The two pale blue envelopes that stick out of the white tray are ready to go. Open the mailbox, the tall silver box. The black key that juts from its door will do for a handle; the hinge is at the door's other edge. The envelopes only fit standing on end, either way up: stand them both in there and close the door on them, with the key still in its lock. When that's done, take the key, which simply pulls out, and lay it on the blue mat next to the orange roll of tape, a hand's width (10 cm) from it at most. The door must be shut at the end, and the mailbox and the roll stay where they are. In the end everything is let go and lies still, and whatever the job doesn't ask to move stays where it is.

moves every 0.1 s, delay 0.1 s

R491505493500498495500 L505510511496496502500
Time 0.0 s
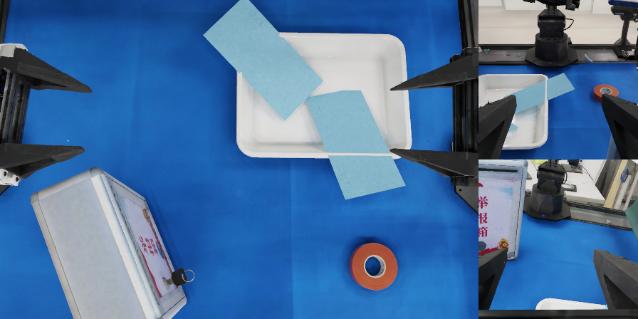C578 R543623293400509499498484599065 L462623290600504498498498400065

R482510486499495491500 L510519521492492504500
R478511483499494489500 L512523527491491504500
R475509481499494489493 L513525530490491504500
R473508481499495489493 L514526530490491505500
R475506483500495491500 L512524527491492505500
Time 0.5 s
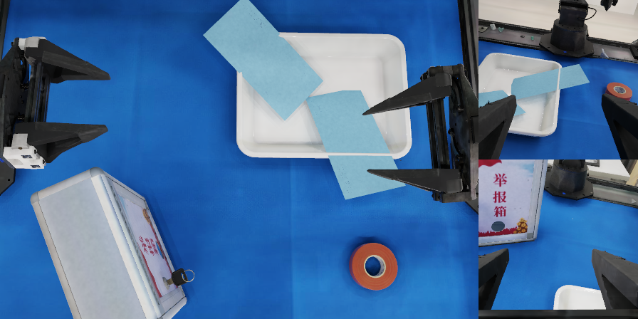C578 R534631285404526491487487598059 L466633300599511509511482402065

R475507482500496491500 L512524526489493504500
R473507481500495490500 L513525528488493504500
R476505483499496492500 L511520525490494503500
R474505482499496492493 L512518525488495502500
R471507480500496491493 L515517527486495501500
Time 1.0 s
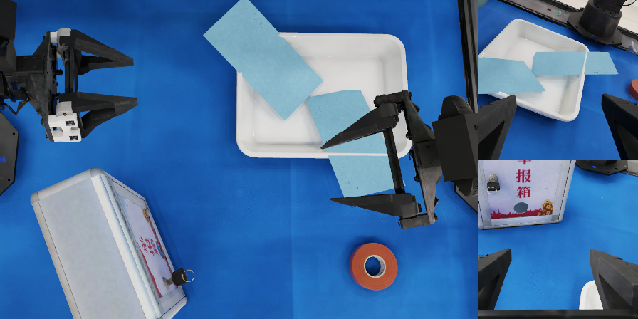C578 R524638277410542485479490597056 L471645311596522516523465409065

R476504483500496494500 L513512524489496501500
R476503482500496494500 L513511524489496500495
R472505481499496493500 L514513524486497500495
R476503484499497495500 L512510521489497500500
R475502482498497495493 L512510523489497499500
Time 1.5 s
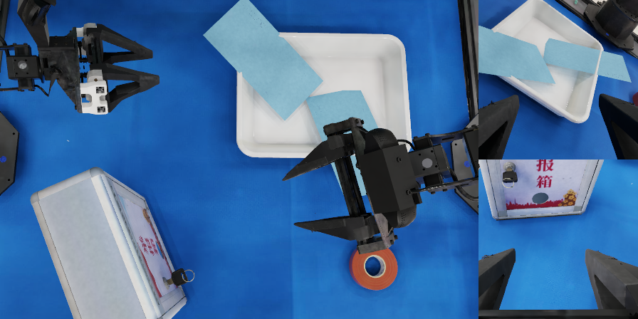C578 R514645269418554480472493596053 L475654321594529517530446421061

R472504480499497495493 L513512524486498499500
R477502482499497496500 L511509522489498499500
R476502481499497496500 L510510523489498499500
R472502480499497496500 L512512523486498498500
R476500484499497497500 L510508520489498498500
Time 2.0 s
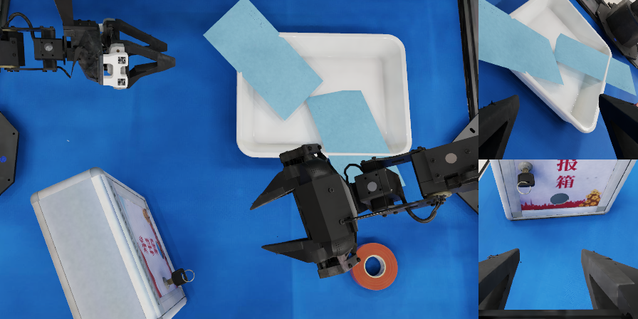C578 R504651261425562476468497595046 L480662328594533512533430436061

R475500482499497498493 L511508522488498497500
R471501480498497497493 L512511523486499497500
R476499483498497498500 L510508520489499498500
R478498484498497499500 L509506520490500497500
R478497485498497499500 L509506518490500497500
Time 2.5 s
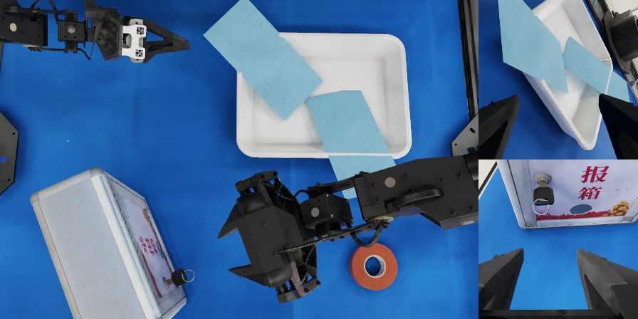C578 R495657254432568472464502593040 L484668336594534507533418453061

R478497485498497499500 L509505519491500497500
R482492488 L507502516494500497500
R489488493 L506500515494500497500
R494485497499500503500 L506500513495500497500
R496484498499500503500 L505500513496500498500
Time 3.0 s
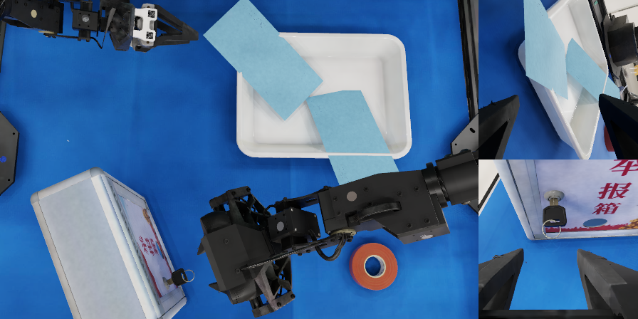C578 R489660249435570470462504592040 L486673341594533501532411466061

R496485499499500503500 L505498512497500498500
R496484499499499504500 L504497511497500497500
R497484499499500504500 L504497511497500497500
R498485500499500503500 L504496512497500497500
R498487500500500503500 L504496510
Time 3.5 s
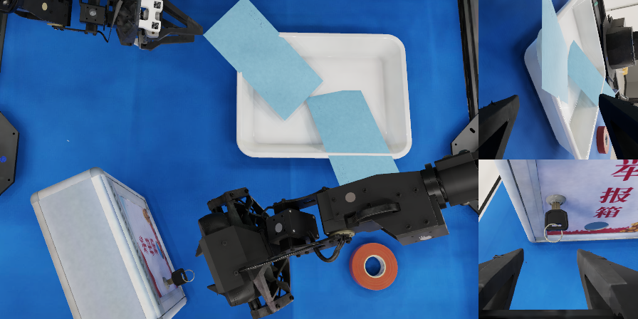C578 R489659249435570470462504592040 L488676343595533498531409474061

R499490501 L502494509
R500494500 L502492506
R500497501 L501491505
L501491506
L501491506
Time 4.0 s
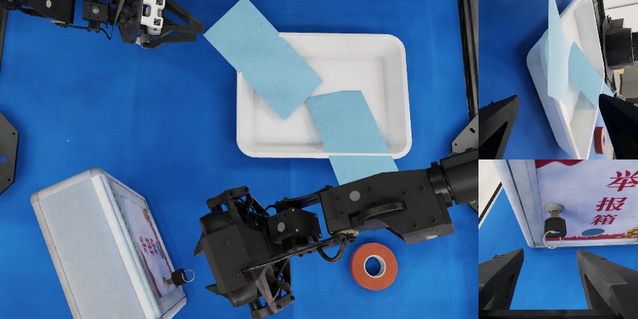C578 R488657249434568470461503592040 L488676344595532497530408474061

L501491506
L501492505
L501492503
L500494502
L500495501
L500496501
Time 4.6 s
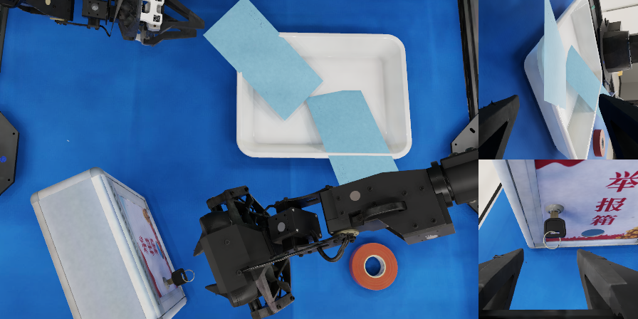C578 R488657249433568470462503592040 L488675345595531498530408474061

hold
hold
hold
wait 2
R492506498 L509503500499500500500
R484513496 L517503500
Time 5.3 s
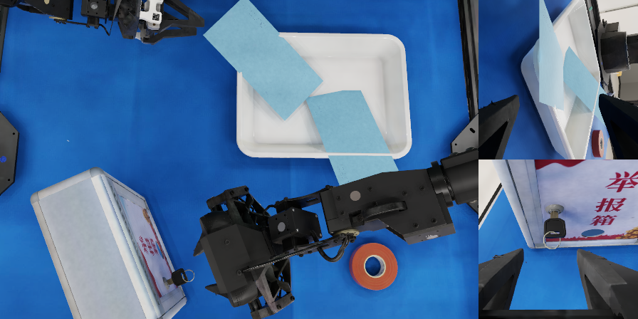C578 R488656249433568470462503592040 L489674346595530499529408473061

R478519494 L523506499498500499500
R476523493 L525512495496501500500
R481520494 L521512495497501500500
R486516495 L516512496
R491513497 L511510497
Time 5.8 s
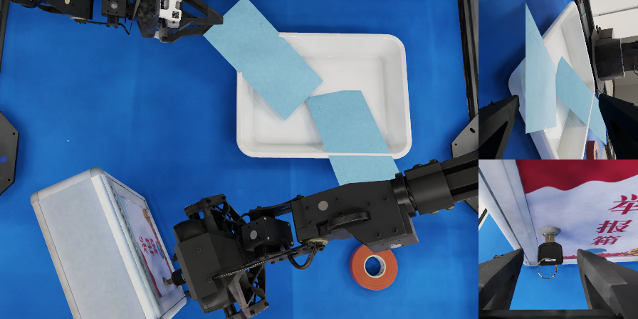C578 R480662247433568470462504592040 L497674346596528499526407474061

R494509498 L507509497
R496508498500500499495 L504509497498501502495
R498506498500499499495 L503508497499501502495
R498507498500499499495 L502509496498501502495
R498506499500500499495 L502508495498501502495
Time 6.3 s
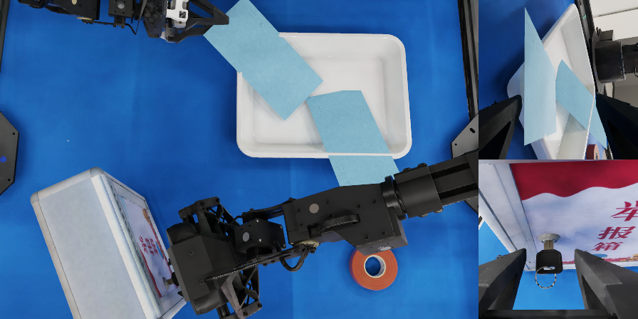C578 R479662246433567469462504592035 L499674347596528499527407474055

R499507499500500499495 L502507495498501501495
R499504499500500500495 L501506496499501501495
R499503499500500500495 L501503498499501500495
R500501500500500500495 L501501499500500500495
R500501499501500500495 L500500500500500500495
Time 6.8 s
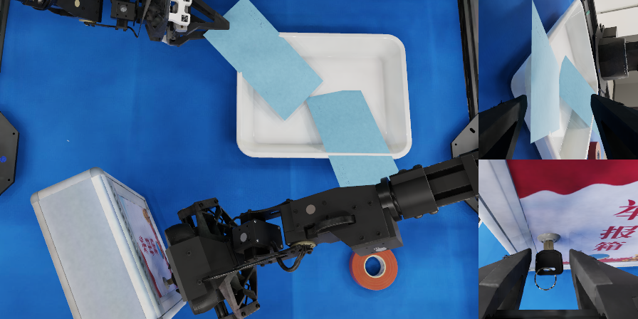C578 R479664246433568470462504592026 L499676346596529498528407475047

R500500500500500500495 L500500500500500500495
R500500500500500500495 L500500500500500500495
R500500499500500500495 L500500500500500500495
R500499501500500500495 L500500501500500500495
R500500501500500500495 L500500500500500500495
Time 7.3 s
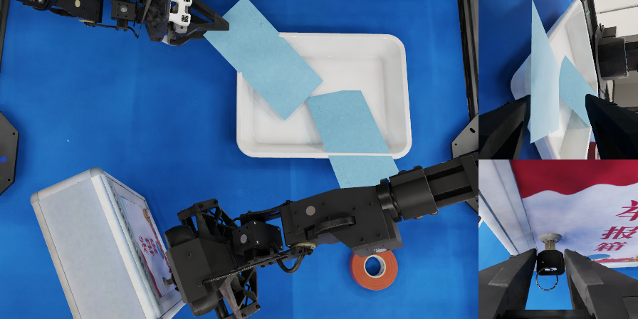C578 R479664246433568470462504592020 L499676346596529498527407475038

R500500501500500500495 L499500500500500500495
R500499501500500500495 L500500500500500500495
R500500501500500500508 L500500500500500500495
L500500500500500500495
L499500500500500500495
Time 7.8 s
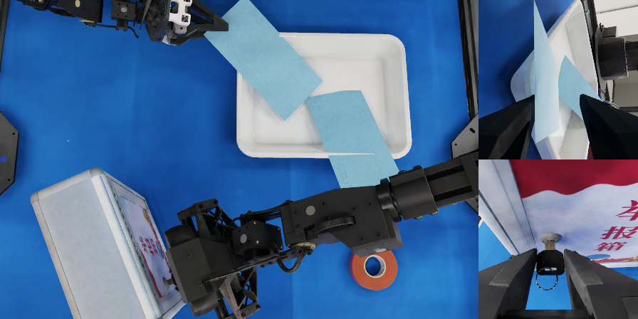C578 R479664246433568469462504592020 L499676346596529498527407475030

L500500500500500500495
L500500500500500500495
L500500499500500500495
L500500500500500500495
L500500500500500500495
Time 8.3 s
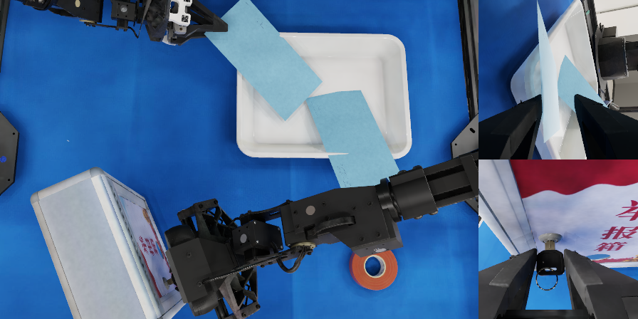C578 R479664246433568469462504592020 L499676346596529498527407475021

L500500500500500500495
L500500500500500500495
L500500500500500500495
L500500500500500500495
L500500500500500500495
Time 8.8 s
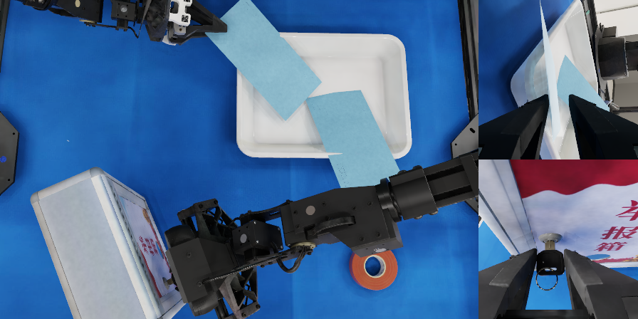C578 R479664246433568469462504592020 L499676346596529498527407475013

L500500500500500500495
L500500500500500500495
L500500500500500500495
hold
hold
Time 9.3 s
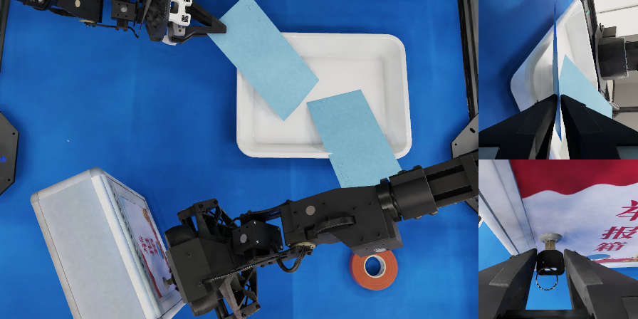C578 R479664246433568469462504592020 L499676346596529498527407475001

hold
hold
R502500501500498500500
R504500502500496500500
R506499504500495500500
R508500504499494499500
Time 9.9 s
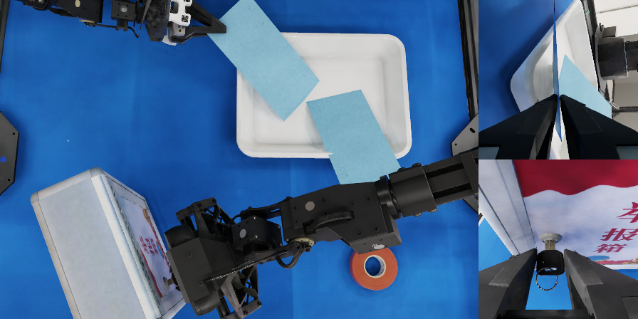C578 R479664246434568467457502590020 L499676346596529498527407475001

R509500505499494499500
R509500505498494499500
R510501506499493499500
R511500507499492499500
R512500508499491499500
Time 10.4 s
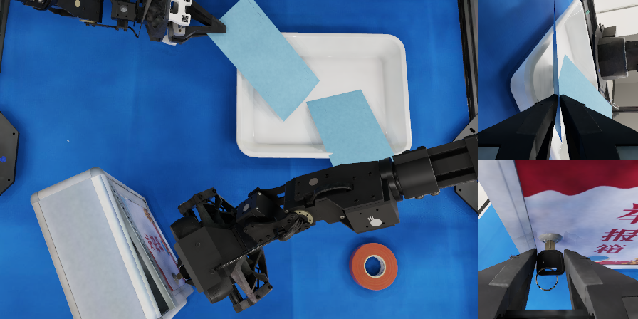C578 R482664248439568460447502585020 L499676346596529498527407475001

R512500509498490499500
R513501512498488498500
R514500514498486498500
R516500518499483498500
R517501521499481499500
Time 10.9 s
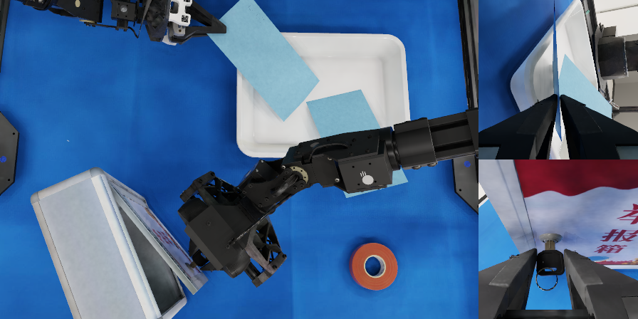C578 R487664252449568448430502571020 L499676346596529497527407475001

R517501524499479499500
R515501524499478498500
R511501524498477498500
R509501524499477498500
R508501524499477499500
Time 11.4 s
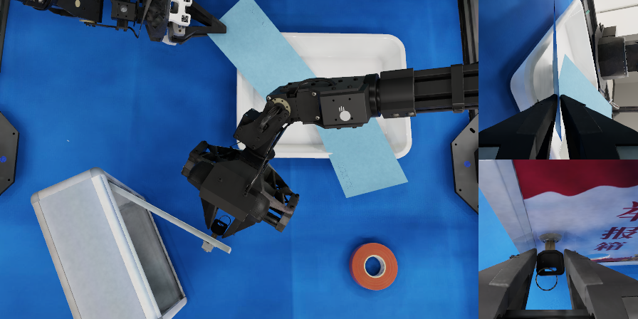C578 R494664263470569434410503544020 L499676346596529497527407475001

R507501525499477499500
R505502526499477498500
R503501525499478498500
R501501518499485498500
R500501516499487499500
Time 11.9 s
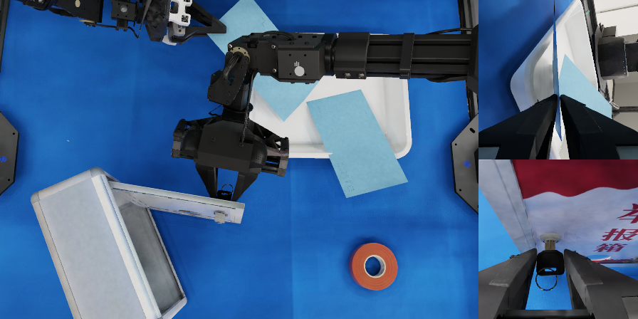C578 R496664272493569428401504513020 L499676346596529497527407475001

R500502514499488499500
R499501515499489499500
R499501514499491499500
R499501511500494499500
R499502510500494499500
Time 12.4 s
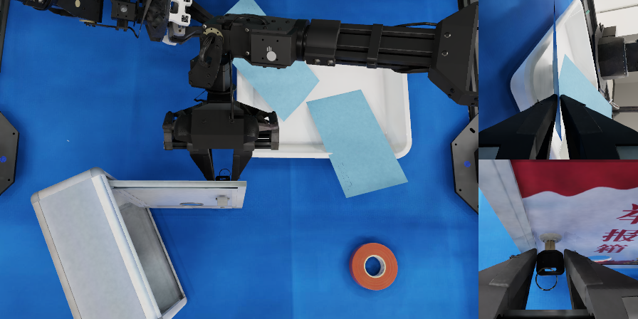C578 R496664276505569428400504498020 L499676346596529497527407475002

R499501510500493500500
R498501511499493500500
R498501510499495499500
R499502506
R499501504
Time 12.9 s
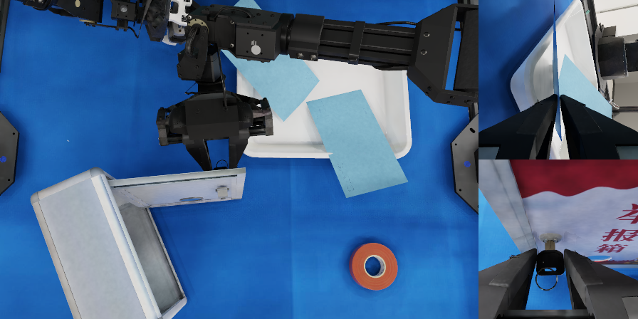C578 R495664279511569428401504489020 L499676346596529497527407475002

R500501503
R500501502
R500501502
hold
hold
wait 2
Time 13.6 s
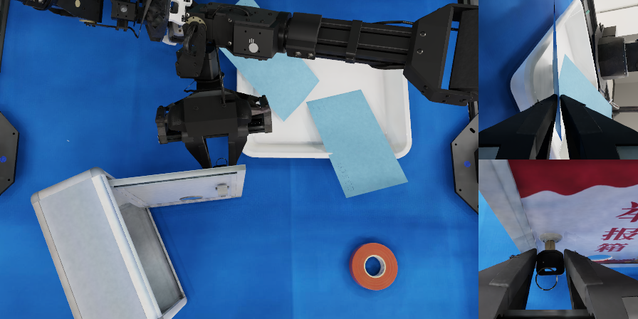C578 R495664280511568428401505489020 L499676346596529497527407475002

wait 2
R500501501500500500519
R500500500500500500519
R500500500500500501512
hold
R500498499
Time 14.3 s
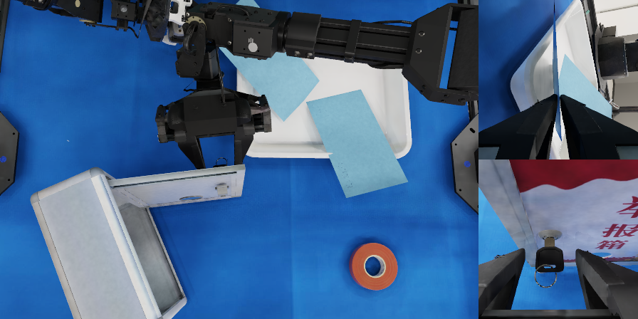C578 R495665280511569428401504489038 L499676346596529497527407475002

R501498499
R501499499
R500496507505505496500 L500486502
R499492517510511492500 L500472504
R502486517514514490500 L500460507
R504479515515514492500 L501452510
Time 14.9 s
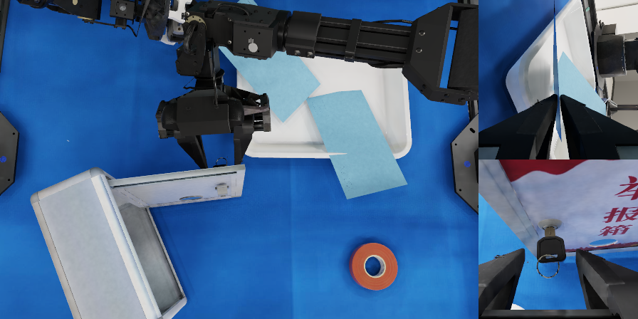C578 R496666284511574433401515500038 L499672345595530496529407477002

R510474506515513492500 L500464510503499498500
R516474499515512491500 L499478508503498499500
R520474494515512491500 L500488506
R521475491516512491500 L500490505
R520475491516513493505 L500490504
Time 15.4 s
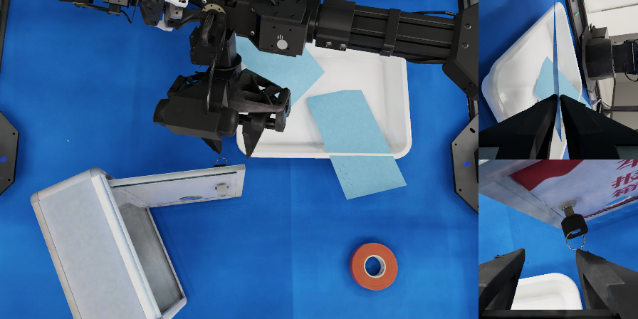C578 R502657287511585449408528526038 L499665346595531497529407476002

R521476492516513493505 L501490504
R521476492516514495505 L501492504
R521477493516514495500 L500496503
R521479493516515497500 L500497502
R522481493516515497500 L499498502
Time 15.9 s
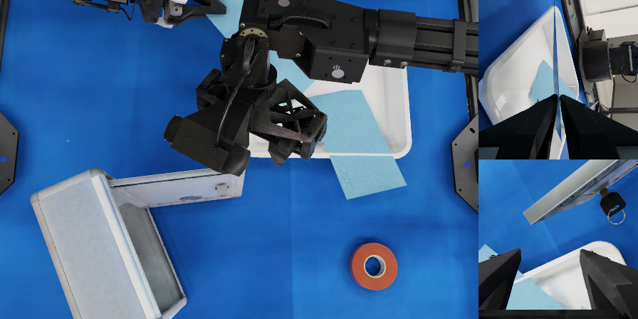C578 R512648285511594468420527554044 L499663347595530498528407475002

R522484493516515497500 L500498501
R521487493516515497500
R520491494516515498500
R521493495516515499500
R521496495516516499506
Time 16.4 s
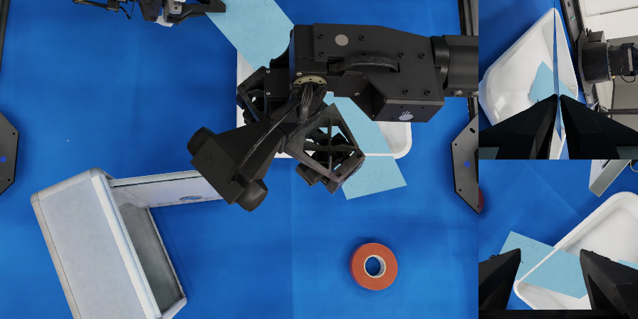C578 R521642284510599488439515577044 L499663347596530498528407475002

R520498495516516499506
R520503495516515499505
R520506495517514499500
R520509495518514500500
R519511495519513500500
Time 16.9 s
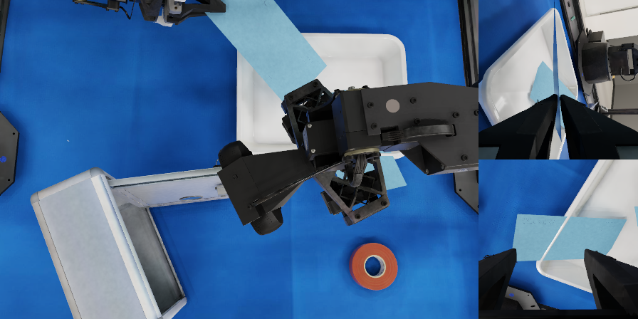C578 R531643283511599509461496592051 L499663347596530498528407475002

R519513496519512501500
R519515496520512502500
R518518497521510503500
R518521496522508503500
R518523497523507503506
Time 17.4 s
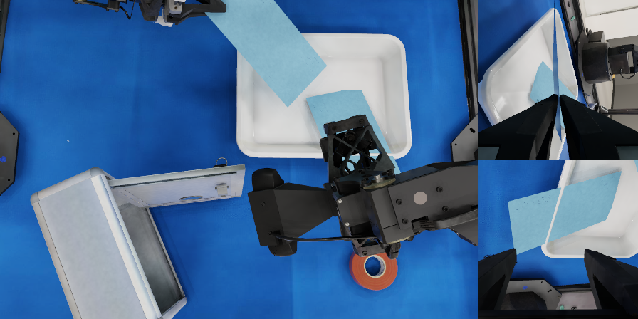C578 R541649281513593534480469593051 L499663347596530498528407475002

R517524496523505504506
R516526497524503505505
R516528498525501505500
R515528498525498506500
R515527498524496506500
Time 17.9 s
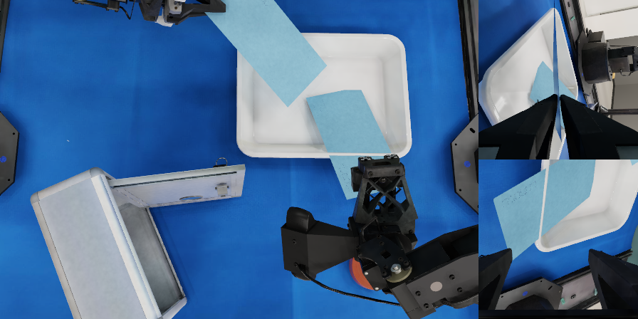C578 R549658280509578561491439579058 L499663347596530498528407475002

R514526498524493507500
R513524498523492507500
R507516499516493505500
R506514500514493505500
R505514501514493505500
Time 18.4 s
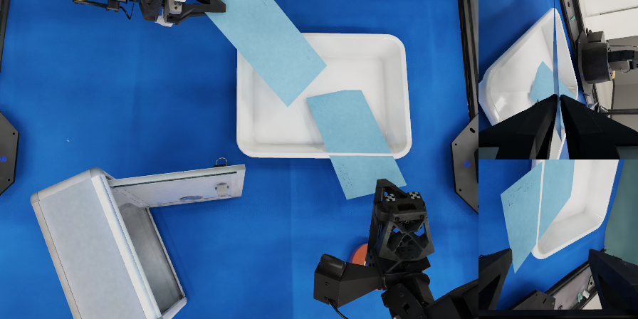C578 R555666279498561579493421561058 L499663347596530498528407475002

R506514500515492505500
R504510498511493503500
R502508499509494503500
R502508501509494503500
R502508500509493504500
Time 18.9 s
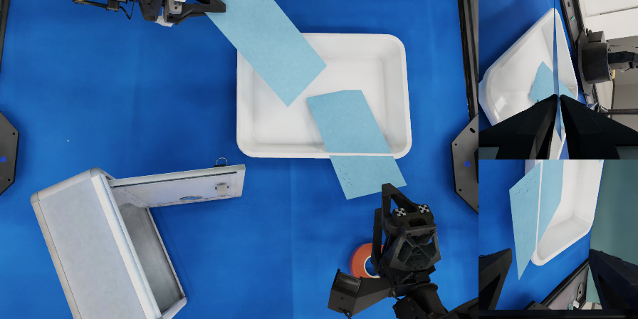C578 R557669279489550586493414550058 L499663347596530498528407475002

R503509500509493503500
R503509500510493503500
R502507500508494503500
R501504500506496502500
R499503501504497501500
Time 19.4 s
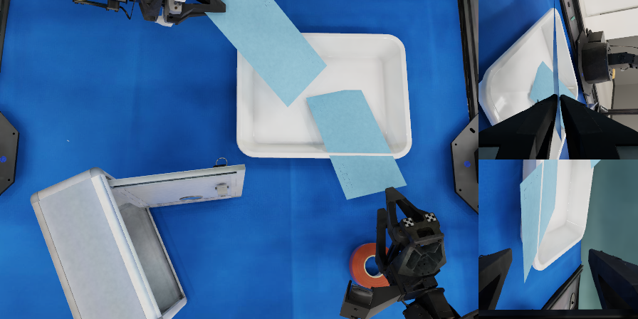C578 R558671278481543588494410543058 L499663347596530498528407475002

R499502502504498501500
R498502501503498501500
R498502501503498501500
R499501501503498500500
hold
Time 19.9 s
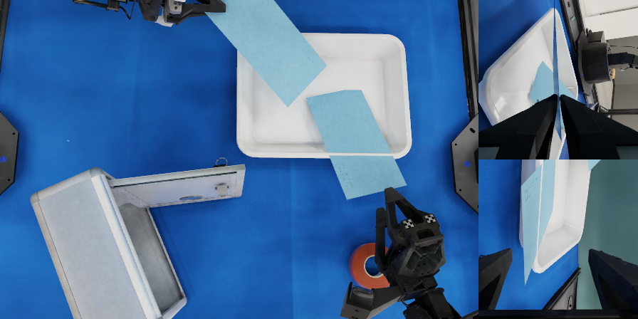C578 R558672278480541589494409541058 L499663347596530498528407475002

hold
hold
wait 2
R500507509501500500500
R500513518502499501500
R497515526
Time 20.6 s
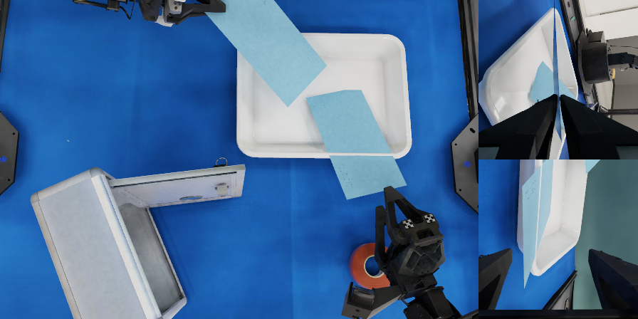C578 R558674280477539589494408538058 L499663347596530498528407475002

R495513530
R495509525
R496507518
R498505510
R499503506
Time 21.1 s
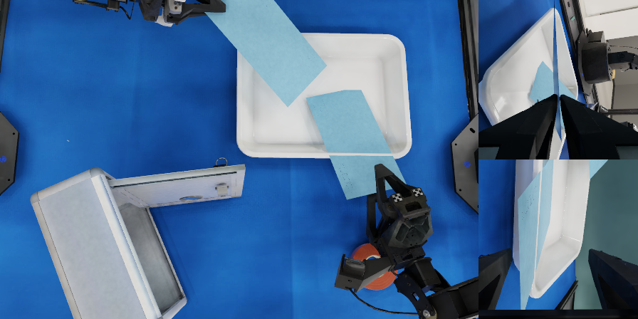C578 R556677289477538590494408538058 L499663347596530498528407475002

R500502505500501499460
R500501504500501499460
R500501503500501500460
R500501502500501500475
R500501502500501500490
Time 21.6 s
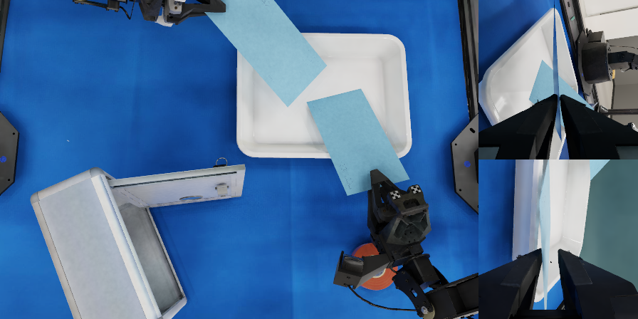C578 R556678289477538590494408538001 L499663347596530498528407475002

R500500502
hold
hold
R502488493497496497500
R503475486495491496500
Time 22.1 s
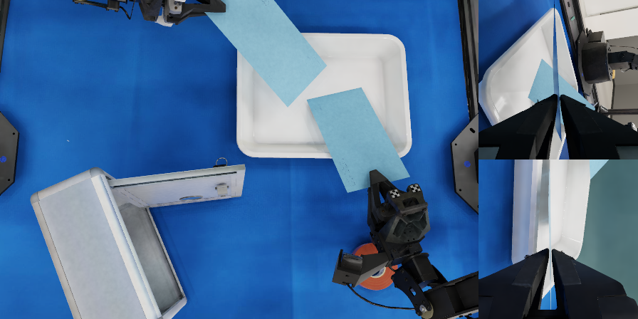C578 R556677290478539590492408538001 L499663347596530498528407475002

R503468482494489496500
R503464481492488497500
R503462482490488497500
R502462483490489498500
R500464483488487497500
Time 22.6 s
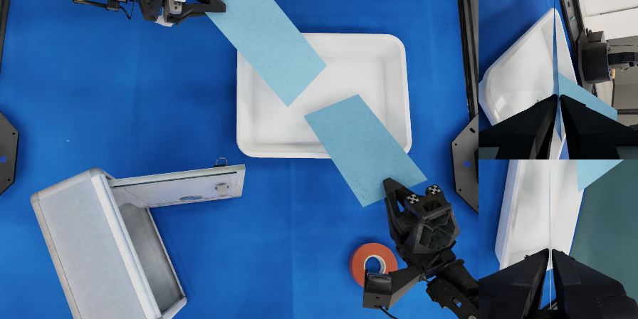C578 R557663283466550580479413545001 L499663347596530498528407475002

R497466482486486496500
R493469480485484495500
R492474480485483494500
R491478480486482494500
R490480481487481495500
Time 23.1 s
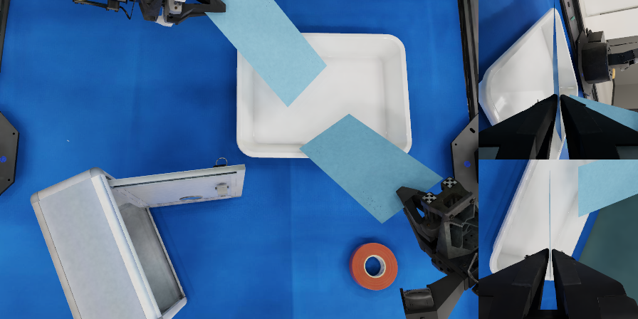C578 R555652277456567560458426552001 L499663347596530498528407475002

R489481483489480495500
R488481482490480495500
R486482483492480496500 L489493494496496496500
R485483483493481496500 L477485488492492493500
R487486486495487498500 L477487488492492494500
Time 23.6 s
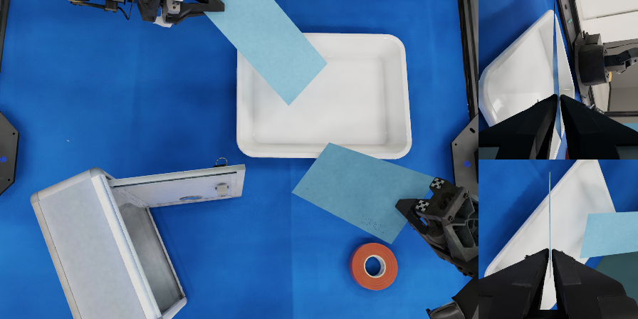C578 R551647271450577539436437543001 L497660346597526501525405480002

R485487487495487497500 L475487486493491493500
R482487486496484495500 L471485484492489492500
R484488489496487497500 L476489485494492494500
R481488489495487497500 L475489483494492493500
R478488487496484495500 L472487480494491492500
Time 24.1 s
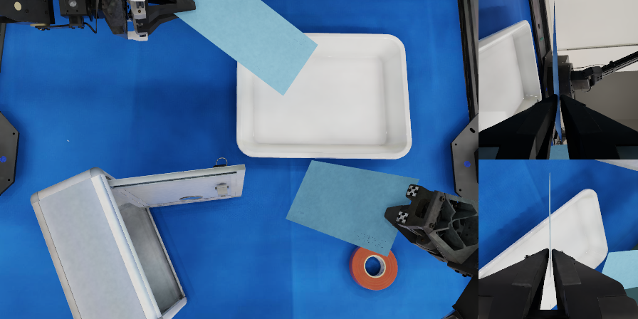C578 R546645268450582527423444530001 L486652343598515513516402491002

R480489489496488497500 L477491482495493494500
R477491489496488496500 L476491481495493494500
R472492488496484495500 L472489481495492492500
R475493491496488496500 L476492483496494494500
R472493491495488497500 L475493482496494493500
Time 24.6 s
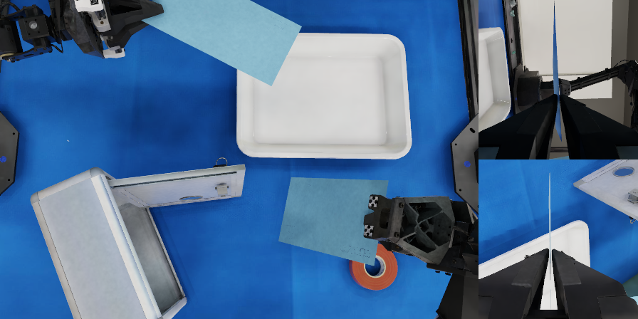C578 R538644266455588516413453515001 L476644336597503525503400498002

R468493489495484497500 L471491481497493492500
R472492491495487499500 L477494483497495494500
R467492491495487500500 L476494483497495493500
R461492488495484499500 L472493483497494492500
R466493490495487500500 L477495484498496493500
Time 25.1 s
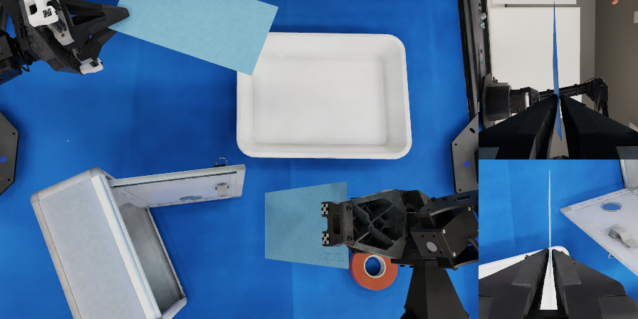C578 R527645262459591504409459495001 L465636331593489535489401500002

R464493492496492500500 L487503490498499498500
R460492489497492499500 L495508495
R454494488497492498500 L498511497499500503500
R467493491497495499500 L499512497498500503500
R466493492498498499500 L499512497498501503500
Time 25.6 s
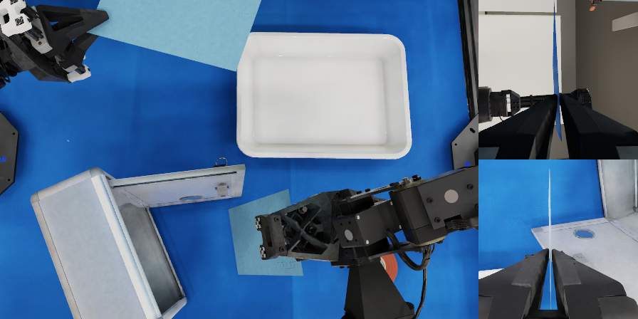C578 R512646260465593498407465487001 L462634329592485537484401500002

R461493490498498499500 L500512496499501504500
R455494489498498499500 L500510498499501503500
R467493492 L500508499
R469494494498498502500 L500505500
R469494494498496503500
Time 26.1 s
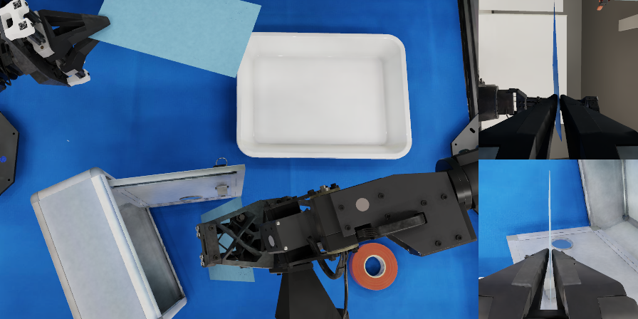C578 R499648258469595497406469486001 L462637328592488536487401501002

R469495496498496503500
R473493496498497504500
R477491495497497504500
R482493496497495505500
R485492497497493506500
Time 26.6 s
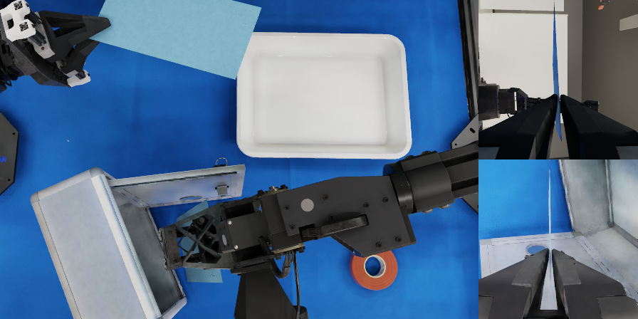C578 R490651258470595496407470481001 L462637328593488536487401501002

R486492498497493507500
R487492498497494506500
R489493497497493506500
R489494497498493506500
R491494497498495505500
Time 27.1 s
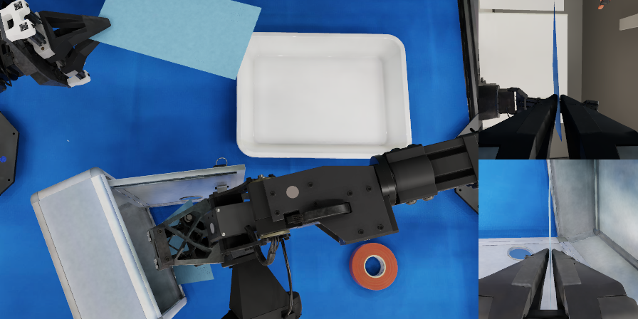C578 R486652258466594491410465473001 L462637328593488536487401501002

R494494497498497504500
R496493497498498503500
R497491497498499503500
R496491498498499503500
R497491497498499503500
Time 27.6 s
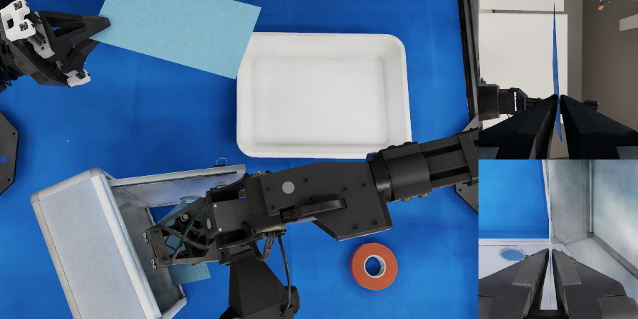C578 R485653258465593490411464471001 L462637328593488536487401501002

R497491497498499503500
R497491497499499503500
R498492497
R499493499
R499493499
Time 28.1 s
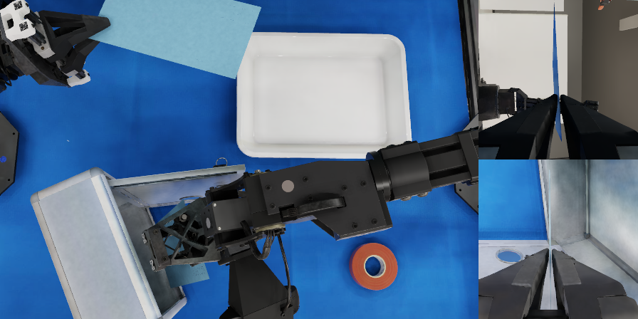C578 R485653257464593489412463471001 L462637328593488536487401501002

R500494499
R500494499
R499494499
R500497498
hold
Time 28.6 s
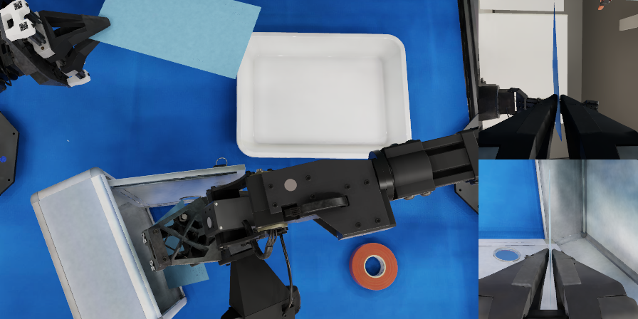C578 R484651257463592489412462471001 L462637328593488536487401501002

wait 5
R500504500
R498507499
R498510499499500501500
R498513500
R500514501500500499514
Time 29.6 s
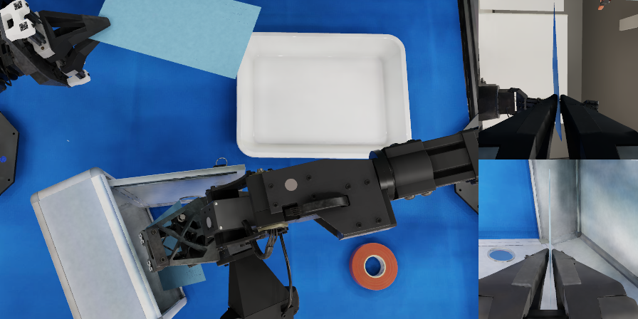C578 R483651257461591488414459471001 L462637328593488536487401501002

R502511500500500499510
R502511500500500498506
R503510500
R503509500
R503509501
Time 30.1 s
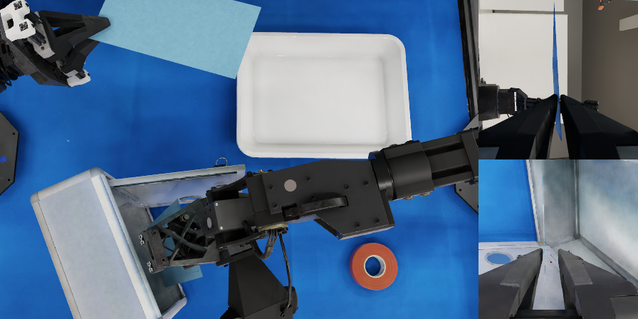C578 R483652256460591487414458471011 L462637328593488536487401501002

R496503498499501506505
R489496496497502515505
R483489494496503521509
R483484493495503523507
R483485492495503523510
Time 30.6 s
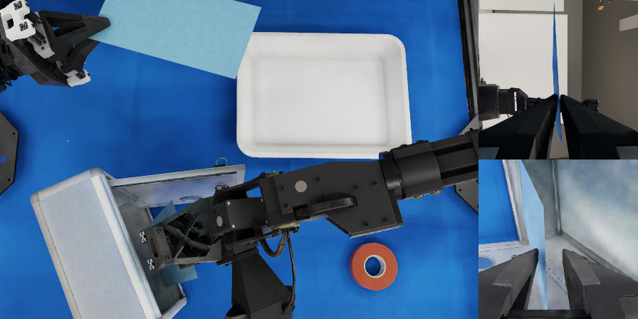C578 R478651256443581485423441476020 L462637328593488536487401501002

R483485492494502523506
R483487491494502523505
R484488492493502523500
R486490492493502522500
R488492494493502522500
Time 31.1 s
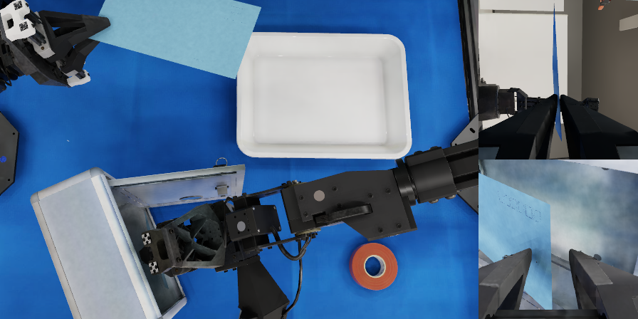C578 R470646253419556481446417484028 L462637328593488536487401501002

R489494494493501523500
R489497494493500523500
R486501492492500522500
R484507491493500519500
R489508493495499513500
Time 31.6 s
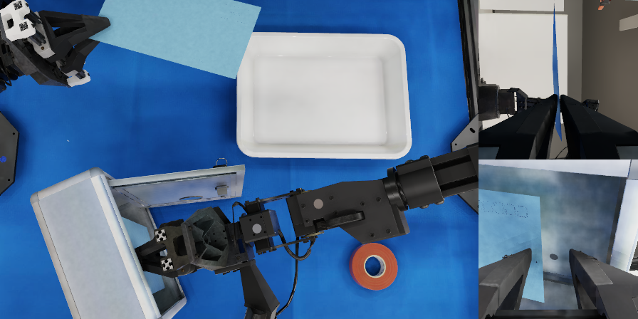C578 R465641251405523478477403495028 L462637328593488536487401501002

R491508492496499509500
R490506493497499507500
R490507493497499506500
R490503493496499506500
R490502494496499506500
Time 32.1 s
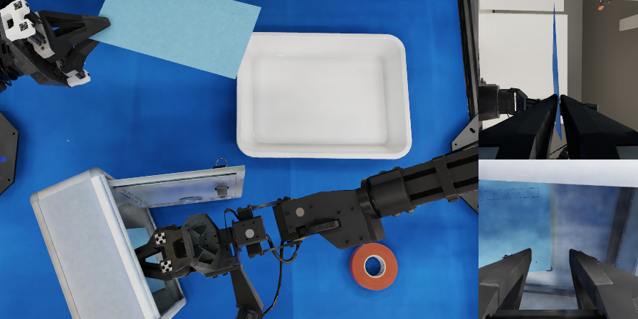C578 R462642249404512476488401498028 L462637328593488536487401501002

R490501493497499506500
R489502494497499506500
R492500494498499505500
R495500496498500503500
R498500496
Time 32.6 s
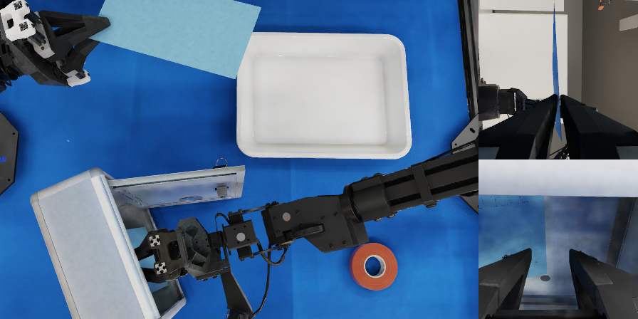C578 R459643248403505476495400501028 L462637328593488536487401501002

R498501496
R498502496
R498501497
R499501497
hold
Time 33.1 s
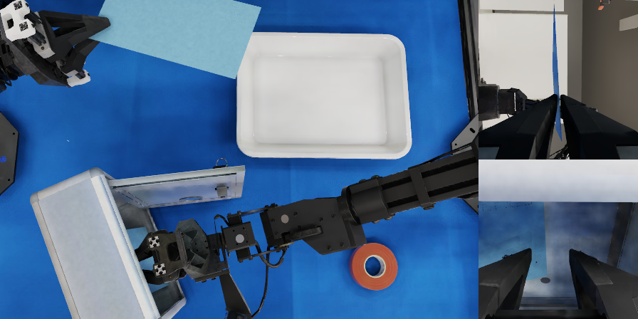C578 R459643248403504476496400502028 L462637328593488536487401501002

hold
hold
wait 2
R515500503
R529501508
R540496511
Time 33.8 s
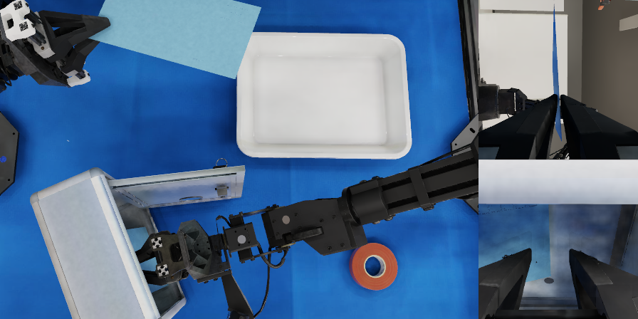C578 R462645248403505476495400502028 L462637328593488536487401501002

R530490508
R531492508501500499500
R537495509502501497500
R543495512503502496500
R531496508502502497500
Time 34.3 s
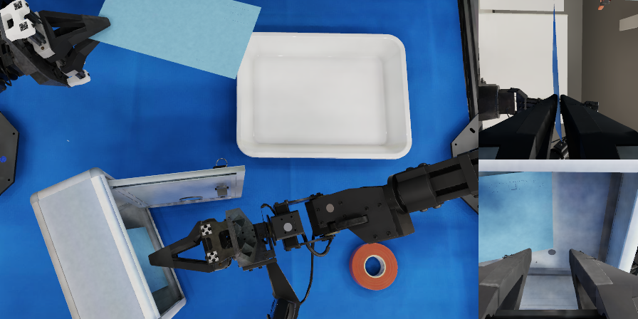C578 R476643252403507477493400501028 L462637328593488536487401501002

R532498508502502496500
R537500511503502495500
R543500512503502495500
R531501509502502496500
R531502510502502496500
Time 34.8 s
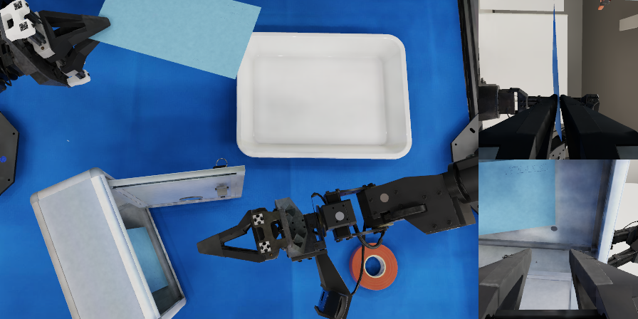C578 R490641256403512479488401498028 L462637328593488536487401501002

R536503512503502495500
R542503515504502495500
R530505511503502496500
R525503518502504497500
R523503529502507497500
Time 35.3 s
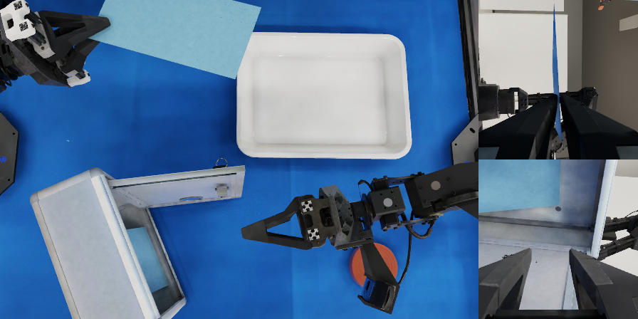C578 R502640261403516483484401496028 L462637328593488536487401501002

R525500536502509497500
R516499542501511497500
R509498545501512498500
R504498547501513498500
R503502534501509498500
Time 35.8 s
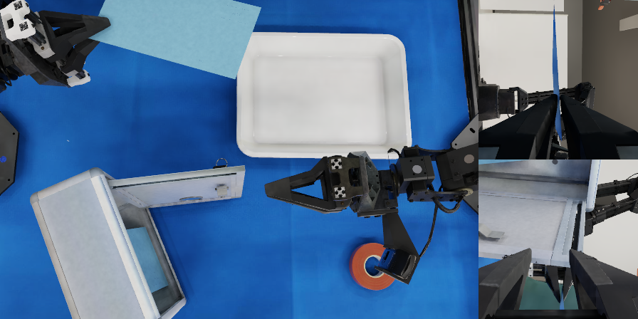C578 R508635277401516497484401498028 L462637328593488536487401501002

R503502533501509497506
R502500536501510497506
R502497544500513498500
R501498533500510499500
R500496533500509499500
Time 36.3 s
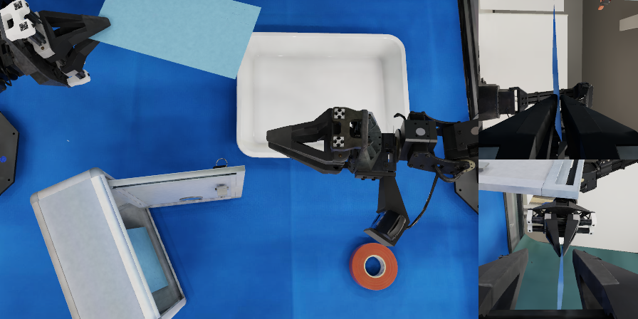C578 R508633292402517512483401500033 L462637328593488536487401501002

R499495536500510499500
R499493542500512499500
R500495533500509499500
R500496527500507499505
R500497524500506499505
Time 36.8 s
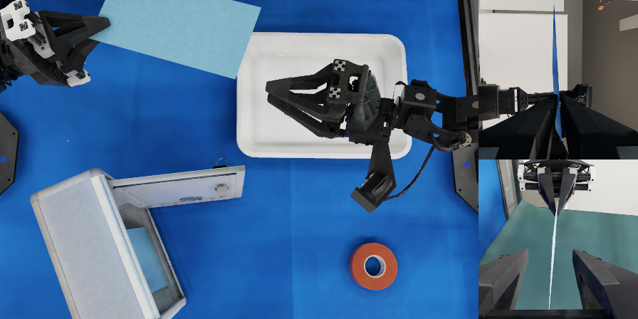C578 R508630305404517524483401503035 L462637328593488536487401502002

R499497523500506499500
R499498520500506499500
R500500517501505499500
R500501514501504499500
R500501513500503499500
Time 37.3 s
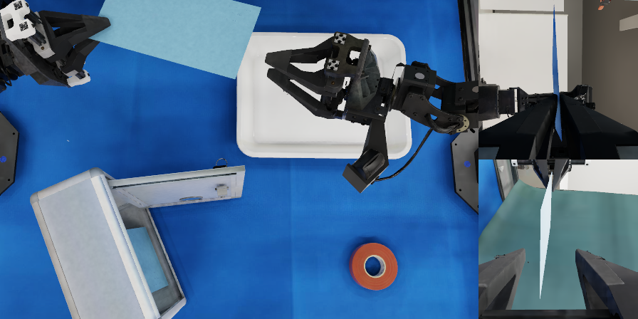C578 R508628312406516530484401504038 L462637328593488536487401502002

R499502513500503498500
R499503512500503498500
R499503512500503498500
R499504509
R500505506
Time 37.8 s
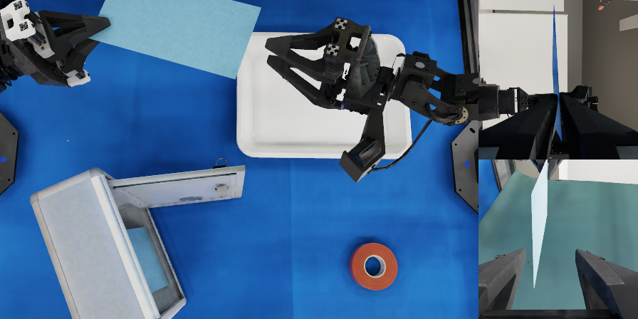C578 R508626316407516534485401506038 L462637328593488536487401502002

R499506504
R499506504
R499505504
R500506504
R499505503
R500503502
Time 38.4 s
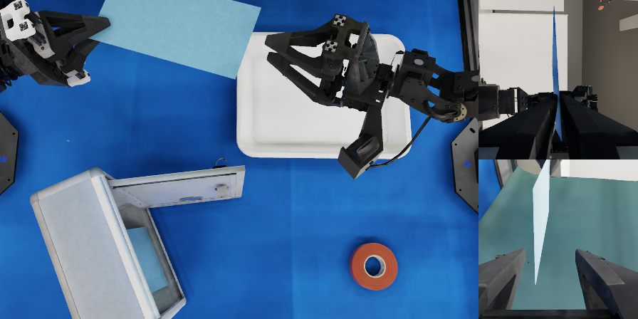C578 R508627317408517534483402505038 L462637328593488536487401502002

R499502501
hold
hold
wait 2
R490505505500500501500
R480510510499500502500
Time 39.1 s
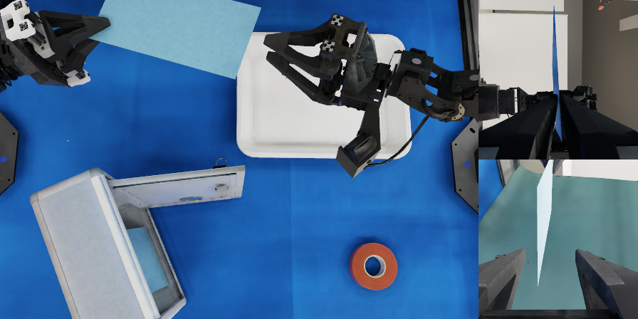C578 R507628317408518534483402505038 L462637328593488536487401502002

R473512514498499504500
R471512515498498504500
R478507510499499503500
R485503506
R491499502
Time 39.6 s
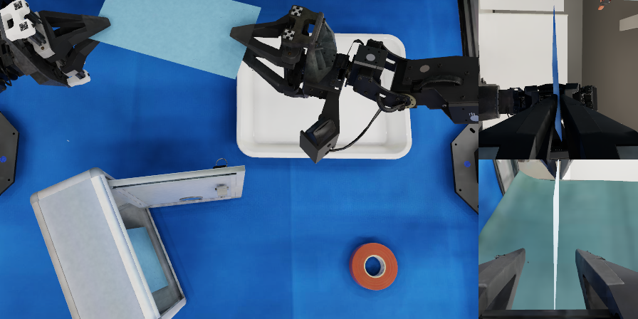C578 R496633322407516533486401508038 L462637328593488536487401502002

R495498501
R498497501500500501463
R499496500500500501463
R500497500500500501477
R500498500
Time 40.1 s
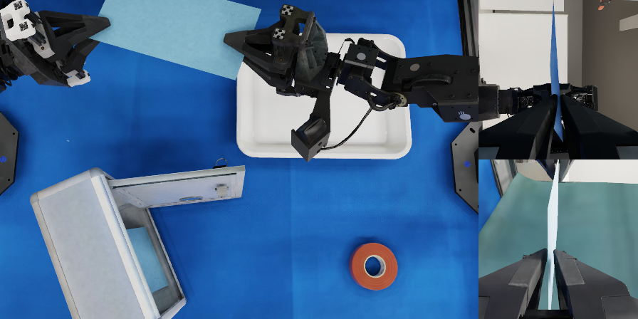C578 R495633322407516532486401508001 L462637328592488536487401502001

hold
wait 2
L500500500500500500525
L500499500500500500525
L500500500500500500517
hold
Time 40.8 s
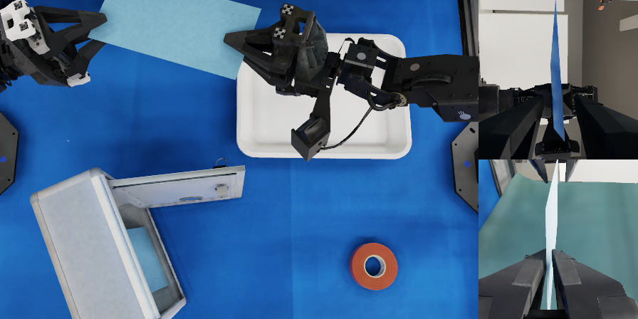C578 R495633322407515532487401508001 L462637328593488536487401502025

hold
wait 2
R514498495
R528496490499499500500
R539495486
R530497488
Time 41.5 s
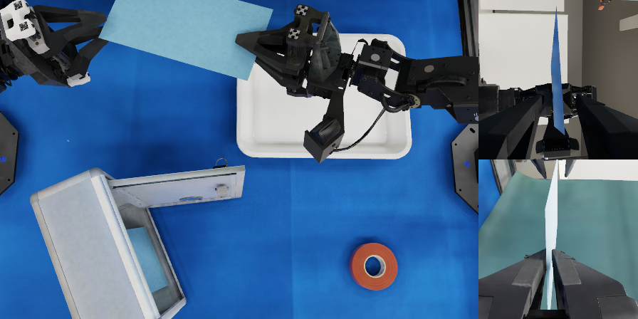C578 R502631321407515532488401509001 L462637328592488536487401502026

R529502485498497495500
R534504483496495492500
R539503480495494491500
R528505485496496493500
R528507486496496493500
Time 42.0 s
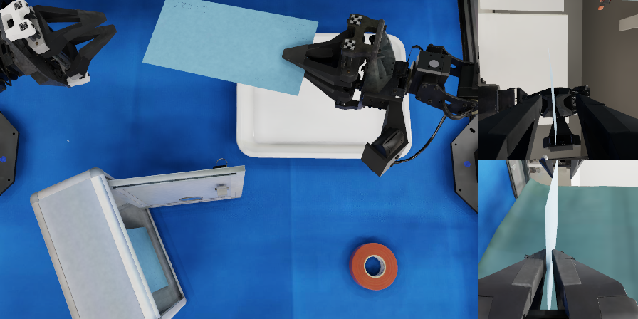C578 R515630314406522526481403512001 L462637328592488536487401502026

R532509483496495492500
R538506481496495492500
R528508486497496493500
R528509485497496493500
R531510482497495492500
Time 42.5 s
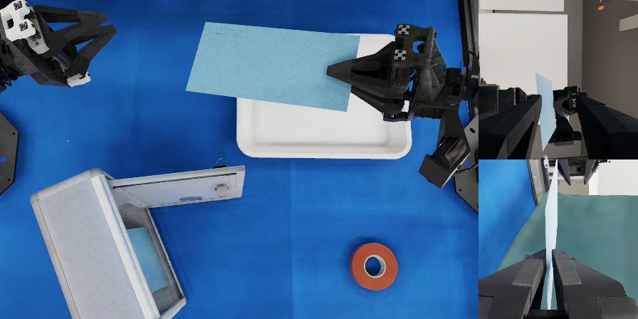C578 R528630309407530520473405515001 L462637328593488536487401501026

R537510479496494492500
R526511484497496493500
R525511482497495492500
R528512478498493490500
R533511474499491490500
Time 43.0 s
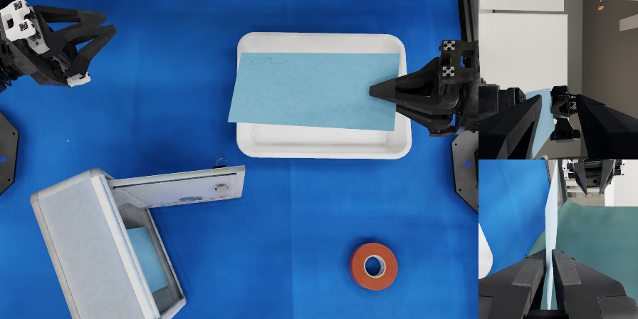C578 R541629301408537512465408517001 L462637328593488536487401501026

R524512482499494492500
R519513477499492488500
R519514471499489483500
R511512466500486480500
R503509468502487479500
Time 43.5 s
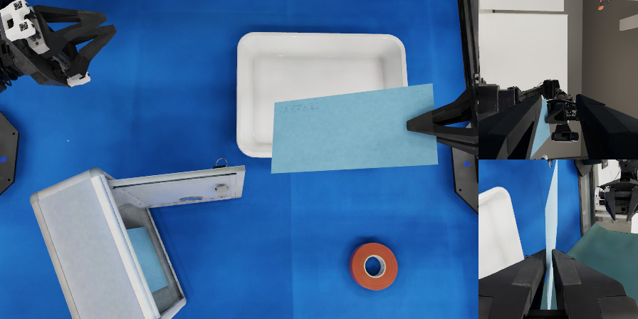C578 R551633289415552499448415512001 L462637328593488536487401501026

R491509470503489478500
R484511470504489477500
R475511472504491479500
R469511474504493480500
R473509478504494484500
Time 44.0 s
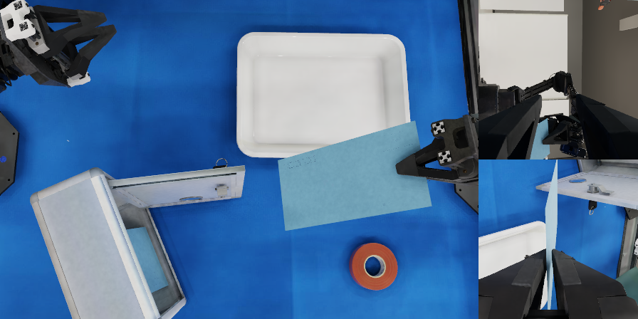C578 R544636277434575491425434499001 L462637328593488536487401501026

R472509479504495487500
R469508478504496488500
R466508476504496487500
R476507482503497490500
R475507484503497492500
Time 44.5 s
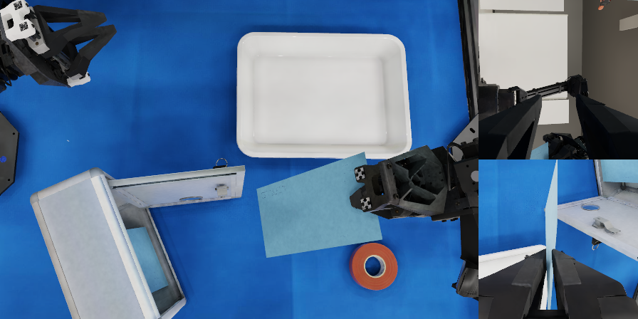C578 R532639268449585492415448492001 L462637328593488536487401501026

R470506482503498492500
R465508480504497491500
R475506484503498493500
R474505487502498493500
R469504488502498493500
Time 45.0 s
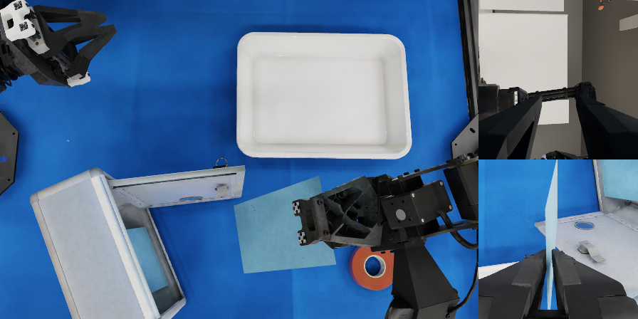C578 R520642262457590495410457489001 L462637328593488536487401501026

R463505488502499492500
R474503492501499494500
R472503494501499495500
R467503495501499495500
R461504496501499495500
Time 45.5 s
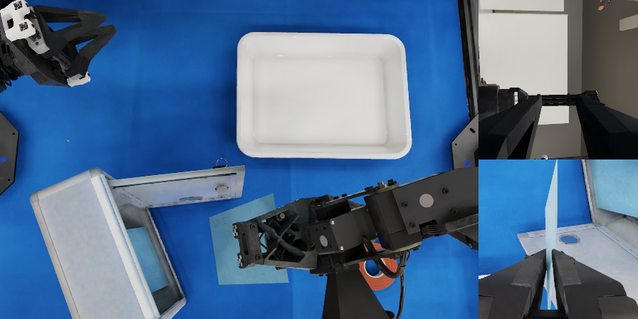C578 R506644257465594496407465487001 L462637328593488536487401501026

R472502498500499496500
R475503499500498498500
R475503501500497499500
R475505501500496500500
R478503502499497500500
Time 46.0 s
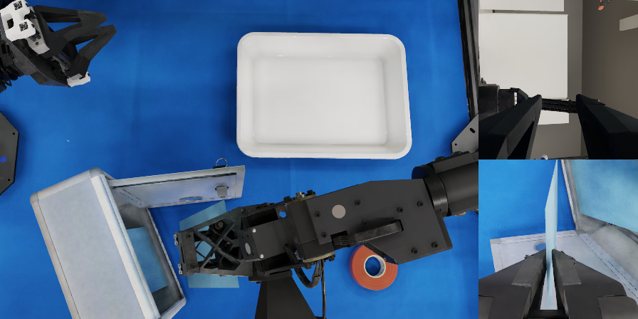C578 R493647256468595496406468485001 L462637328593488536487401501026

R483502501
R488501501499495501500
R491501502499493502500
R493501503499493503500
R493502503499493503500
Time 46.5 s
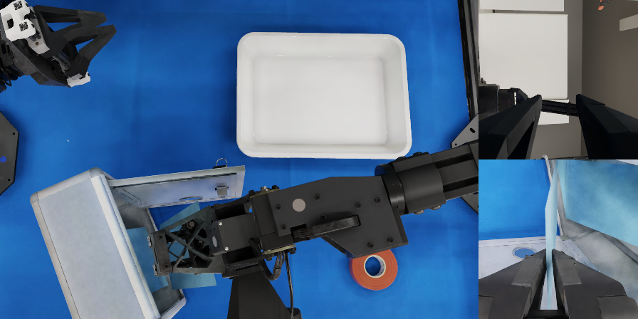C578 R487649256467594493408466479001 L462637328593488536487401501026

R494502503499494503500
R496505503499494502500
R497506503499495501500
R500504503500497500500
R502502502
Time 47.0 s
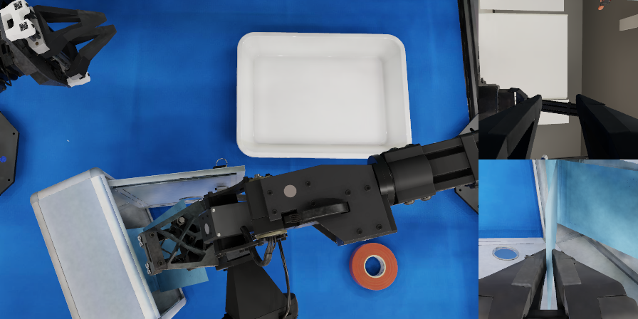C578 R484650257463592490412462473001 L462637328593488536487401501026

R503501502
R503501501
R503501501
R502501501
R502500501
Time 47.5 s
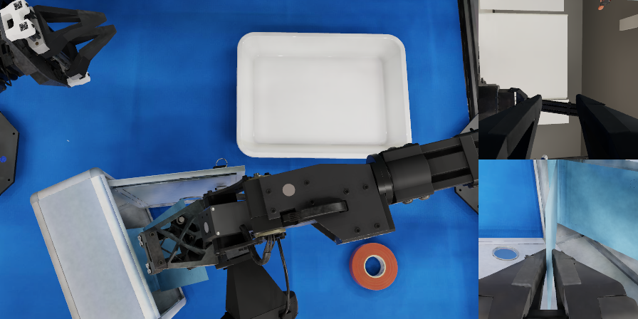C578 R484650257464593490412463472001 L462637328593488536487401501026

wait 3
R500498499
hold
R500498499
hold
R501503500500499499500
R501506500
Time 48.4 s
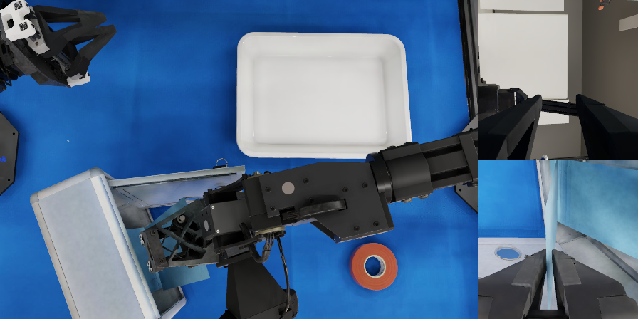C578 R484651257465593490412463472001 L462637328593488536487401501026

R501509500500500498500
R501511500
R500510501501500498514
R500508500501500498510
R499506500501500499506
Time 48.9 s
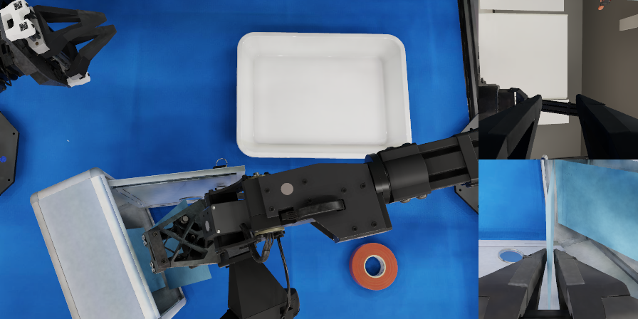C578 R485653257466594490411465471011 L462637328593488536487401502026

R498505500
R499504500
R499504500
R494500497498501506504
R489495495497502514500
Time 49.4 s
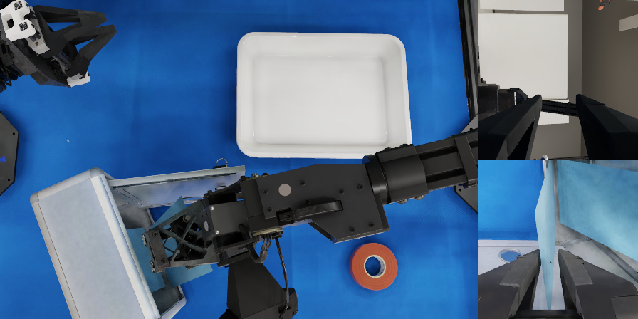C578 R484654257465593490412463471012 L462637328593488536487401502026

R485488494495502520508
R484480493495502522506
R484478492494502523509
R485479491494502523506
R485480491494502523506
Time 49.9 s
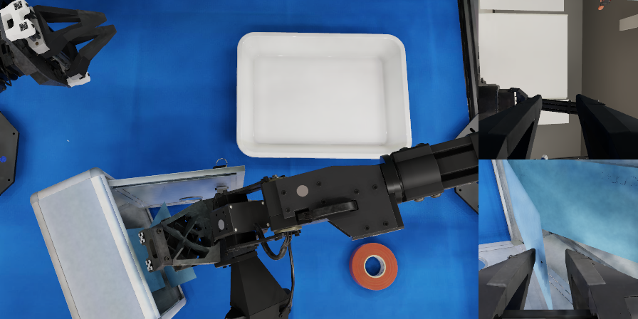C578 R476651255439578486425438477024 L462637328593488536487401502026

R485480491494501523500
R485482491494501523500
R487484492493501523500
R490485493493501522500
R492485494492501522500
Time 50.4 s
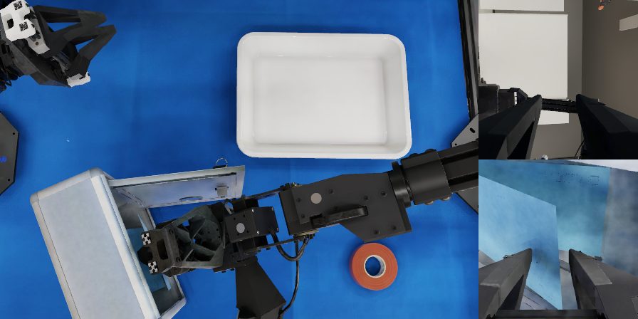C578 R470647253418554481448416485027 L462637328593488536487401502026

R491487494492501523500
R490490493492500523500
R487496491493500521500
R486500491494499518500
R489500492495499513500
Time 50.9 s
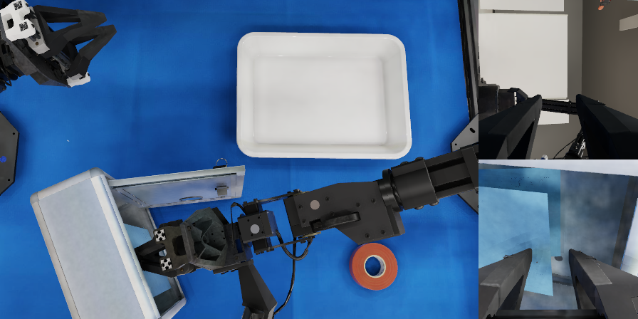C578 R464643251405524478477403494027 L462637328593488536487401502026

R490500493495499510500
R491499494496499508500
R490498494496499508500
R490494494496499508500
R490494494497500508500
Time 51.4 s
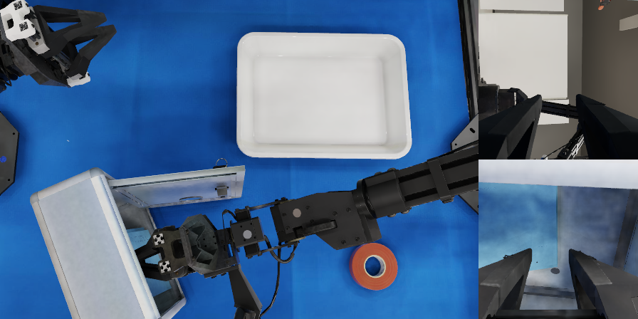C578 R461644249404512476488401499027 L462637328593488536487401502026

R490493495496500508500
R493494495497500507500
R496493495498499505500
R498492495498499503500
R499492496
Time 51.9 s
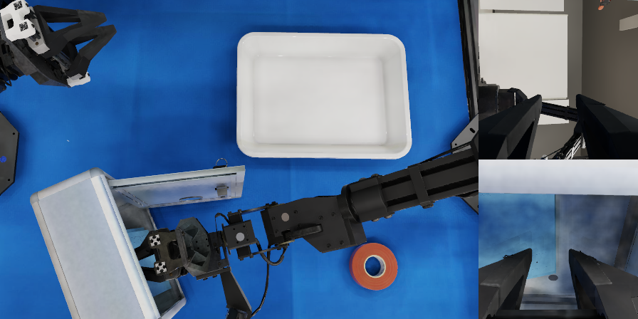C578 R459645249403506476494400501027 L462637328593488536487401502026

R499492496
R499492496
R499494496
R500496498
R500497499
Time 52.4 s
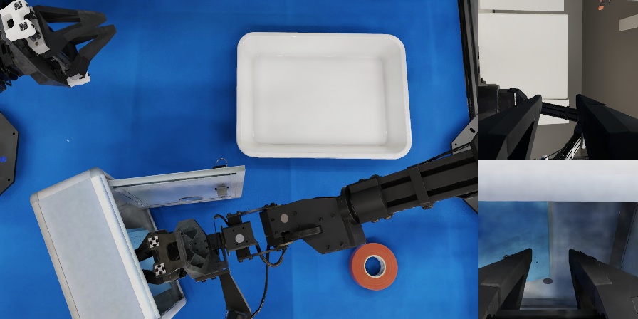C578 R459643248403504475495400502027 L462637328593488536487401502026

hold
hold
R514499504 L504503493500505501500
R529500508 L507506486501510502500
R540497510 L509508483502512503500
R533493508 L507506489502509502500
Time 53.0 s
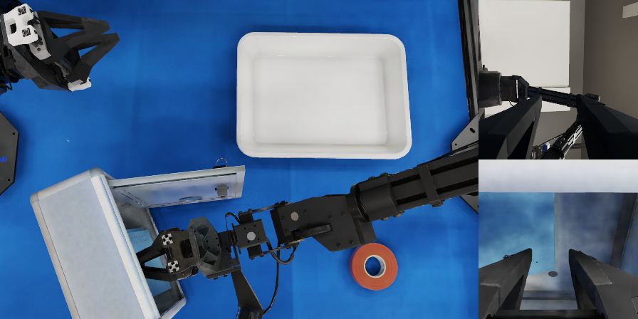C578 R466644249403505475495400502027 L463639324596490527489401502026

R533496505 L508506488501510502500
R538501504 L509506487500512501500
R544504503500499500500 L511505485500513501500
R533503503 L509503490501509501500
R531508497501498500500 L509503490501510501505
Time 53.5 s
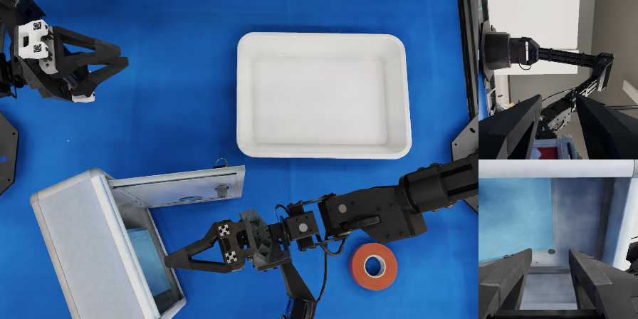C578 R480644251404503474496400503027 L467642317599493510492400503026

R534514492501497500500 L509504489500511501505
R539518488501496501500 L510505488499513501500
R530513489501497501500 L508503491500510501500
R530515490501497500500 L508503492500510501500
R533517490501497500500 L508504491500511501500
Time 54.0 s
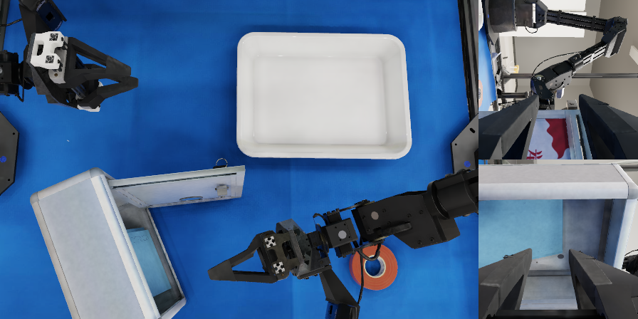C578 R492648246405502469497400503027 L469645310600495493496400505030

R538520488501496500500 L509504489499512501500
R530516490501496499500 L507502493499509500500
R517511497 L509504490499512500500
R507507503 L511506486499517501500
R504505504 L512507483499521502505
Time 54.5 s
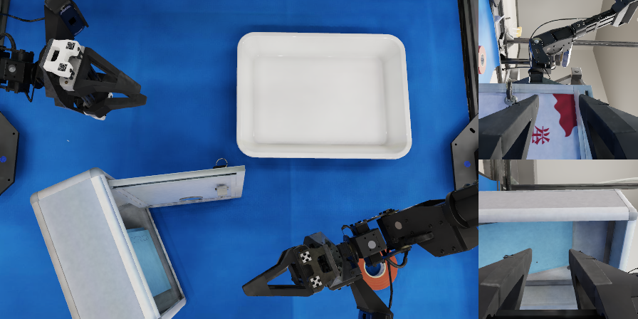C578 R502652241407501465498400503027 L473647304596497473499400507030

R504505504 L511507482500522502505
R504505504 L511507482500522501500
R504505504 L511507483500522501500
R503503503 L510506482501523500500
R501502503 L510506481502523500500
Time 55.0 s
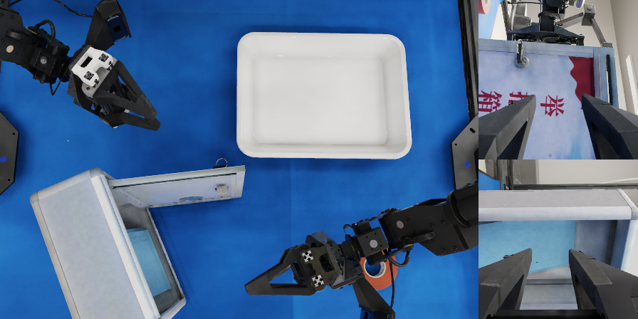C578 R503653242407502464497400503027 L476651295582500442505400507035

R500502502 L510506482503523499500
L509505482504523499500
L509505483505523499500
L508505483505523499500
L509504484506522498505
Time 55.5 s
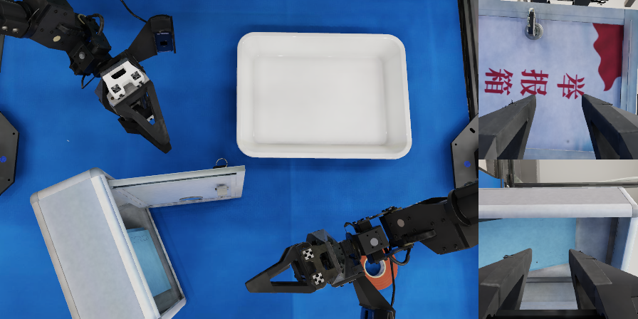C578 R503653242406502465497400503027 L479655287557504418508400500035

L509504484507522498505
L509503481505518498500
L510502478502513498500
L511501478501510498500
L512500478500509498500
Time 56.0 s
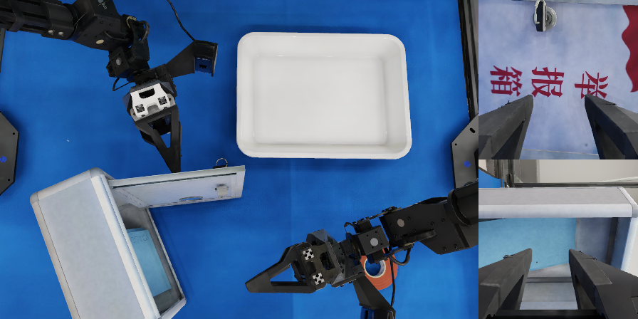C578 R503653242406502465497400503027 L482658278534509406506400493039

L511499479500508498500
L509499478500508498500
L506500477500508498500
L504500474500509498500
L501500472500509498500
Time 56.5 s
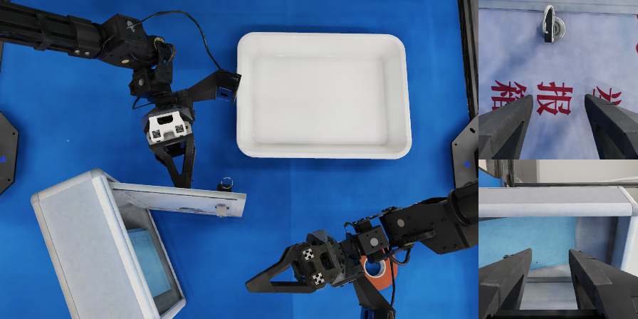C578 R503653242406502465497400503027 L484660269523508403505400492039

L499500472500509498500
L495499473500509498500
L493499474500509498500
L490500474500509498500
L488500475500509498500
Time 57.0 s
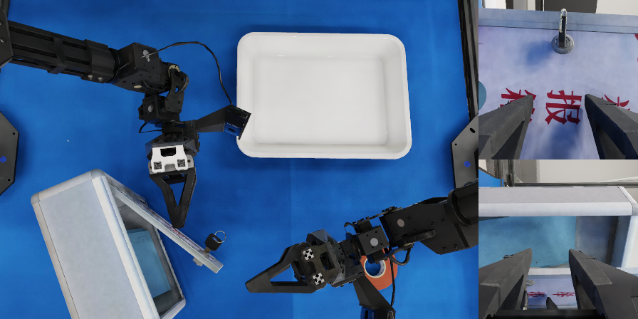C578 R503653242406502465497400503027 L481662259510508401505400492039

R491505504 L489499481500507497500
R483508508 L490498486500506498500
R478508509 L493498490500504498500
R483504506 L495498493
R486502503 L496497494
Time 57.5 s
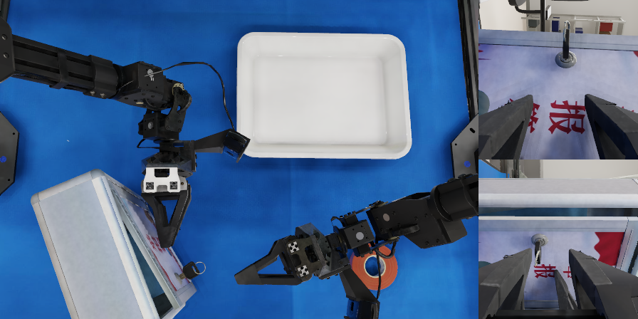C578 R498657246406504465496400501027 L477662254502509400503400491039

R487501502 L496498495
R487501503 L497497495
R488500504 L498496496
R489500502 L498496496
R489499502 L498496496
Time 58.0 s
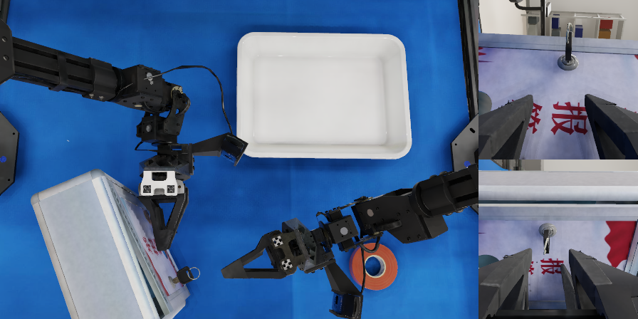C578 R494660247406504465496400501027 L476663253501509400503400491039

R489498502 L498496496499501498500
R489499503 L499496496
R492498501 L499496497
R495497500 L499496497
R497495499 L499496497
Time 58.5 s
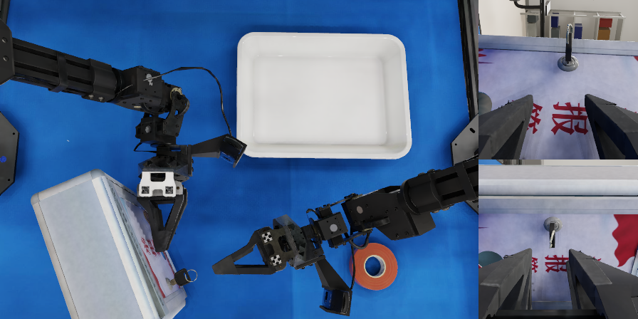C578 R491661248406504465496400501027 L476663253501509400503400491039

R497496499 L499496497
R497496499 L500497498
R497496499 L500497499
R498497499 L500497500
R498498500 L500497500
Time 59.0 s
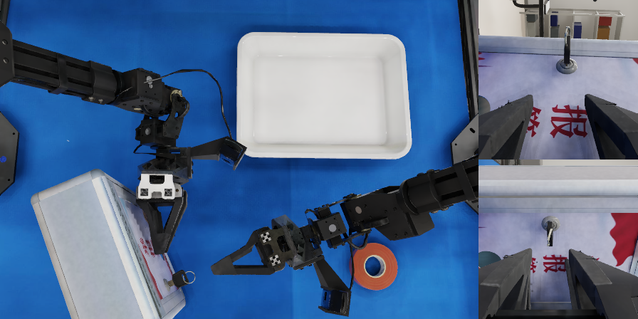C578 R491660248406503465496400502027 L475663252500508400502400492039

R499498500 L501497500
hold
hold
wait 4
R489501497 L499500500
R481502494500501500500
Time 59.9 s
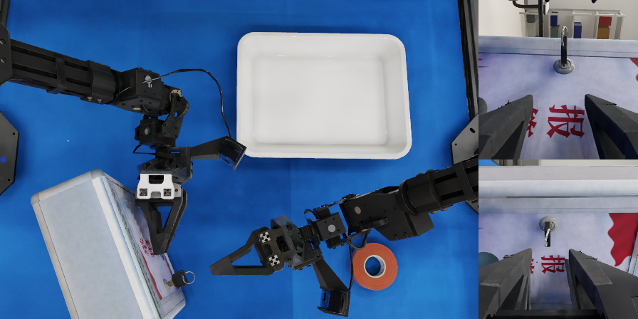C578 R490659247406502465497400502027 L475662252500508400502400492039

R482502495
R484502494 L498501499
R485503493 L498501499
R486503494 L498501499
R489502494
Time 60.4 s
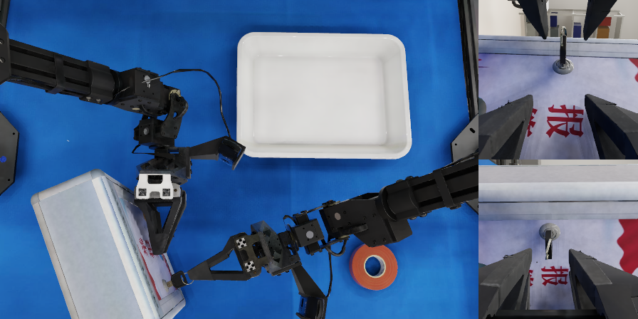C578 R482660246406502466497400503027 L475662252501508400502400492039

R491501494501501500500
R494500495
R495500494
R495500493
R494499492
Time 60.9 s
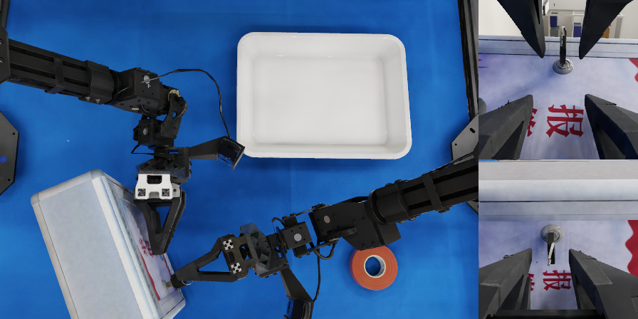C578 R478661246405503468496400503027 L475662252501508400502400492039

R496499492
R497499494
R499499493
R500499495
R501499495
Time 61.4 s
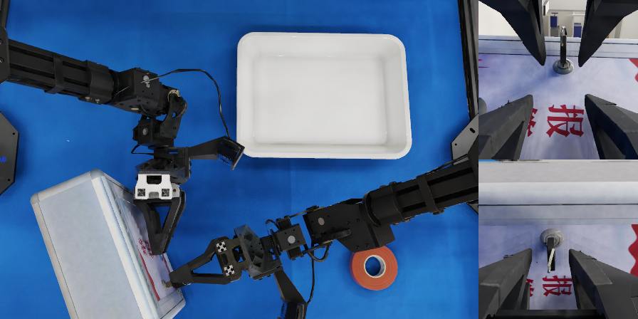C578 R477661245405503468496400503027 L475662252501508400502400492039

R501499495
R501498495
R501499495
R501499496
hold
hold
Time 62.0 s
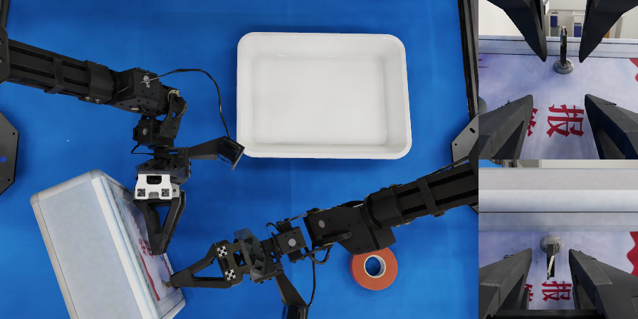C578 R477661244406503467497400502027 L475662252501508400502400492039

hold
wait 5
R500500500500499500473
R499499500499500500473
R499499500499500500486
R500501501
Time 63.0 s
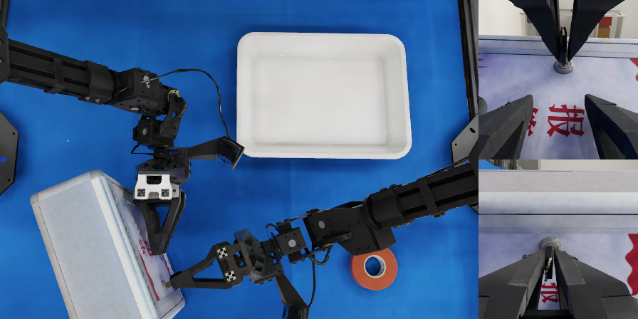C578 R477660243406502467497400502004 L475662252501508400502400492039

hold
hold
R504501503
R509501504
R509501504
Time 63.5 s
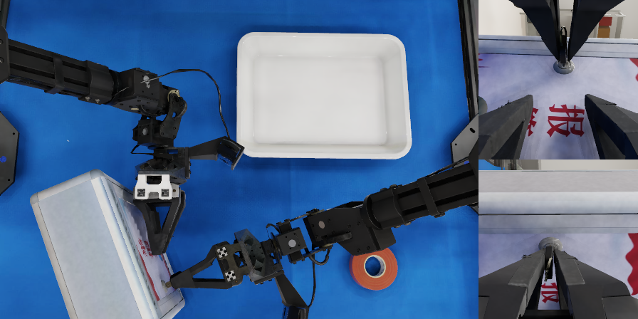C578 R478660244406502467497400503004 L475662252501508400502400492039

R510501504 L499500500
R511499503
R512497504
R511493504
R511492504 L499499500
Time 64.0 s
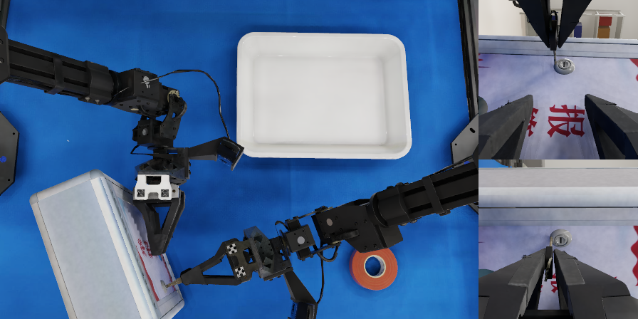C578 R481663245406504467495400502004 L475662252501508400502400492039

R510493504
R508494503
R505493502
R503494501
R503494502
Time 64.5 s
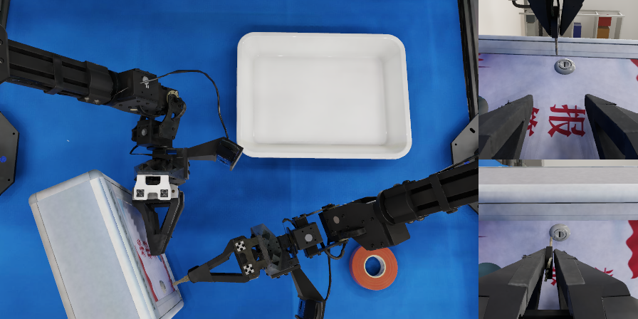C578 R483662245406503467495400502004 L474662252501508400502400492039

R503494501
R502496501
R501497501
hold
hold
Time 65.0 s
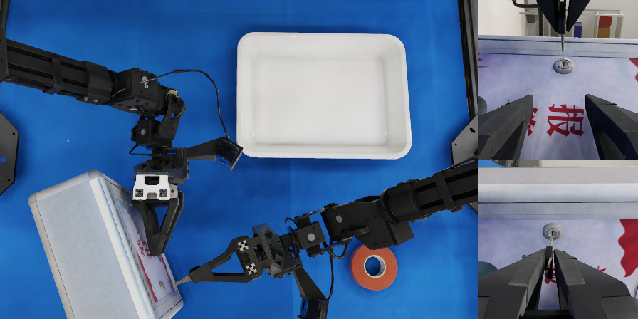C578 R484661245406503466496400502004 L474662252500508400502400492039

hold
R514504505497500494497
R528506509493501488497
R525506507494501489497
R528508507493501488497 L509499508
R534512507492502485497 L517498515
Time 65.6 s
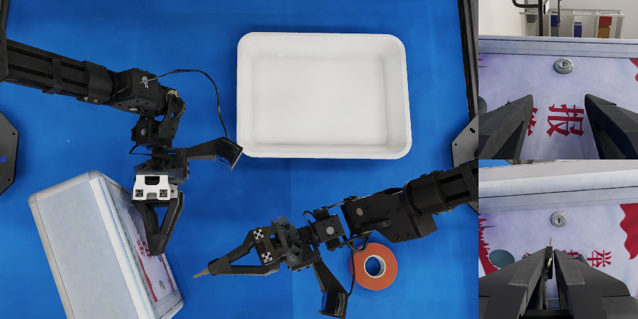C578 R492662249406512467484402511004 L474662252500508400502400492039

R529510506494501488497 L518498515
R530510505493502487497 L517497525
R535513506492502485497 L514494533
R531512504493502487497 L512494531
R532513505493502487497 L508499521
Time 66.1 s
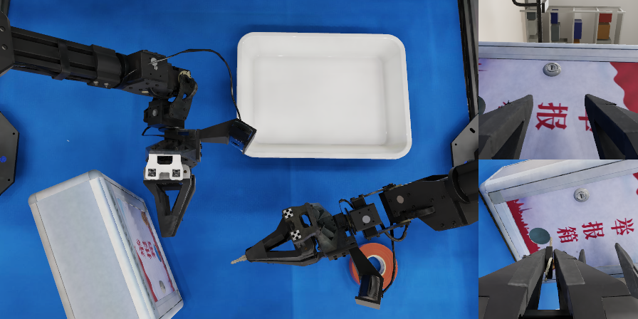C578 R505665254408525468467409524004 L479658260500508400501400492039

R536515505492502486497 L505502509
R532514505493502487497 L504504504
R533514505493503488497 L505504504
R538516505492503486497 L505504504
R535516504493503487497 L505504503
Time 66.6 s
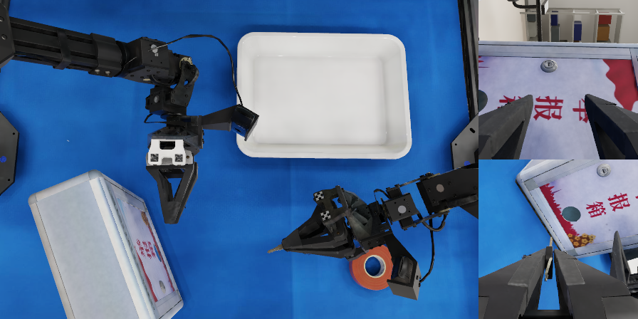C578 R519668257412536469454420538004 L480658262500508400501400492039

R535516505493503487497 L504503503
R538518507492504486497 L502501502
R535517506493504487497 L501501502
R536519506493504487497
R539521507492505485497
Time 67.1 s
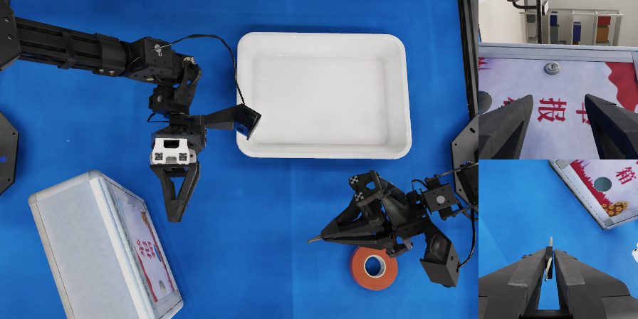C578 R534672261416546470445434551004 L480658263500508400502400492039

R535521506493504486497
R534525506494504485497
R532528506495504484497
R528526504496504486497
R523526503498503486497
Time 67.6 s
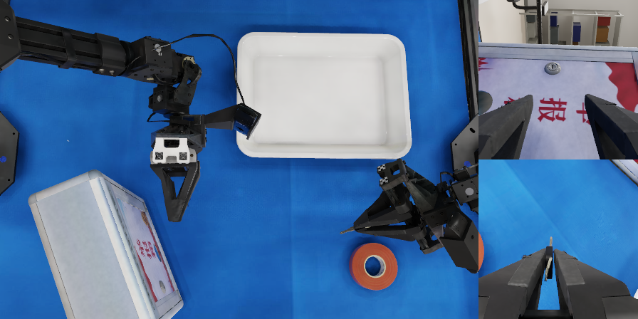C578 R547679265423556470440451564004 L480658263500508400502400492039

R519525502499503487497
R516524502500503487497
R515522502500502489497
R513521501500501490497
R511518501501500491497
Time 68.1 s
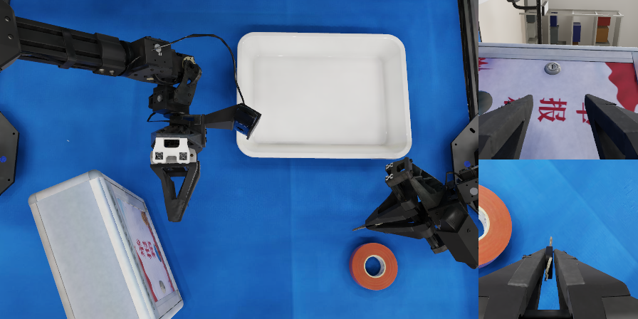C578 R552685266429564472438461569004 L480658263500508400502400492039

R508518501502500493497
R506518501502499495497
R505519501502499496497
R505519500502499496497
R505515501502499496497
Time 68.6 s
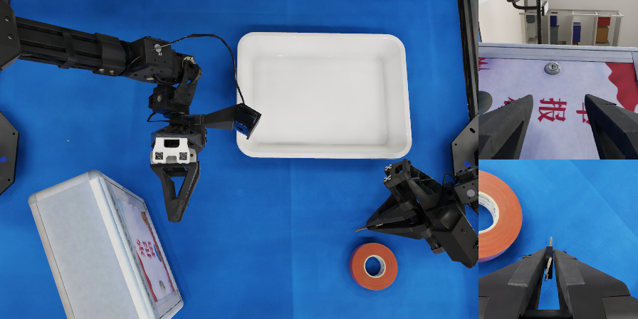C578 R553688266430566471437463569004 L480658263500508400502400492039

R505512501502499496497
R505511501502499496497
R505511501502500496497
R505510501502500497497
R505510501502499497497
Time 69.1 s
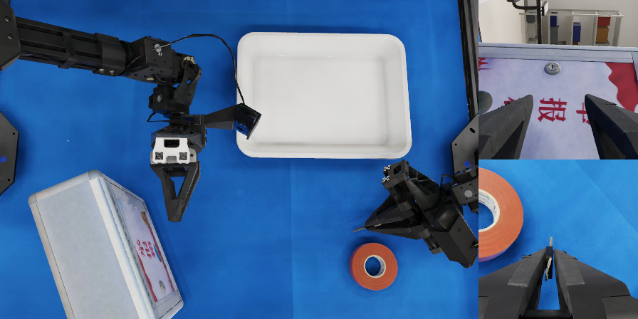C578 R553690266431566472438464569004 L480658263500508400502400492039

R504507500502498498497
R503505500
R502503500
hold
hold
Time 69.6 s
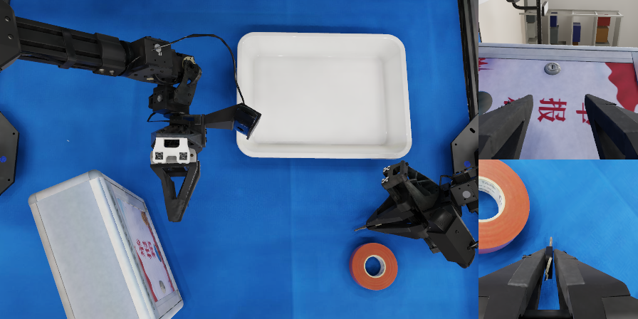C578 R554692266432568472436464568004 L480658263500508400502400492039

hold
hold
R499499500500500500523
R500500500500500500523
R500500500500500500516
hold
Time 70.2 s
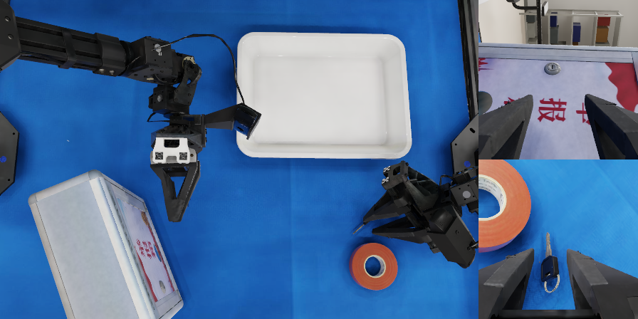C578 R554692266432568472436464568025 L480658263500508400502400492039

hold
hold
hold
R506489502
R513479505500500499500
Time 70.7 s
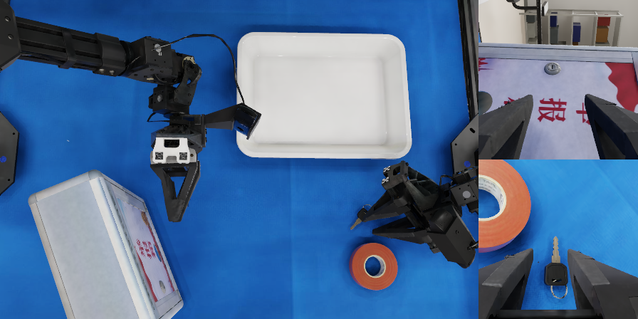C578 R555691267433568472436464568025 L480658263500508400502400492039

R517473506
R518472507
R518472507
R518472507
R512482504
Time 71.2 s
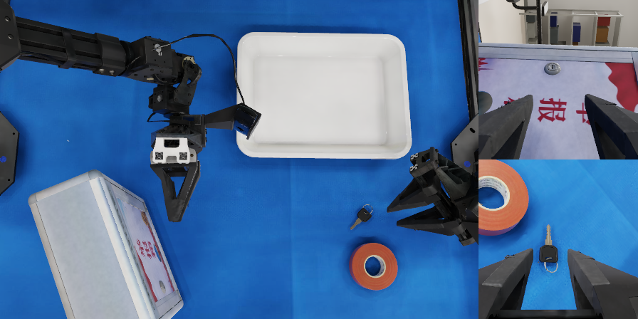C578 R563679270432568473436464568025 L480658263500508400502400492039

R504491501
R498494499
R496495498
R496495498
R496495498
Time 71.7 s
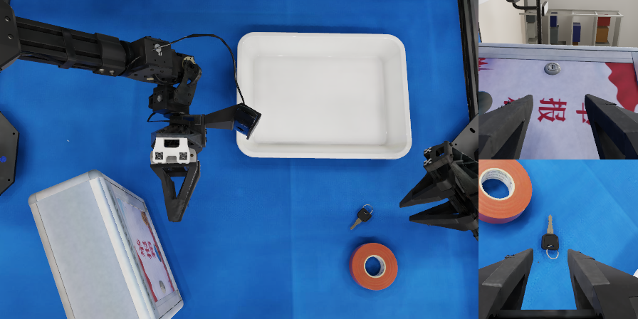C578 R565677271433569473435464567025 L480658263500508400502400492039

R497496498
R498497499
hold
hold
hold
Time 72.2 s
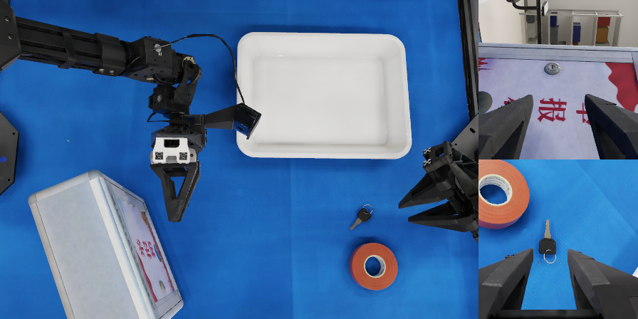C578 R564676270433569473436464567025 L480658263500508400502400492039

hold
hold
hold
hold
hold
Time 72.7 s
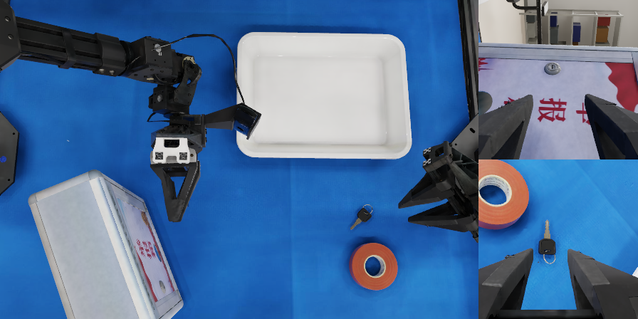C578 R564676270433569473436464568025 L480658263500508400502400492039

hold
hold
hold
hold
hold
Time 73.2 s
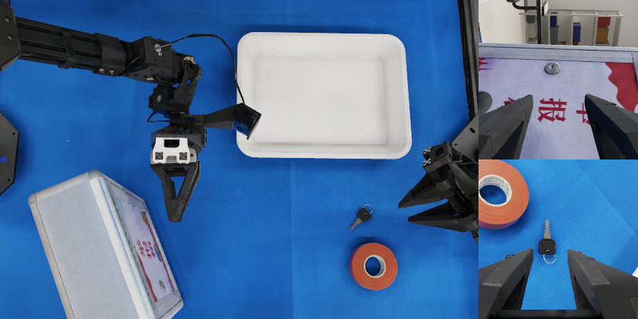C578 R564676270433569473436464568025 L480658263500508400502400492039

hold
hold
hold
hold
hold
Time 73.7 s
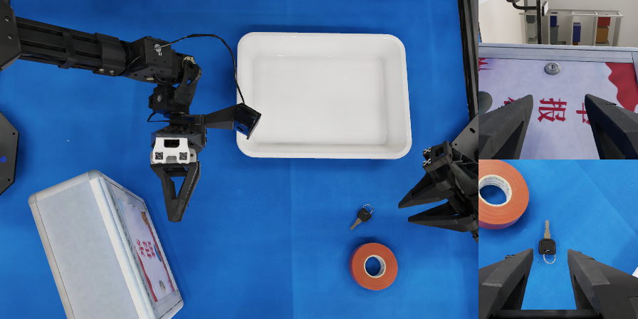C578 R564676270433569473436464568025 L480658263500508400502400492039

done
